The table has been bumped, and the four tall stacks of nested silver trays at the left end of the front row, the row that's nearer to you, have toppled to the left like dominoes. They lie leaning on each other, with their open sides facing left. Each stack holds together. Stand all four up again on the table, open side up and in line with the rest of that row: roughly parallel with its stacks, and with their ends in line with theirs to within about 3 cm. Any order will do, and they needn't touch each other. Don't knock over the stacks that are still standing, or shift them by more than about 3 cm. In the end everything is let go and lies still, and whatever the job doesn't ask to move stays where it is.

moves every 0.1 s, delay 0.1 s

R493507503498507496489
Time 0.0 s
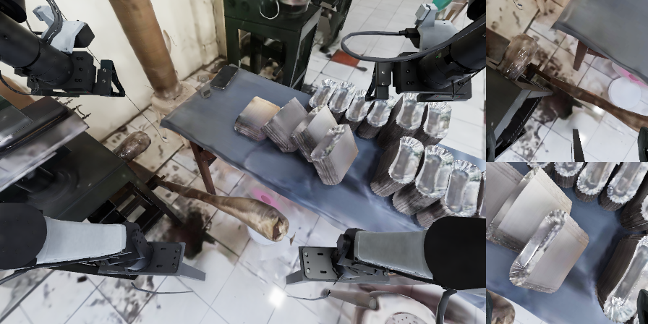C556 R572572337505588547600498493098 L416571345498587550600503498098

R485515505497513492489
R480522507496519489483
R485523507497525487489
R492521508499530485483
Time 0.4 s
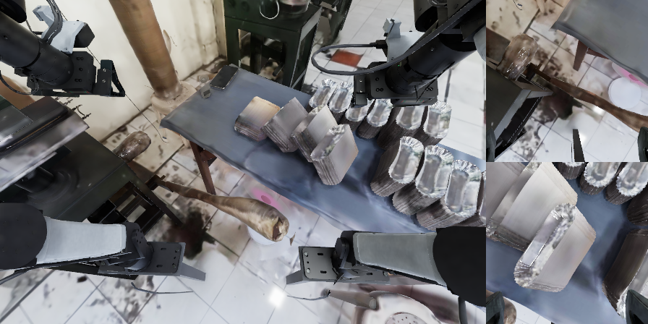C556 R562578338515590541599489488077 L416571345498587550600503498098

R495524509499531484488
R496530510498531484483
R496533509499531483489
R499536508499529484483
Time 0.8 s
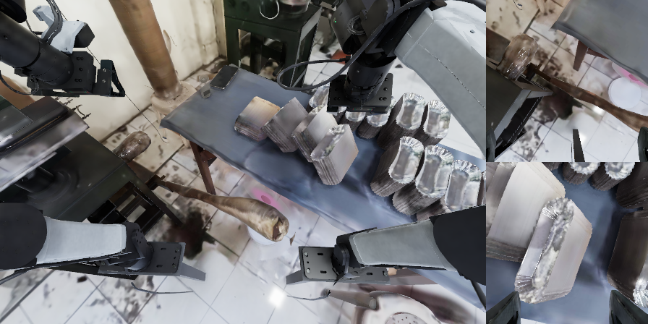C556 R556588343536588531591475466056 L416571345498587550600503498098

R502536506499526485489
R505532504500522487494
R508526504502517489495
R509521503502511492495
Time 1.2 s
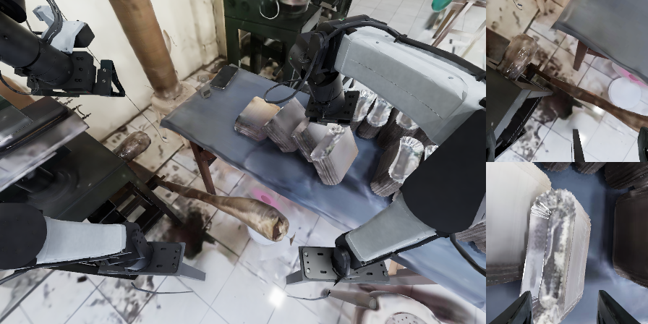C556 R554601345551584519579464450042 L416571345498587550600503498098

R509516502502508493500
R508513502501505494500
R508512502501504494500
R508510501500503495500
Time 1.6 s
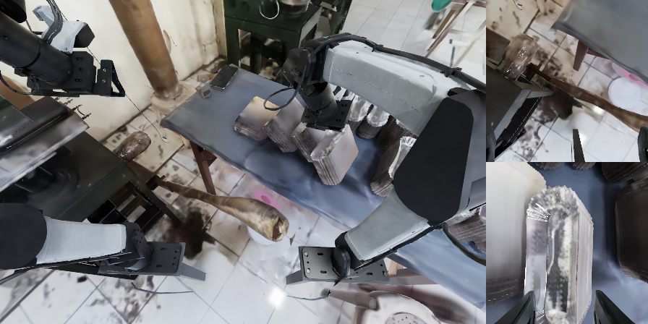C556 R555606347554582518575463445040 L416571345498587550600503498098

R508509500499503495500
R508508500499503495500
R508509499498503495500
R508509498498502494500
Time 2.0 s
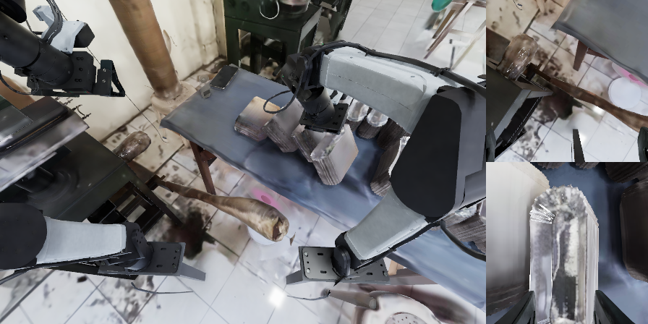C556 R555609348554582518574463444040 L416571345498587550600503498098

R508505498498502495500
R508502497498502495500
R507500497499502495500
R508500496498502495500
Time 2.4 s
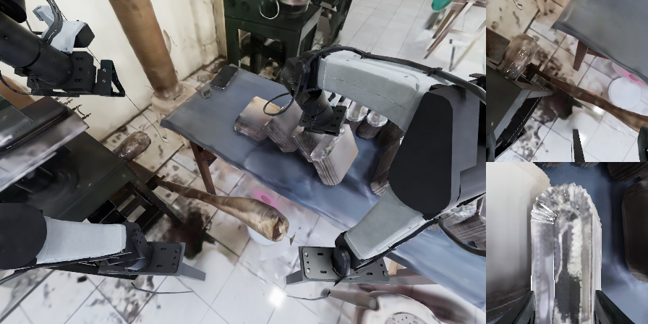C556 R555610348554582518574463444040 L416571345498587550600503498098

R507500496498502495500
R507500496498501495500
R507500496498501495500
R507500496498501495500
R507500495498501495500
R508500495497501495500
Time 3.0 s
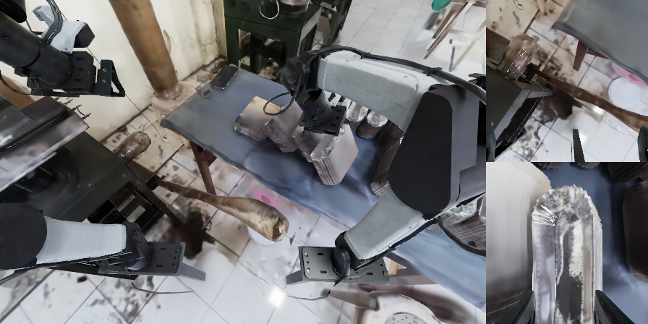C556 R555610348555581518574463443040 L416571345498587550600503498098

R507500495497501496500
R506500495498501496500
R506500495498501497500
R505500495498501497500
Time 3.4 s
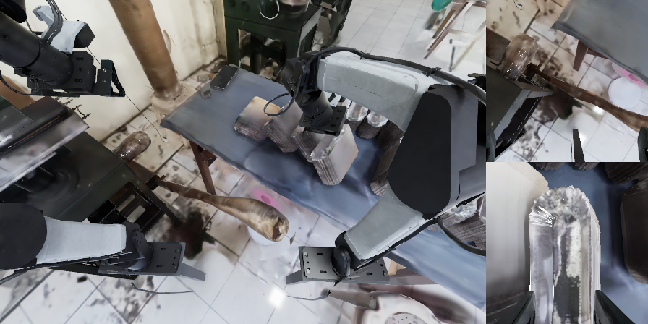C556 R556610348556581518573462443040 L416571345498587550600503498098

R505499496498501497500
R505499496498501497500
R505499496498501497500
R505499496498501497500
R505499496498501497500
R505499496498501497500
R504499496498501497500
R504499497498501498500
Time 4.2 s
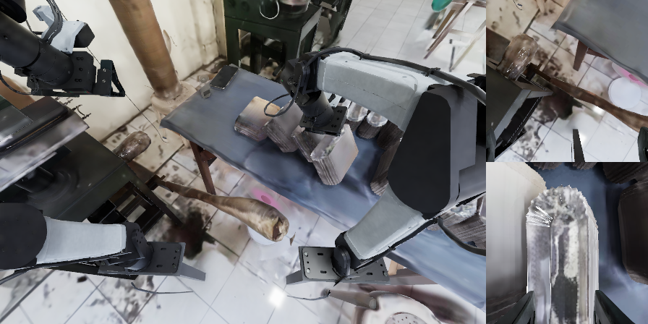C556 R556610348557580517572461443040 L416571345498587550600503498098

R502499498
R501499499
hold
hold
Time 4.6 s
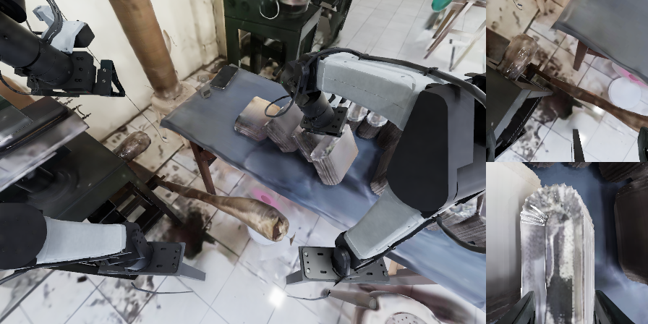C556 R557611347558580516572459443040 L416571345498587550600503498098

hold
R508506495
R516514490502501501500
R520520488
R518517491504499502500
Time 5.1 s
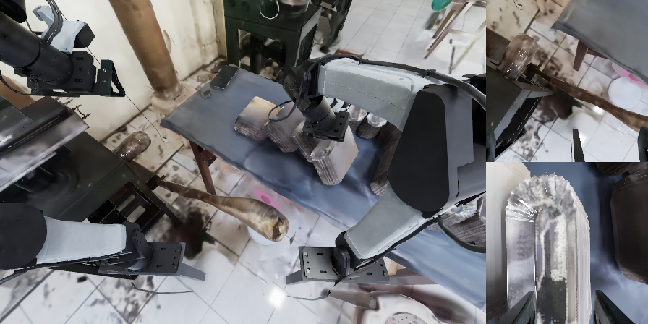C556 R562616343559580511569456443040 L416571345498587550600503498098

R509509500506498502500
R505506503506497502500
R501501505505497502492
R500499504504497502492
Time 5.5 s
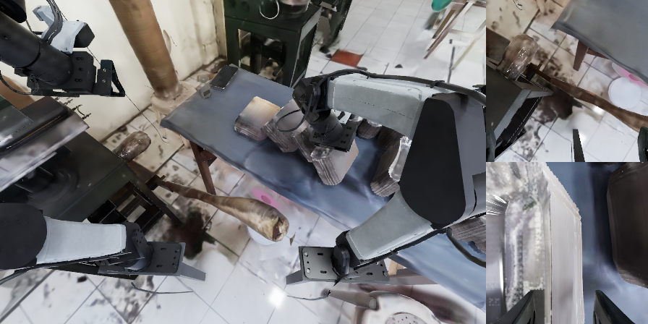C556 R564619342559580513570458442037 L416571345498587550600503498098

R500498503503498501485
R500497501503498501485
R500497500502498501485
R500497499502498501487
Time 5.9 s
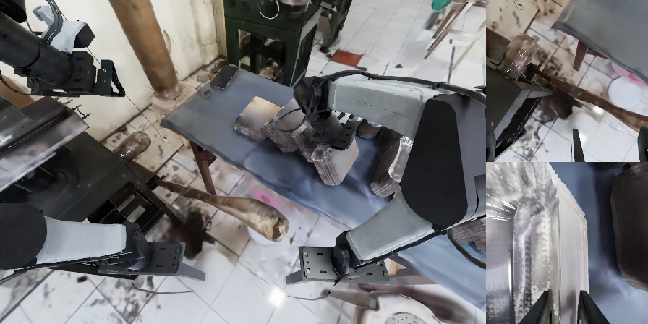C556 R564619343558580515570459442017 L416571345498587550600503498098

R500498498501499501489
R500497499501499501490
R500497498501499501494
R500497499501498501494
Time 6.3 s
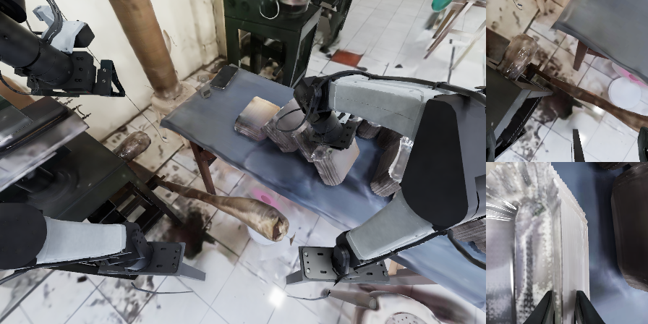C556 R564619343558580515570459442016 L416571345498587550600503498098

R504488498504498504494
R507478498506497507490
R513470497511496512490
R515466499515495516490
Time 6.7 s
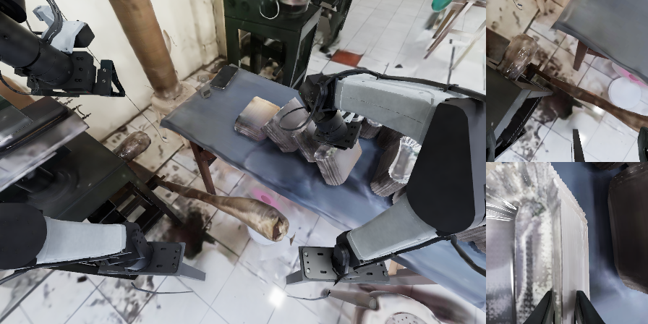C556 R568616342555582517571464440016 L416571345498587550600503498098

R515475500516493519490
R513486503516491520490
R510495507517489520490
R508497511519488521490
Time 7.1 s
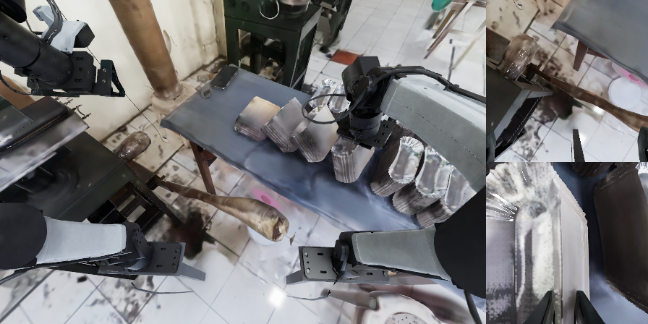C556 R577611337541588525574484435016 L416571345498587550600503498098

R507494516522487521490
R507490520524487521490
R505488522524486518490
R504487523524486516490
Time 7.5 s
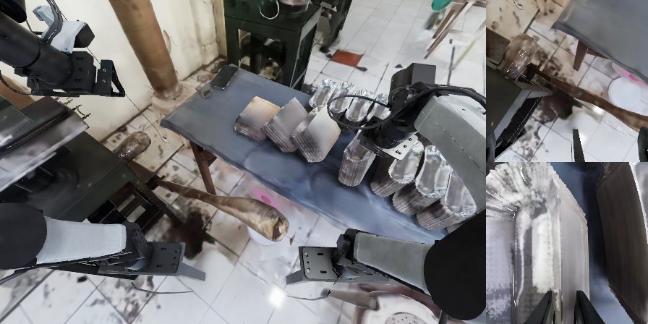C556 R584614335522591536575508434016 L416571345498587550600503498098

R500486523523486513490
R499484523522487511490
R496484523519488507490
R495485522517489505490
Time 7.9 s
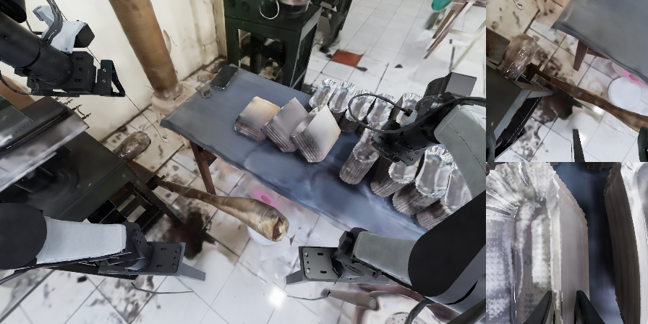C556 R587615336509589546575524438016 L416571345498587550600503498098

R495490520514490502490
R495495518513492501490
R496501516511493500490
R496505516511493500490
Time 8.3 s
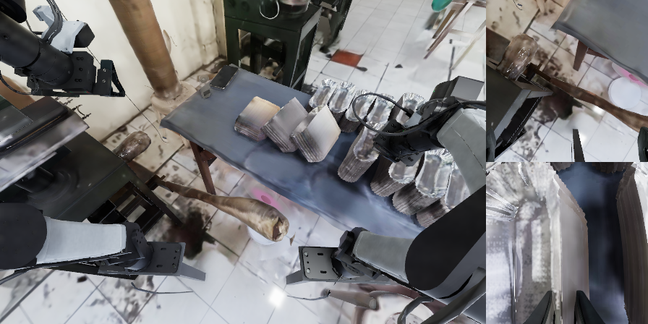C556 R586617336505587548576528441016 L416571345498587550600503498098

R498506517511494499490
R498506518512494498490
R498503516510495499490
R498501513508495499490
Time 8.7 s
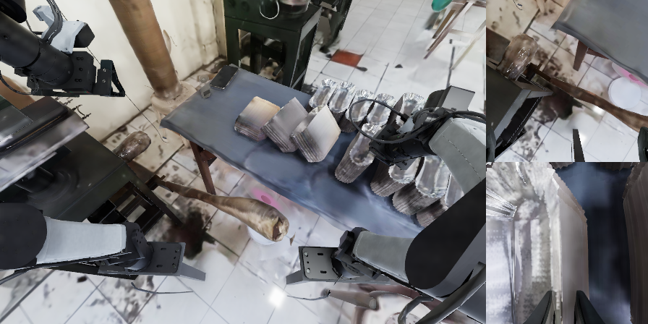C556 R586620338505585552577530443016 L416571345498587550600503498098

R497499510506495500514
R497499510506495500514
R497499510506495500511
R496497509506495499500
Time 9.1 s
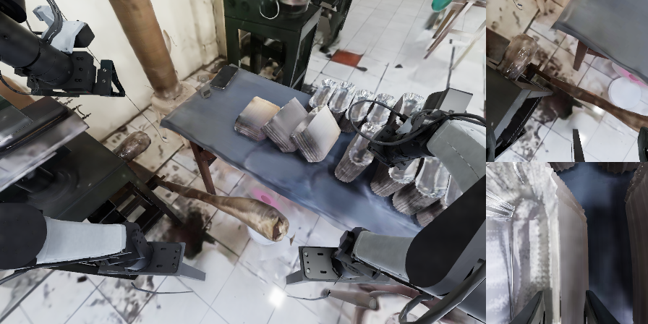C556 R586621338505585553577530444028 L416571345498587550600503498098

R496497509506495500500
R496497508506495500500
R496483503505495500500
R496469498505495500500
R489453499503496493500
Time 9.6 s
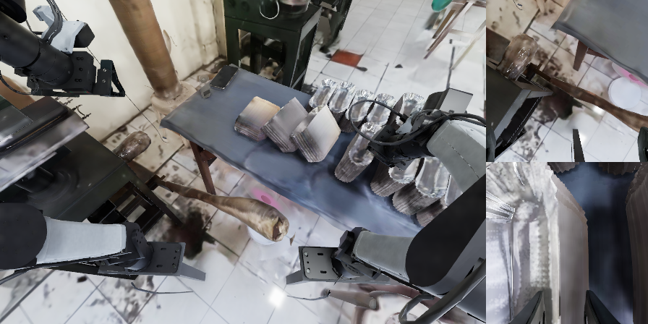C556 R587620337504586551576530443028 L416571345498587550600503498098

R481440505503496486500
R471446514501496481500
R468460519498499480500
R479477515497503484500
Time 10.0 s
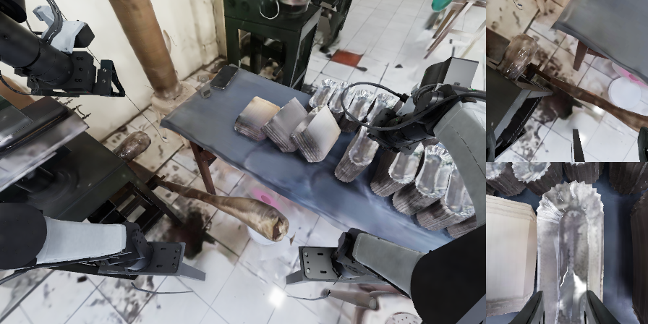C556 R578605341514584552584517449028 L416571345498587550600503498098

R483484517497505484505
R482486522498506483505
R481484524500505484500
R477485528501505484500
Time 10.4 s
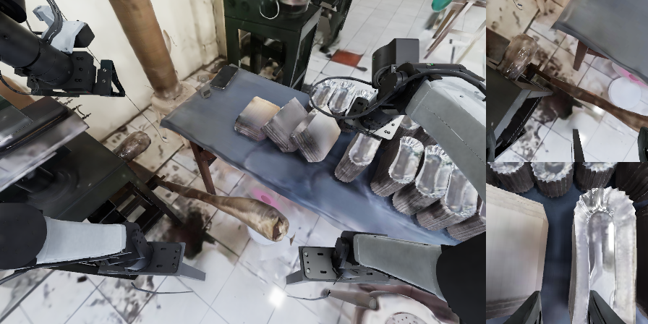C556 R569603347529585544586498449033 L416571345498587550600503498098

R479486528501506483500
R480487527501505484500
R477491528501504484500
R477493527501505484500
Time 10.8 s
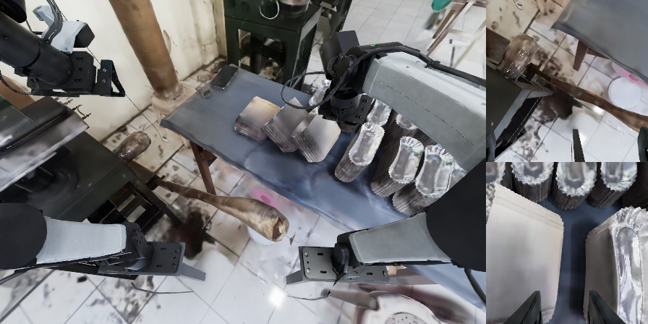C556 R561602355544581540583481448033 L416571345498587550600503498098

R477494526501504485500
R475498527500504484506
R478500524500504485506
R480501522500504485500
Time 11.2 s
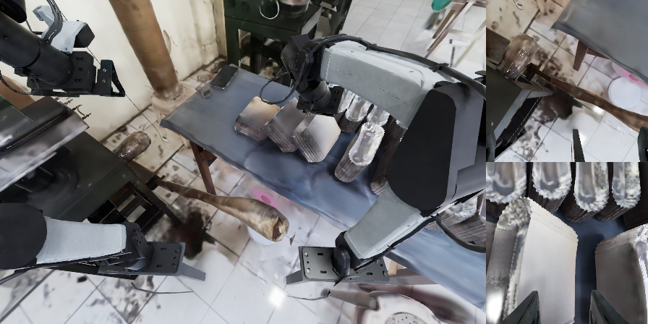C556 R552603365557574537578466447038 L416571345498587550600503498098

R487500513501503489500
R493502508501502491500
R496503505501502493500
R494505507501501493500
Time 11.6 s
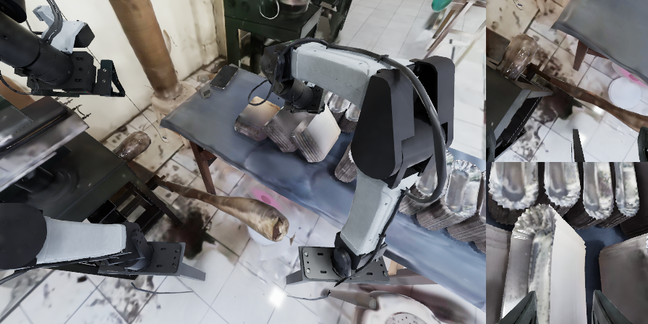C556 R549606368566568533572456446038 L416571345498587550600503498098

R492507508501500494500
R492506506501500495500
R493503506501500496500
R494502506502500497500
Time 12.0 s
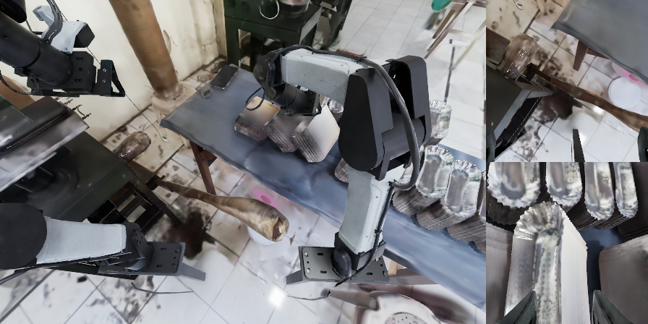C556 R548610370570564532569451447038 L416571345498587550600503498098

R493503506501500497500
R493504505501499497500
R493502504
R495500503
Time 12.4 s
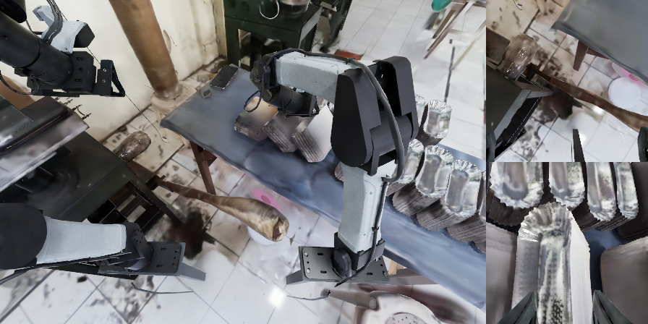C556 R547612371572562531568449447038 L416571345498587550600503498098

R496498503
R496498502
R496498502
R496498502
R496498502
R496498502
R496499502
R497499502
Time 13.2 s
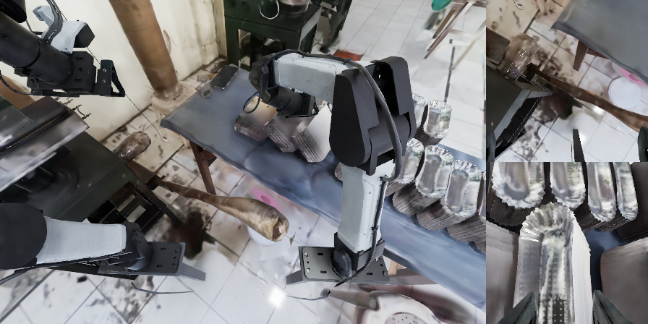C556 R546611371572562532567448447038 L416571345498587550600503498098

R498499502
R499499502
R499499502
R499499502
R499499502
R499499502
R498499502
R499499502
R499499502
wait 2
R508508496500501500500
R516516492
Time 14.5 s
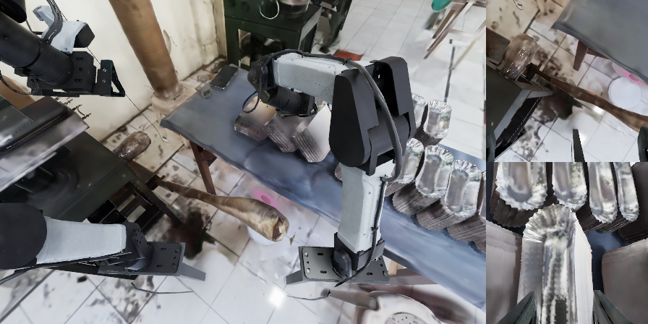C556 R546611372572561533568450447038 L416571345498587550600503498098

R522521489
R523516489
R518504495504500501500
R513498498505500502500
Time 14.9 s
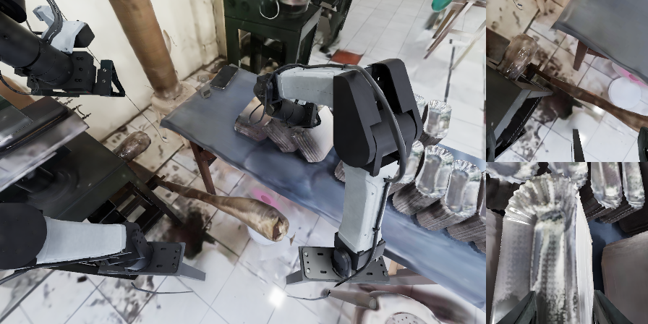C556 R552620367573561530566446447038 L416571345498587550600503498098

R507496499504499501492
R505495499502499501492
R504494498501499500485
R505493497501500500485
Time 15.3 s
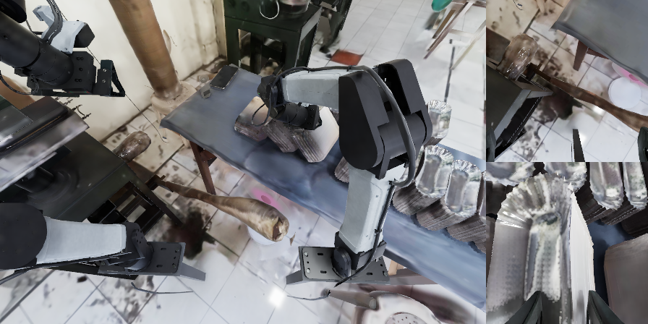C556 R552620368573560532566448446027 L416571345498587550600503498098

R504495497501500501485
R502497497500500502488
R501498497500500503489
R501498497500500503493
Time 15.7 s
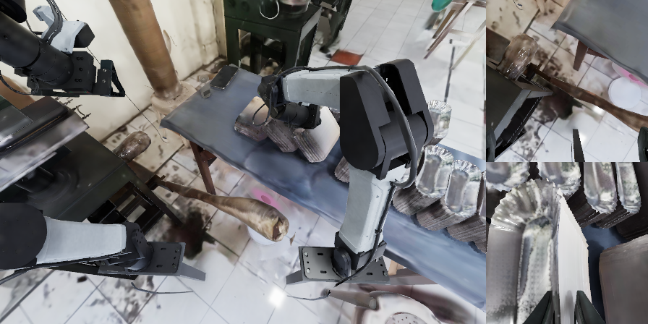C556 R553620368574559532566447446016 L416571345498587550600503498098

R502498497500500503494
R503488495503499507494
R504477492506498510490
R506468487511497516490
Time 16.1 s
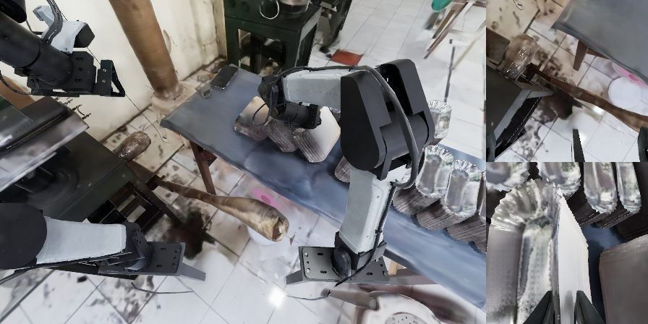C556 R553619367572561533567449446016 L416571345498587550600503498098

R507461485515496520490
R509468485517496523490
R508480487517495524490
R506491491517494524490
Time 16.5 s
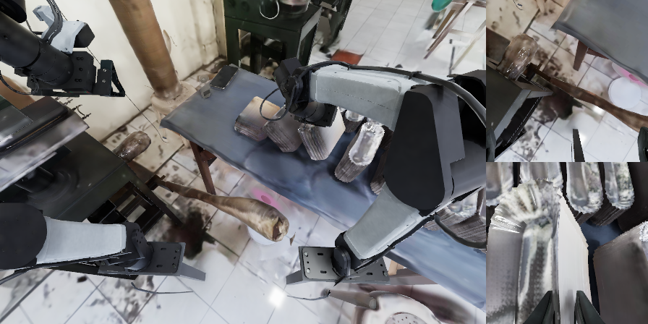C556 R557609361560568543575472440016 L416571345498587550600503498098

R504496494517493525490
R503495499519493525490
R503492502522493526490
R502491505522492525490
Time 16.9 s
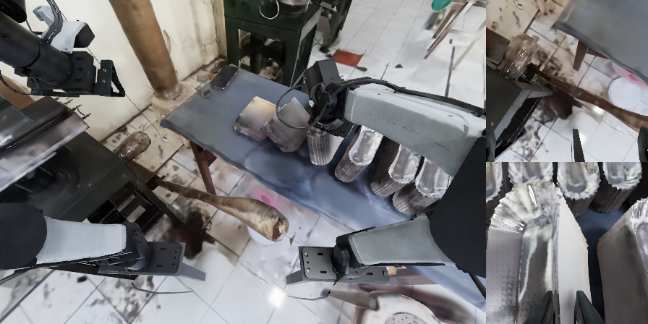C556 R562611355544574552579496439016 L416571345498587550600503498098

R500490507522492523490
R496488510520491520490
R494487512519491517490
R492486513516492512490 L514503505500502497494
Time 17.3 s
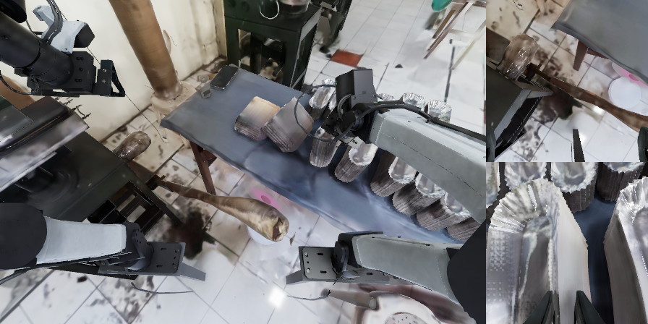C556 R566614353529574560578518440016 L416571345498587550600503498098

R492485513514493509490 L528507511501504494494
R492485512513493506490 L538510515501506491500
R493486511512494505490 L541511518501505489493
R495489510511495503490 L542509520502504487493
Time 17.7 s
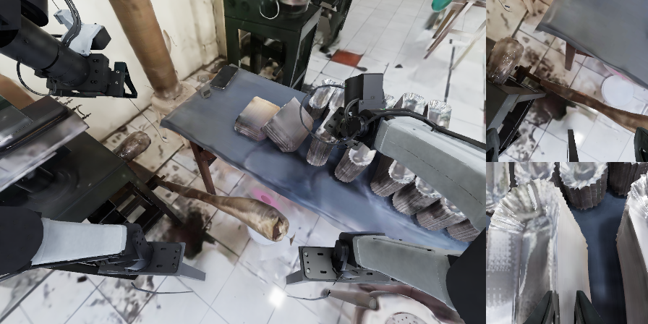C556 R565615353523573564578525443016 L425574348506587549600498491091

R495489510510496503490 L543509521502504487500
R495493510510496502490 L544510521502504487493
R496496510510496502490 L544509521502504487493
R496499510510496502490 L544509521503504487500
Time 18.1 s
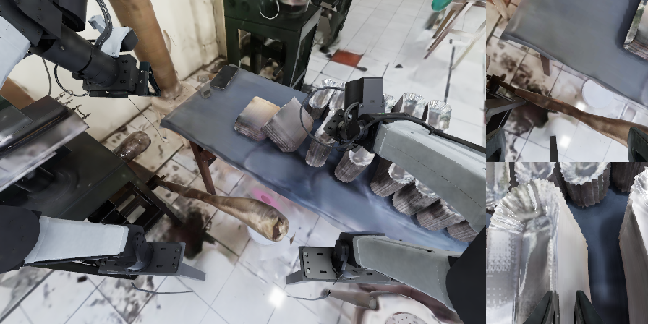C556 R565617353523573565578526443016 L438578353518585549598488485081

R496500511510496502490 L544509521503504486493
R496503509508496502490 L545509522502504486494
R496506508506496502490 L545508522502505486500
R496505506505496502490 L546508522502505486493
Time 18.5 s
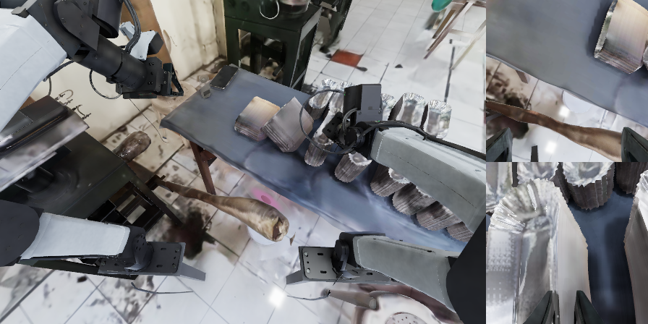C556 R565618355522569568578529445016 L451582358530582548595478479075

R496504505504496502490 L546509521502505486493
R496503503503496502490 L545508521503505487500
R496503503502496501514 L546508521503505487494
R496502502502496501514 L546509521503506487494
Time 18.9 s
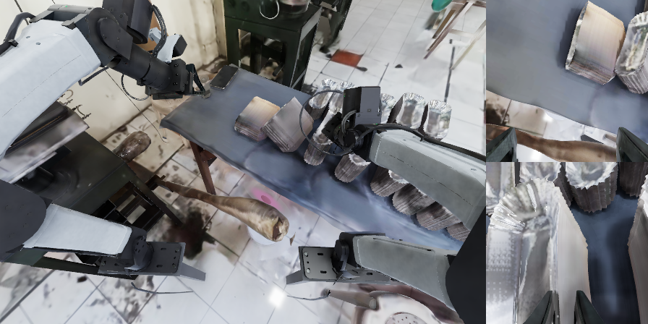C556 R565618355522568569578530445017 L464586363541578547591469473067

R496503502502496502511 L546509521502506487500
R496492498502496502500 L546510521502506486493
R496482495502496502500 L547510521502506486493
R496473492502496501500 L546510519502506487500
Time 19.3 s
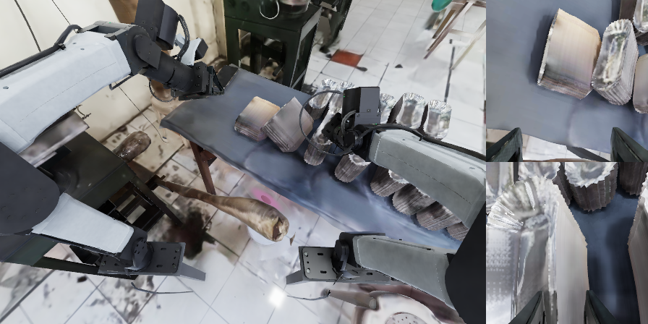C556 R565618354522569568578529445028 L477591368551573545586460468058

R496461489503496501500 L547509520503506487494
R496454487503495501500 L547510520503506487494
R496456483501494500500 L546510519503506487500
R497460479497493499500 L545512519502506487494
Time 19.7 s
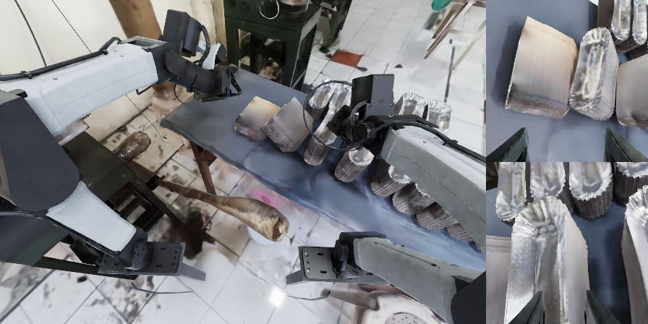C556 R565606351522567571578531446028 L490596373561567542579452462053

R497464475494492499500 L545513518502506487494
R497467473493491498500 L545513518502506487500
R496468470492489498500 L545514517503506488495
R495470467491488497500 L544513517503506488495
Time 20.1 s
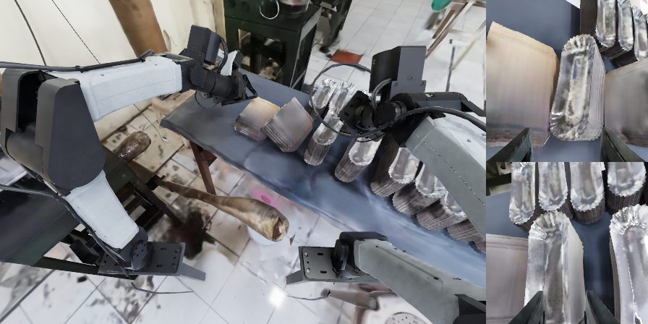C556 R566593345522570568581526448028 L501604378568562539573445459046

R495472468491488497500 L541510517503506488500
R494481475493489498500 L532503514504504490500
R495486477493489498500 L527498514504503491500
R495489479494490499500 L523495513505503492500
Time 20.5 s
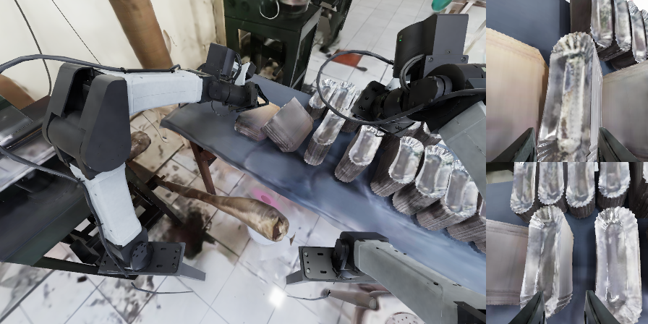C556 R566586338520575564585518451028 L510612381573558536568441457043

R495487482495490499500 L522497512505503493500
R494486485497491499500 L520501510503503494500
R494488487498491500500 L518501508503503495500
R494491489498492500500 L517498507503502495500
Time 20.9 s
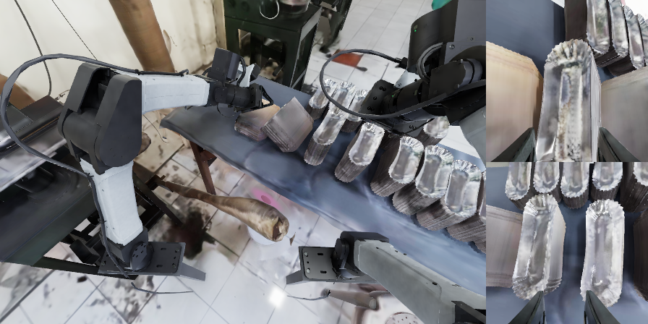C556 R566582334519578560588513455028 L514615383575555536566439455043

R494491491499493500500 L516496507503502495500
R494491492499493501500 L515496507503502495500
R494490493500493501500 L515498507502502495500
R494491495500493501500 L514498506502502496500
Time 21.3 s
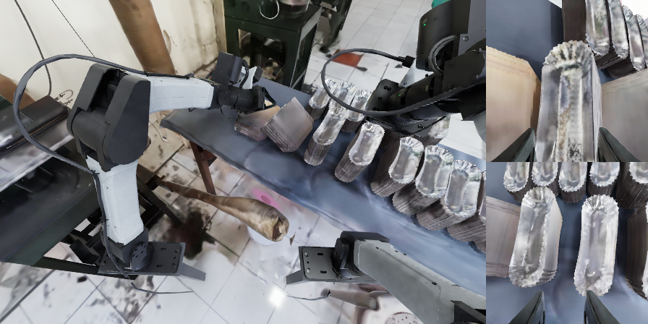C556 R566580331519579558589511457028 L516616384576554536565439454043

R494494497500494501500 L512496505502502496500
R495496499501495502500 L511493504502502496500
R495497500502496502500 L510492504502502496500
R495496501502496502500 L509492504502502497500
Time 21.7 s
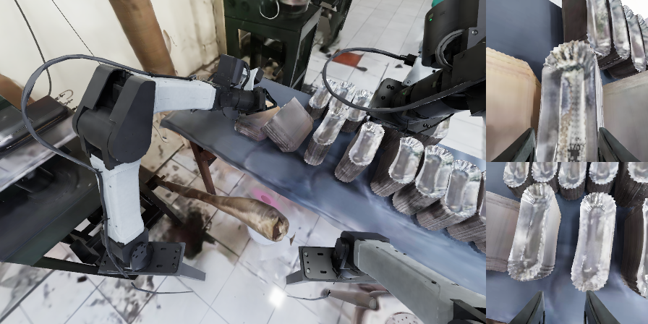C556 R566579330518580557590509458028 L517617384577553536564438454043

R494496501503496502500 L509493504502502497500
R494496502503496502500 L509493503502502497500
R495495502503496502500 L508495503501502497500
R495495502503496502500 L508495503501502497500
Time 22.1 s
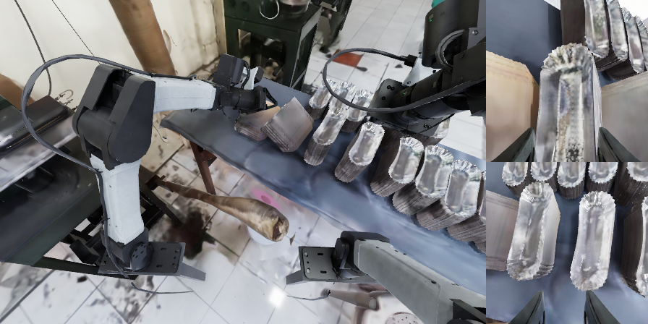C556 R566579329518580557590509458028 L517616384577553536564438454043

R495495502503496502500 L508495503501502497500
R494495502503496502500 L508495503501502497500
R494495502503496502500 L508495503502501497500
R494495502503496502500 L507495502
R495495502503496502500 L506496501
R495495502503496502500 L505497501
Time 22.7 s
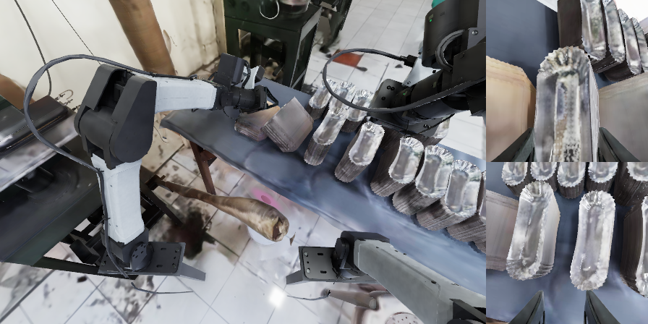C556 R566579329518581557590509458028 L518616385578551536563438453043

R496495502503497502500 L504498501
R496495502503497502500 L504498501
R496495502503497502500 L504498501
R496495502503497501500 L504498501
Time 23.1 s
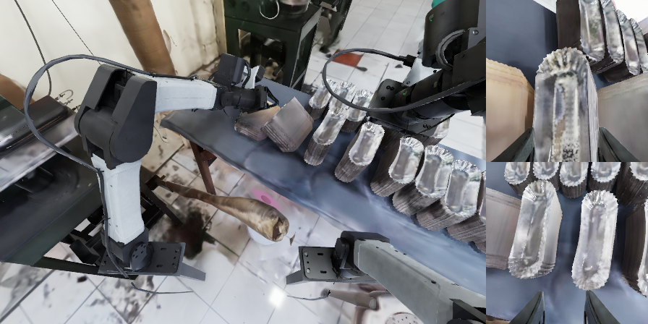C556 R566579329517581557591510459028 L518616385578551536562438453043

R496495502503497501500 L504498501
R496495502503497501500 L504498501
R497495502503498501500 L503499501
R497495502503498501500 L503499501
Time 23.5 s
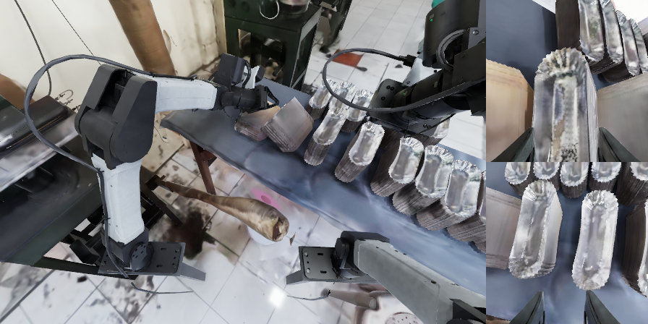C556 R566579329517581557591510459028 L518616385578551536562438453043

R497495502503498501500 L502498501
R498495502503498501500 L502498501
R498495502503498501500 L502498501
R497495502503498501500 L509500497501501501500
R497496502503498501500 L517503493502502501500
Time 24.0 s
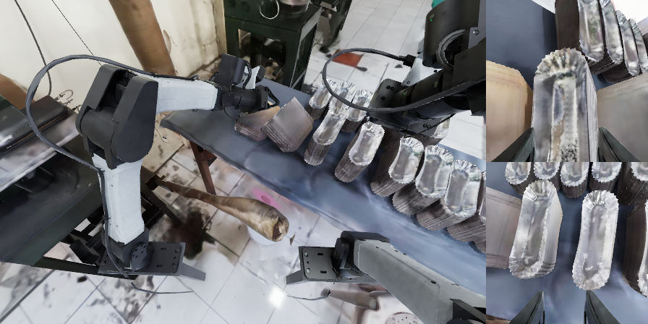C556 R566579329517581557591510459028 L519616385579550536562437452043

R497496502503498501500 L523508490
R497496502503498501500 L524513490
R497496502503498501500 L518514494
R497496502503498501500 L513514498501497502500
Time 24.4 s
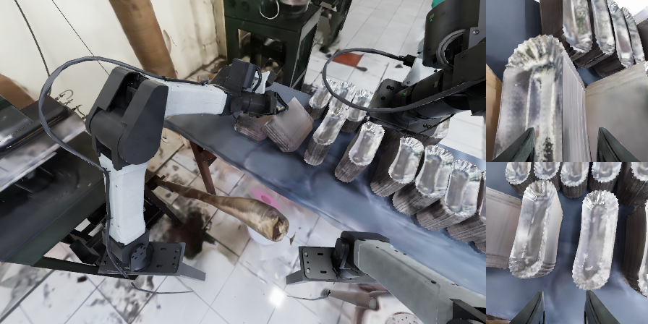C556 R566579329517581557591510459028 L527619380580550533560438449043

R497496502503498501500 L508511501501497502500
R497496502503498501500 L505509502501497501500
R498496502503498501500 L502506503501497501492
R498496502503498501500 L500503504501497501492
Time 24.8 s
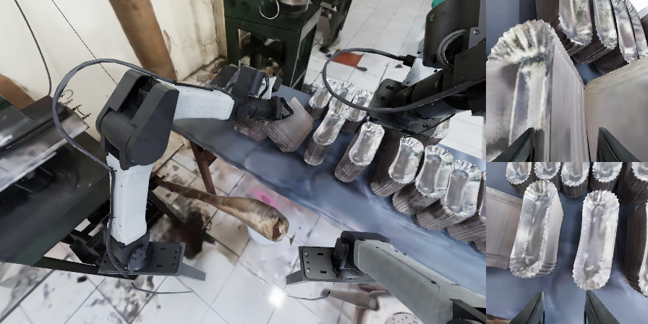C556 R566579330516580557591511460028 L530621379579551534561439450040

R498497502 L499502503501498501485
R499498502 L499503502500498501485
R499498501 L499502501500499501485
R500498501 L499502501500499501485
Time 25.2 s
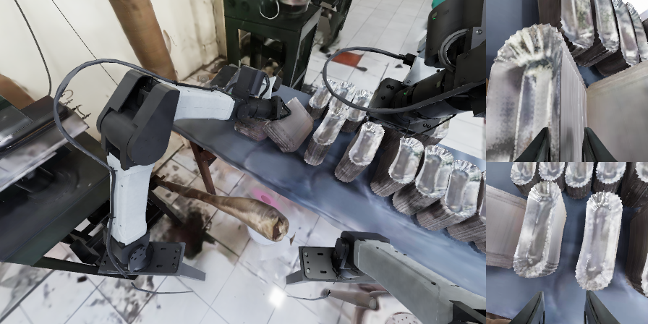C556 R565579330515580558591511461028 L530621380579551535562439450020

R500498501 L499502501500499500488
R500498501 L499502501500499501489
R500498501 L499502501500499501493
R500498501 L499502501500499501493
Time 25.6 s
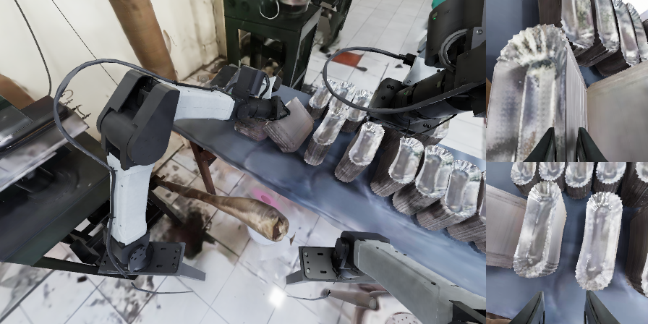C556 R565579330515580558591511461028 L530621380579551535562439450017

R500498501 L500491499503499504493
R500499501 L501480497506498508490
R500499501 L504469493511497514490
L504460490515497519490
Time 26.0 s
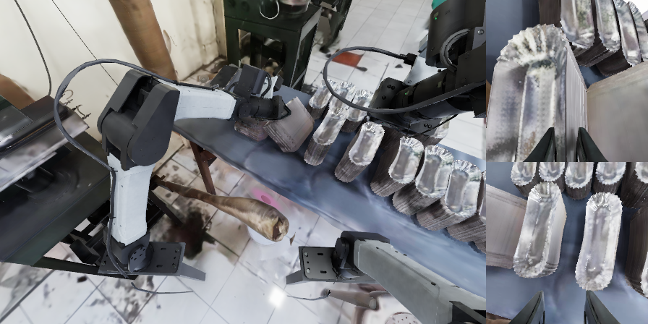C556 R565578330515580559591511461028 L532620379576554537565443449016

L502460488518496522490
L500461489520496522490
L498464492521495522490
L497465495522495522490
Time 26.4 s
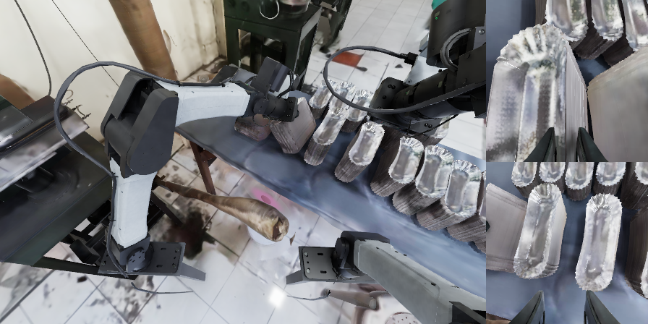C556 R565578330515579559591511461028 L536617374563564544575466443016

L498466497522495523490
L499468499523494523490
L501472501523494523490
L501482503522494524490
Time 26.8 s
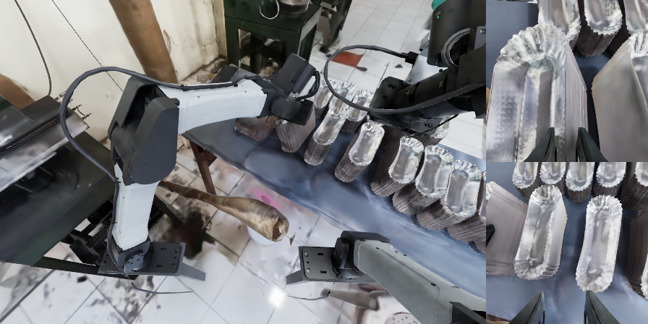C556 R565578330515579560591512461028 L540610370548566557580493440016

L500494504519494524490
L497500505517494524490
L493500506515494521490
L493495507514494517490
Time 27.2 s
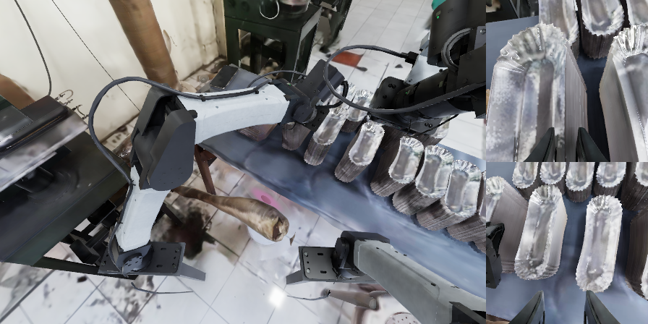C556 R565578330515579560591512461028 L544612368534566567579519442016

L492492508512495512490
L493492508510495509490
L493497508508496506490
L493502508507496504490
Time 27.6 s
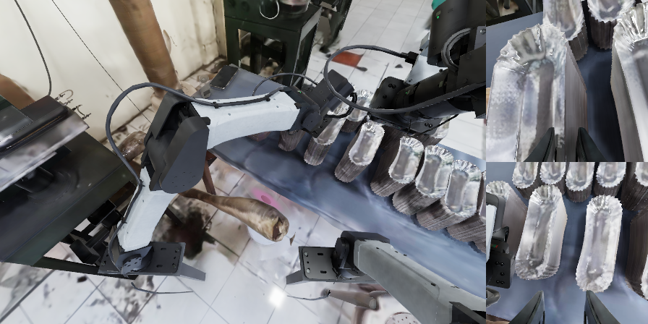C556 R565578330515579560591512461028 L543615368526565571578530444016

L494505507506497502490
L494509507505497501490
L495506506505497501490
L495500506505497501490
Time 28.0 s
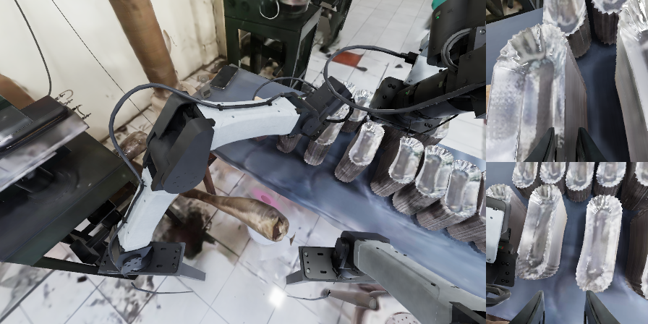C556 R565578330515579559591512461028 L543617368526564573578531445016

L494500506504498502514
L493500505504498503514
L493500505503498503511
L492502503502498503500
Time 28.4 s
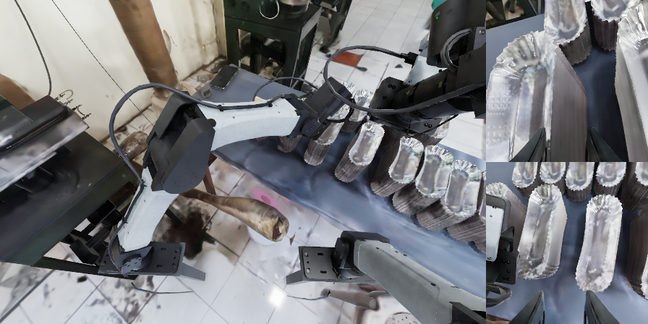C556 R565578330515579559591512461028 L544616369527562574579531446029

L491503503502498504500
L492503503502498504500
L491490498502498504500
L491476492501498504500
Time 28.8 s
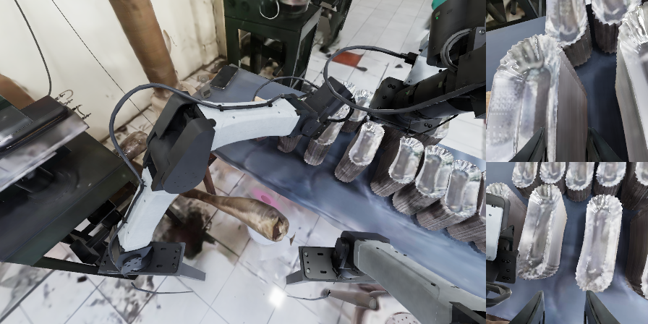C556 R565578330515579559591512461028 L544616369527561574579531446029

L486461490496498498500
L482446489492499490500
L471446496488499483500
L464448502486499479500
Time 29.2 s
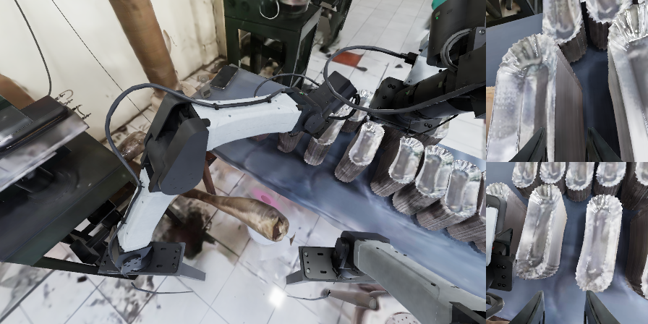C556 R565578330515579559591512461028 L543609365530565570579524443029

L456462511484499477500
L455480514482500478500
L459495513481502479500
L464498512481504477500
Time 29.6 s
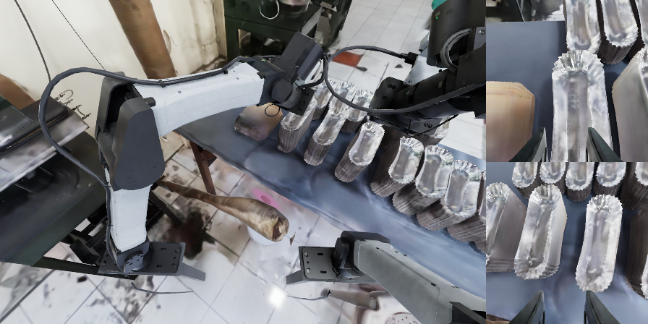C556 R565578330515579559591512461028 L529602372542568560583497445029

L466496512483504476505
L467492513484504475505
L479485507490504480500
L481486506491505479500
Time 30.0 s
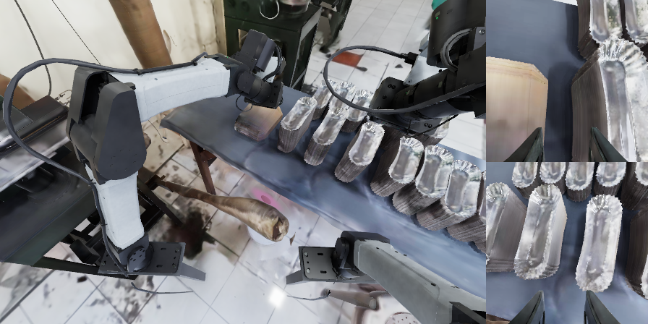C556 R565578330515579559591512461028 L516606380554569548581471449033

L478489507490505479500
L481490503492505482500
L474492510491503482500
L473496512490503481500
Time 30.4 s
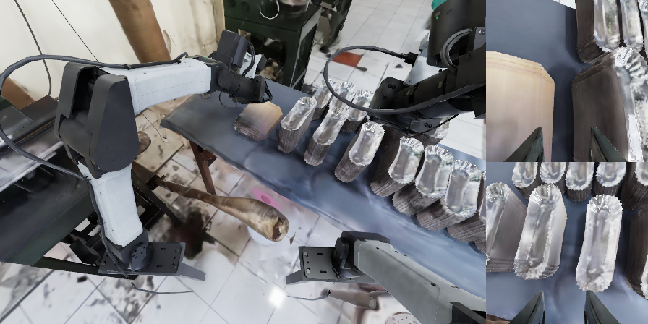C556 R565578330515579559591512461028 L509607384566563541574453452033

L479498508491504483500
L476508510489504483500
L476517510487504482500
L480522507487504485500
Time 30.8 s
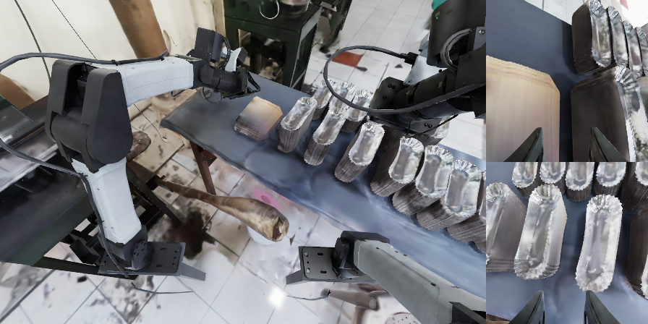C556 R565578330515579559591512461028 L502606390577553536564438455033

L476525508486504484505
L476522510486505483505
L480517507488505484500
L478521509487504483500
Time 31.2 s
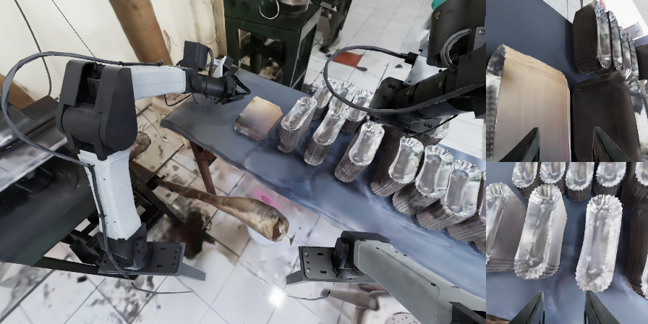C556 R565578330515579559591512461028 L493615395584546528554424465037

L481518509488504483500
L483514508490504483500
L487514506492504485500
L492509504494503487500
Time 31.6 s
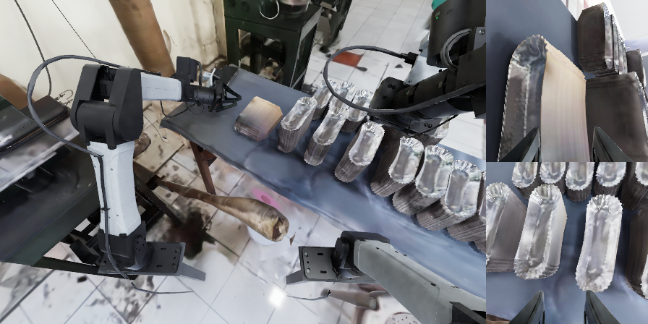C556 R565578330515579559591512461028 L487623398590538523543413475037

L496506502496503489500
L497505500497503491500
L496506499497502493500
L494508499496502494500
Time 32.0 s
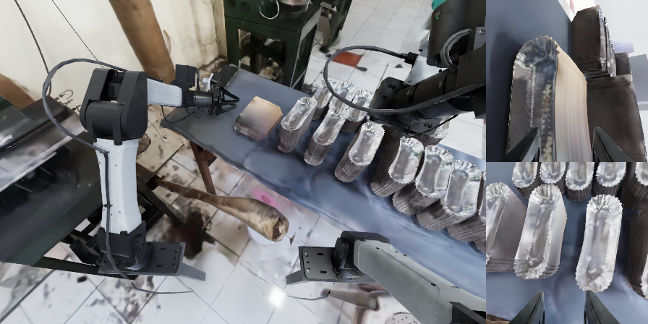C556 R565578330515579559591512461028 L488626400593530520535409477037

L493509498496501495500
L493512498495501495500
L493512498495501495500
L494511497496501496500
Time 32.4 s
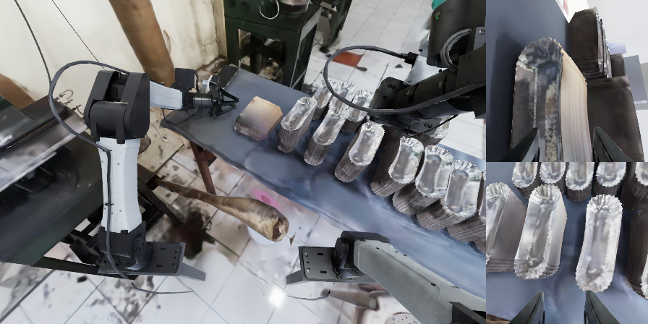C556 R565578330515579559591512461028 L487627401594527519531407478037

L494509496496501497500
L495506495497501498500
L495505495497501499500
L494506495497501499500
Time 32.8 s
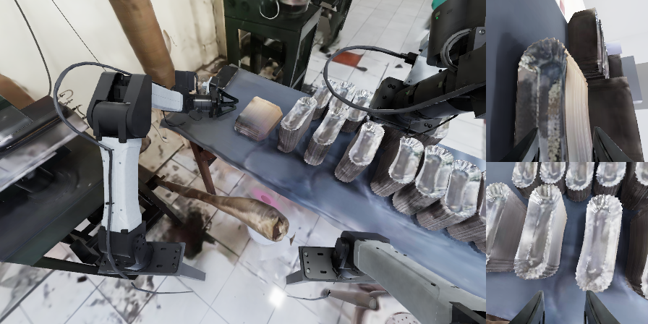C556 R565578330515579559591512461028 L487628401595525519529407479037

L494506495497501499500
L494506495497501499500
L494506495497501499500
L495507495497501499500
L495507495497501499500
L495507495497500499500
L495507495497500499500
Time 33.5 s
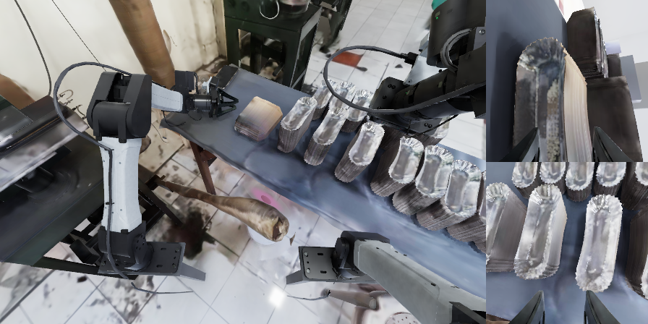C556 R565578330515579559591512461028 L487628401595525519529407478037

L495507495497500500500
L495507495496501500500
L494507495496501500500
L494507495496501500500
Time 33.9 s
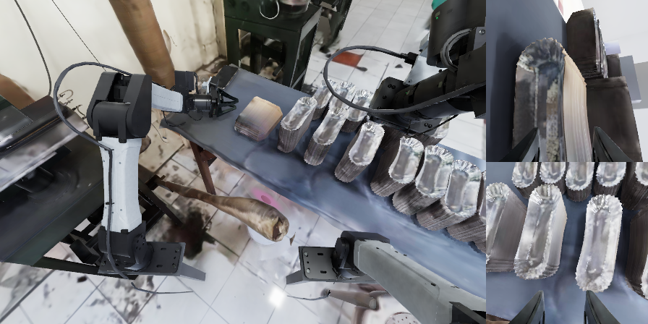C556 R565578330515579559591512461028 L487628401595525518529406479037

L495506496
L495506496
L495505496
L495505496
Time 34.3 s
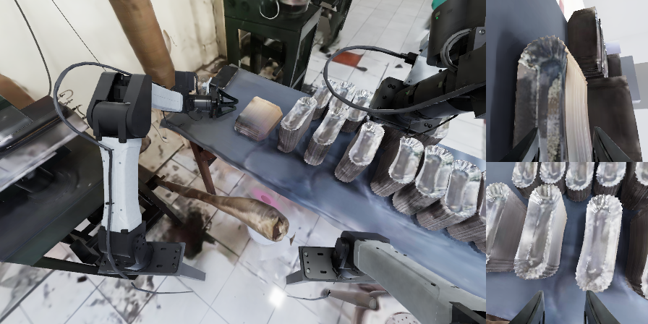C556 R565578330515579559591512461028 L487628400595525518529406480037

L495505496
L495505496
L495505496
L495505496
L495505497
L496505497
L498504498
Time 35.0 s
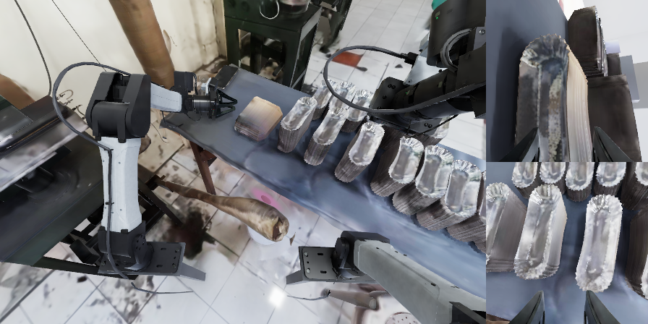C556 R565578330515579559591512461028 L486629400595525518528406481037

L500503498
L500503498
L500503498
L500503498
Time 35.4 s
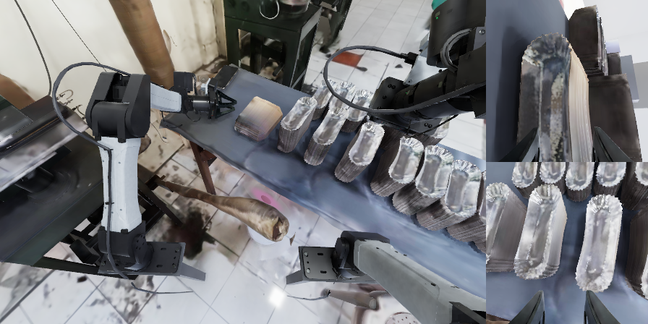C556 R565578330515579559591512461028 L485629400595525517528406481037

L510505496500501500500
L520507494501502499500
L528508490
L533509486
L532508487
L526505491
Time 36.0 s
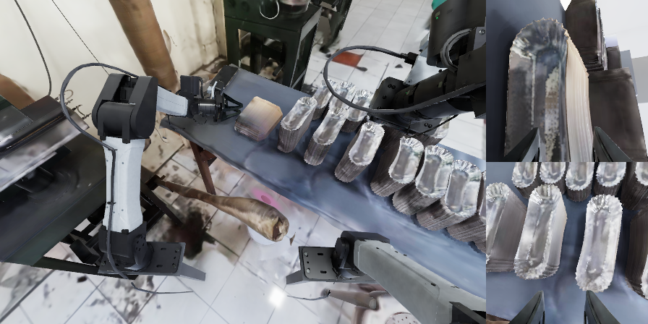C556 R565578330515579559591512461028 L494631395596524513526406480037

L518502497501497500500
L512502499501496500500
L507501501501497501492
L505501501500497501492
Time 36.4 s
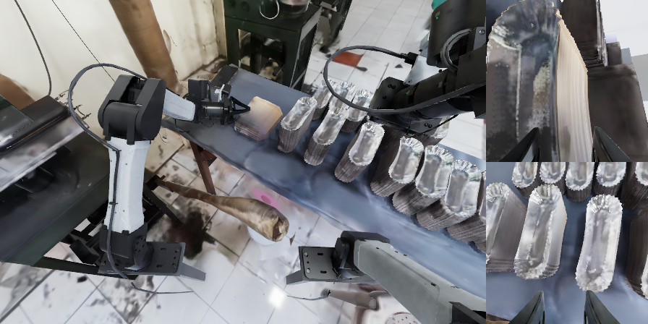C556 R565578330515579559591512461028 L498632394596524514526406479035

L503501501500497501485
L503500501500498501485
L503500500500498501485
L503500500500498500488
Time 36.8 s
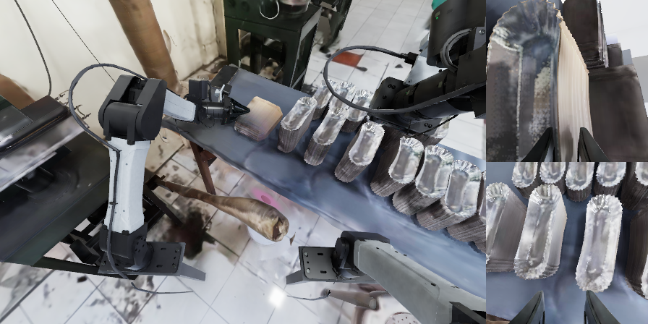C556 R565578330515579559591512461028 L498632394596524515527406479017

L503500500500498500489
L503500500500498500494
L503500500500498501494
L504488500503498504494
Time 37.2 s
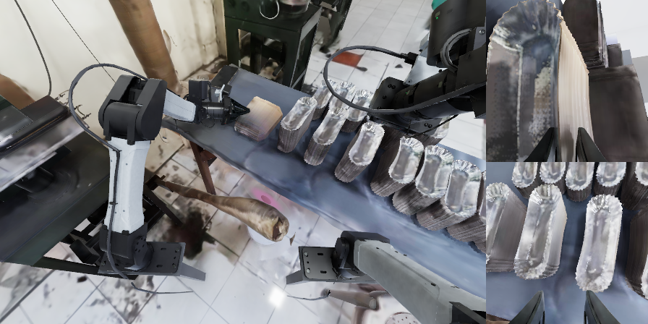C556 R565578330515579559591512461028 L498632394596524515526406479016

L504476499505498508490
L505464498510497514490
L506453497514497519490
L507453497518497522490
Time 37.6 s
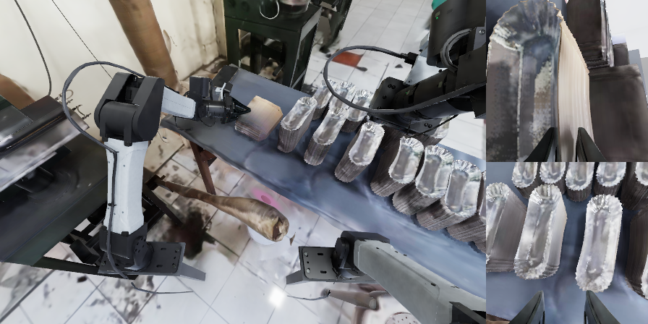C556 R565578330515579559591512461028 L499629393593533517536410477016

L506454498521498523490
L506458497523499523490
L506462497523499523490
L506463497523499523490
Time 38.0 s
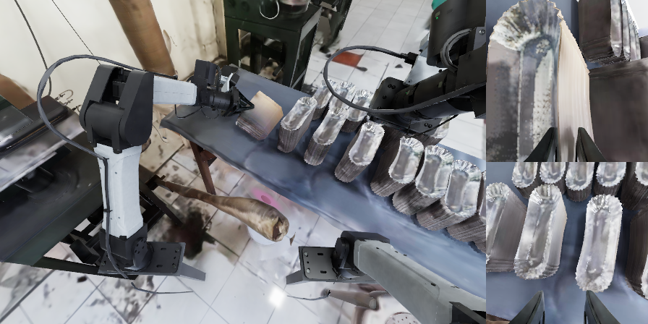C556 R565578330515579559591512461028 L501624391583551523556425466016

L507460499524499523490
L507458500524498523490
L506457500525498523490
L505458500525498523490
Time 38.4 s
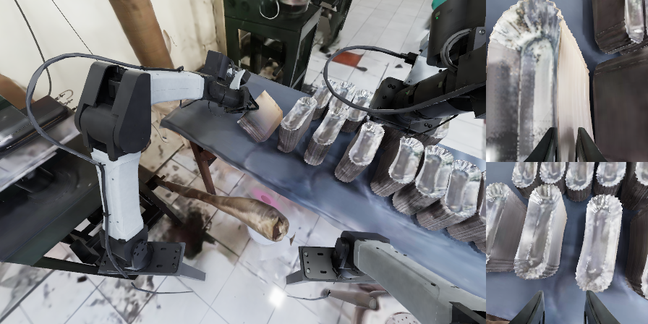C556 R565578330515579559591512461028 L505622388570565530570446454016

L505458501525497523490
L505460502525497523490
L504462502525496523490
L503464502525496523490
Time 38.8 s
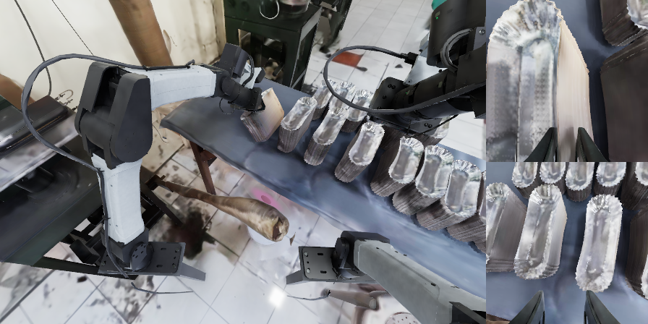C556 R565578330515579559591512461028 L510619385555573540578471445016

L502466503524495523490
L501468504524495524490
L500470505524494524490
L501472506523495522490
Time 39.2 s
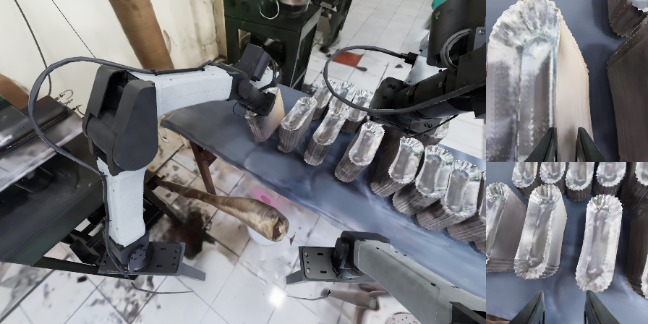C556 R565578330515579559591512461028 L514618382538576553581500441016

L502474507522495520490
L502478509519496516490
L501482510517496514490
L499484510514496510490
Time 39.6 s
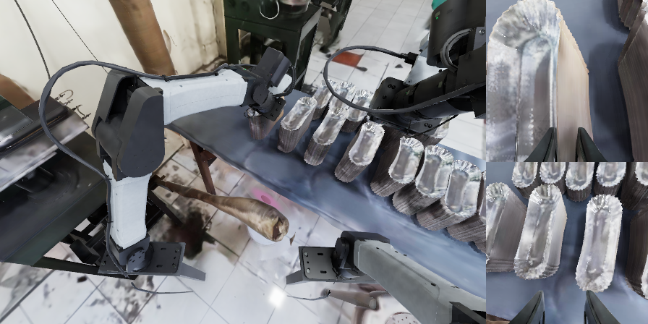C556 R565578330515579559591512461028 L516617381525574563578522442016

L498482510512496507490
L499482510511496503490
L500484510510496501490
L501492510509497500490
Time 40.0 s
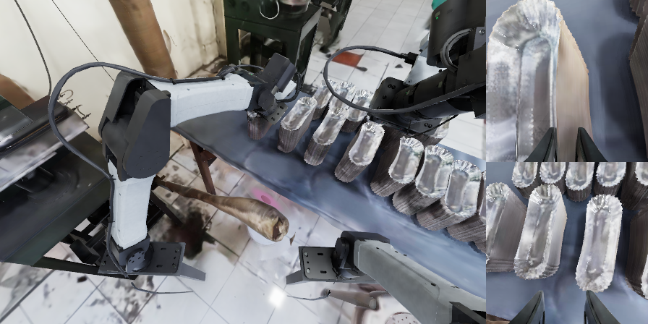C556 R565578330515579559591512461028 L515617381520573566577530444016

L501499509508497499490
L501505507507498500490
L500508506506498500490
L501501507506498499490
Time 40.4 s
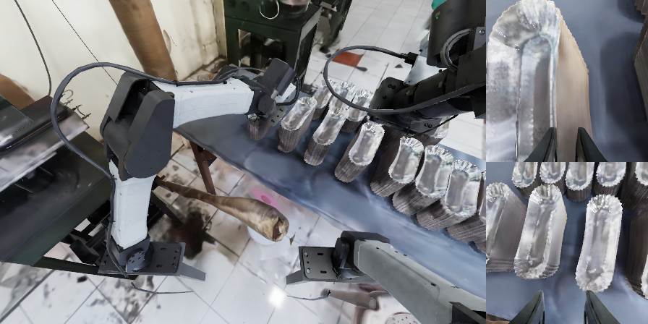C556 R565578330515579559591512461028 L515620382520571568578531445016

L500500505505498500490
L499500504504498501514
L498501503503498501514
L498501503503498501512
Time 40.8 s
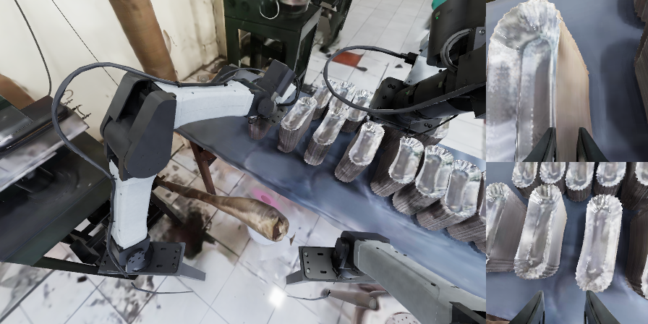C556 R565578330515579559591512461028 L516620383521569569578531446028

L497501502502498502500
L497502502502498502500
L497501502502498502500
L497487497502498502500
L496473491502498502500
L494454485501498501500
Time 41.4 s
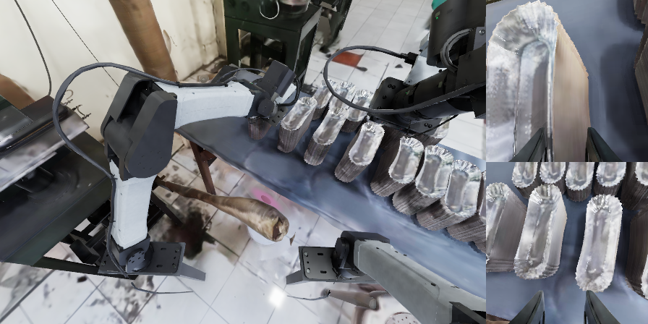C556 R565578330515579559591512461028 L516621382520570569578532445029

L493434482502498498500
L484419481500497492500
L484429487501496491500
L478433485498496488500
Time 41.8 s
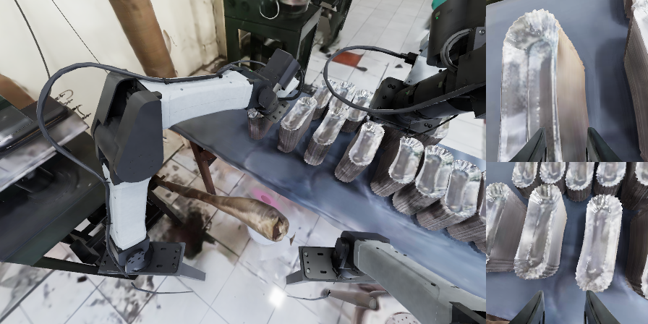C556 R565578330515579559591512461028 L515607377522571567578529444029

L470449487494497486500
L460457488490497483500
L467464491492497486500
L481475490495498490500
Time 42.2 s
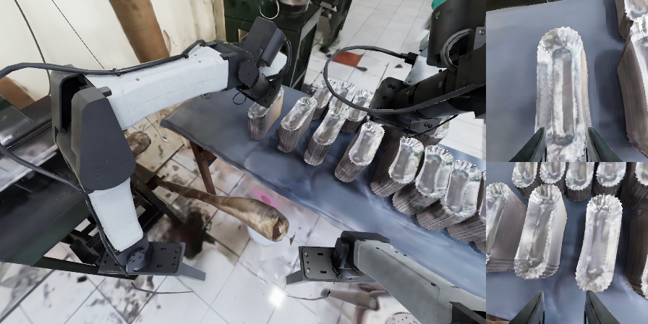C556 R565578330515579559591512461028 L505595377529572563582515445029

L495487490497500495500
L501493489498501498500
L499492492
L498491493
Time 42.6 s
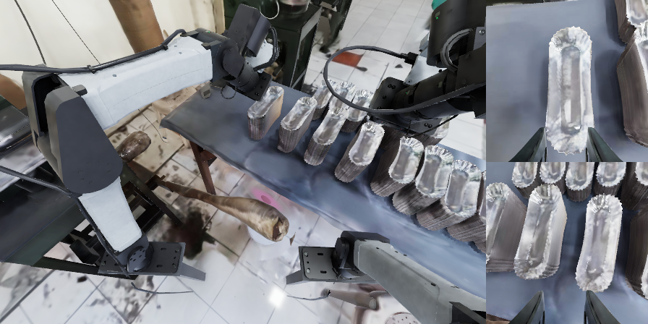C556 R565578330515579559591512461028 L504594376531573561583511445029

L498490495
L498490495
L498490495
L498490495
L498490495
L498490495
L498490496
L498490496
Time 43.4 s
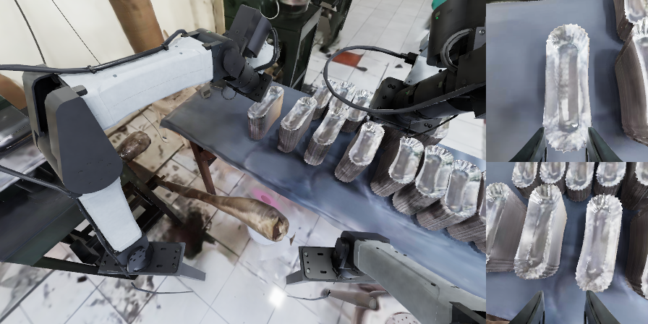C556 R565578330515579559591512461028 L505594375531573561583510444029

L497490498
L498492499
L498494499
L498494499
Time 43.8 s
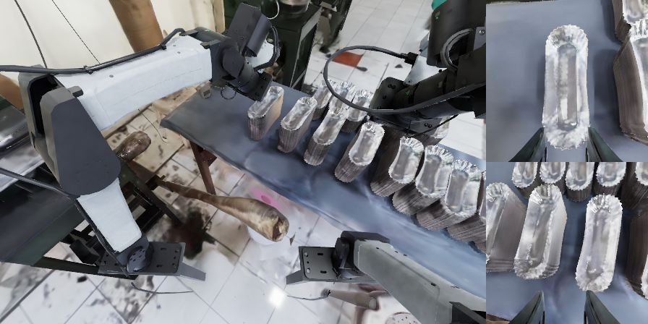C556 R565578330515579559591512461028 L505593374532573561583510445029

L498494499
L498494499
L498494499
L498494499
L498496500
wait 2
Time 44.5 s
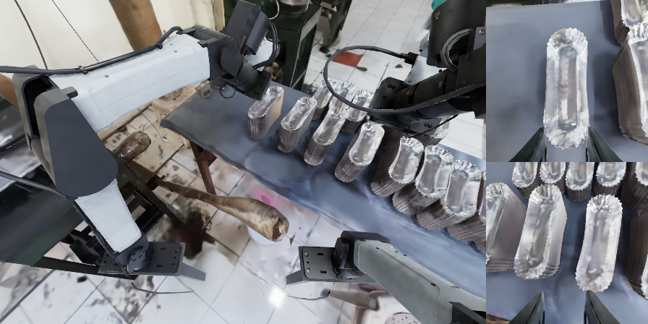C556 R565578330515579559591512461028 L504592374532572561583510445029

hold
hold
hold
hold
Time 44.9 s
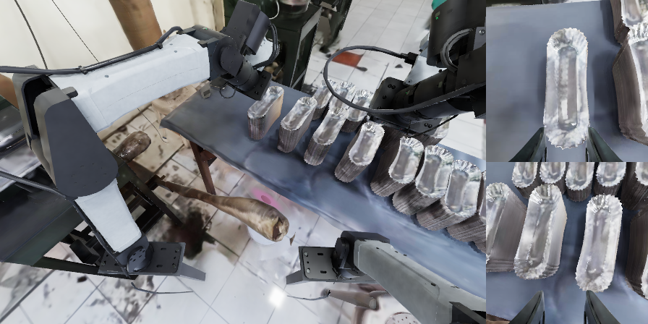C556 R565578330515579559591512461028 L504592374532572561583510445029

hold
hold
hold
hold
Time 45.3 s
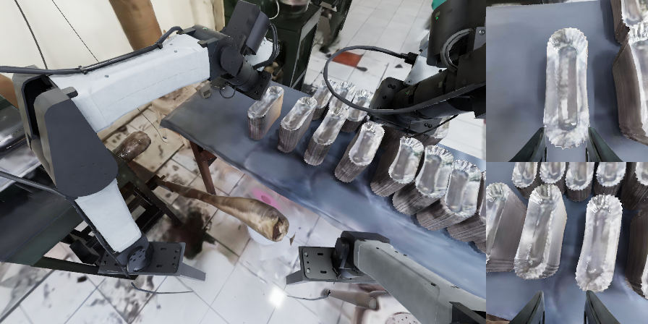C556 R565578330515579559591512461028 L504592374532572561583510445029

hold
hold
hold
hold
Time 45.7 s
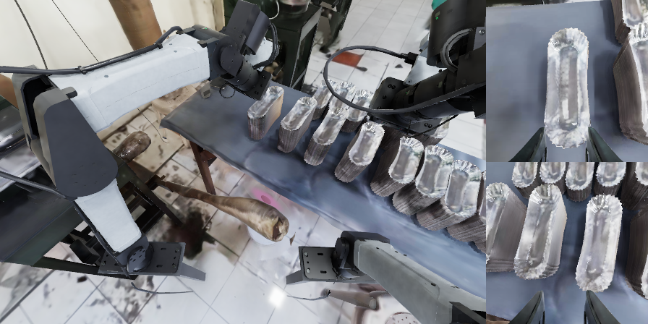C556 R565578330515579559591512461028 L504592374532572562583510445029

done
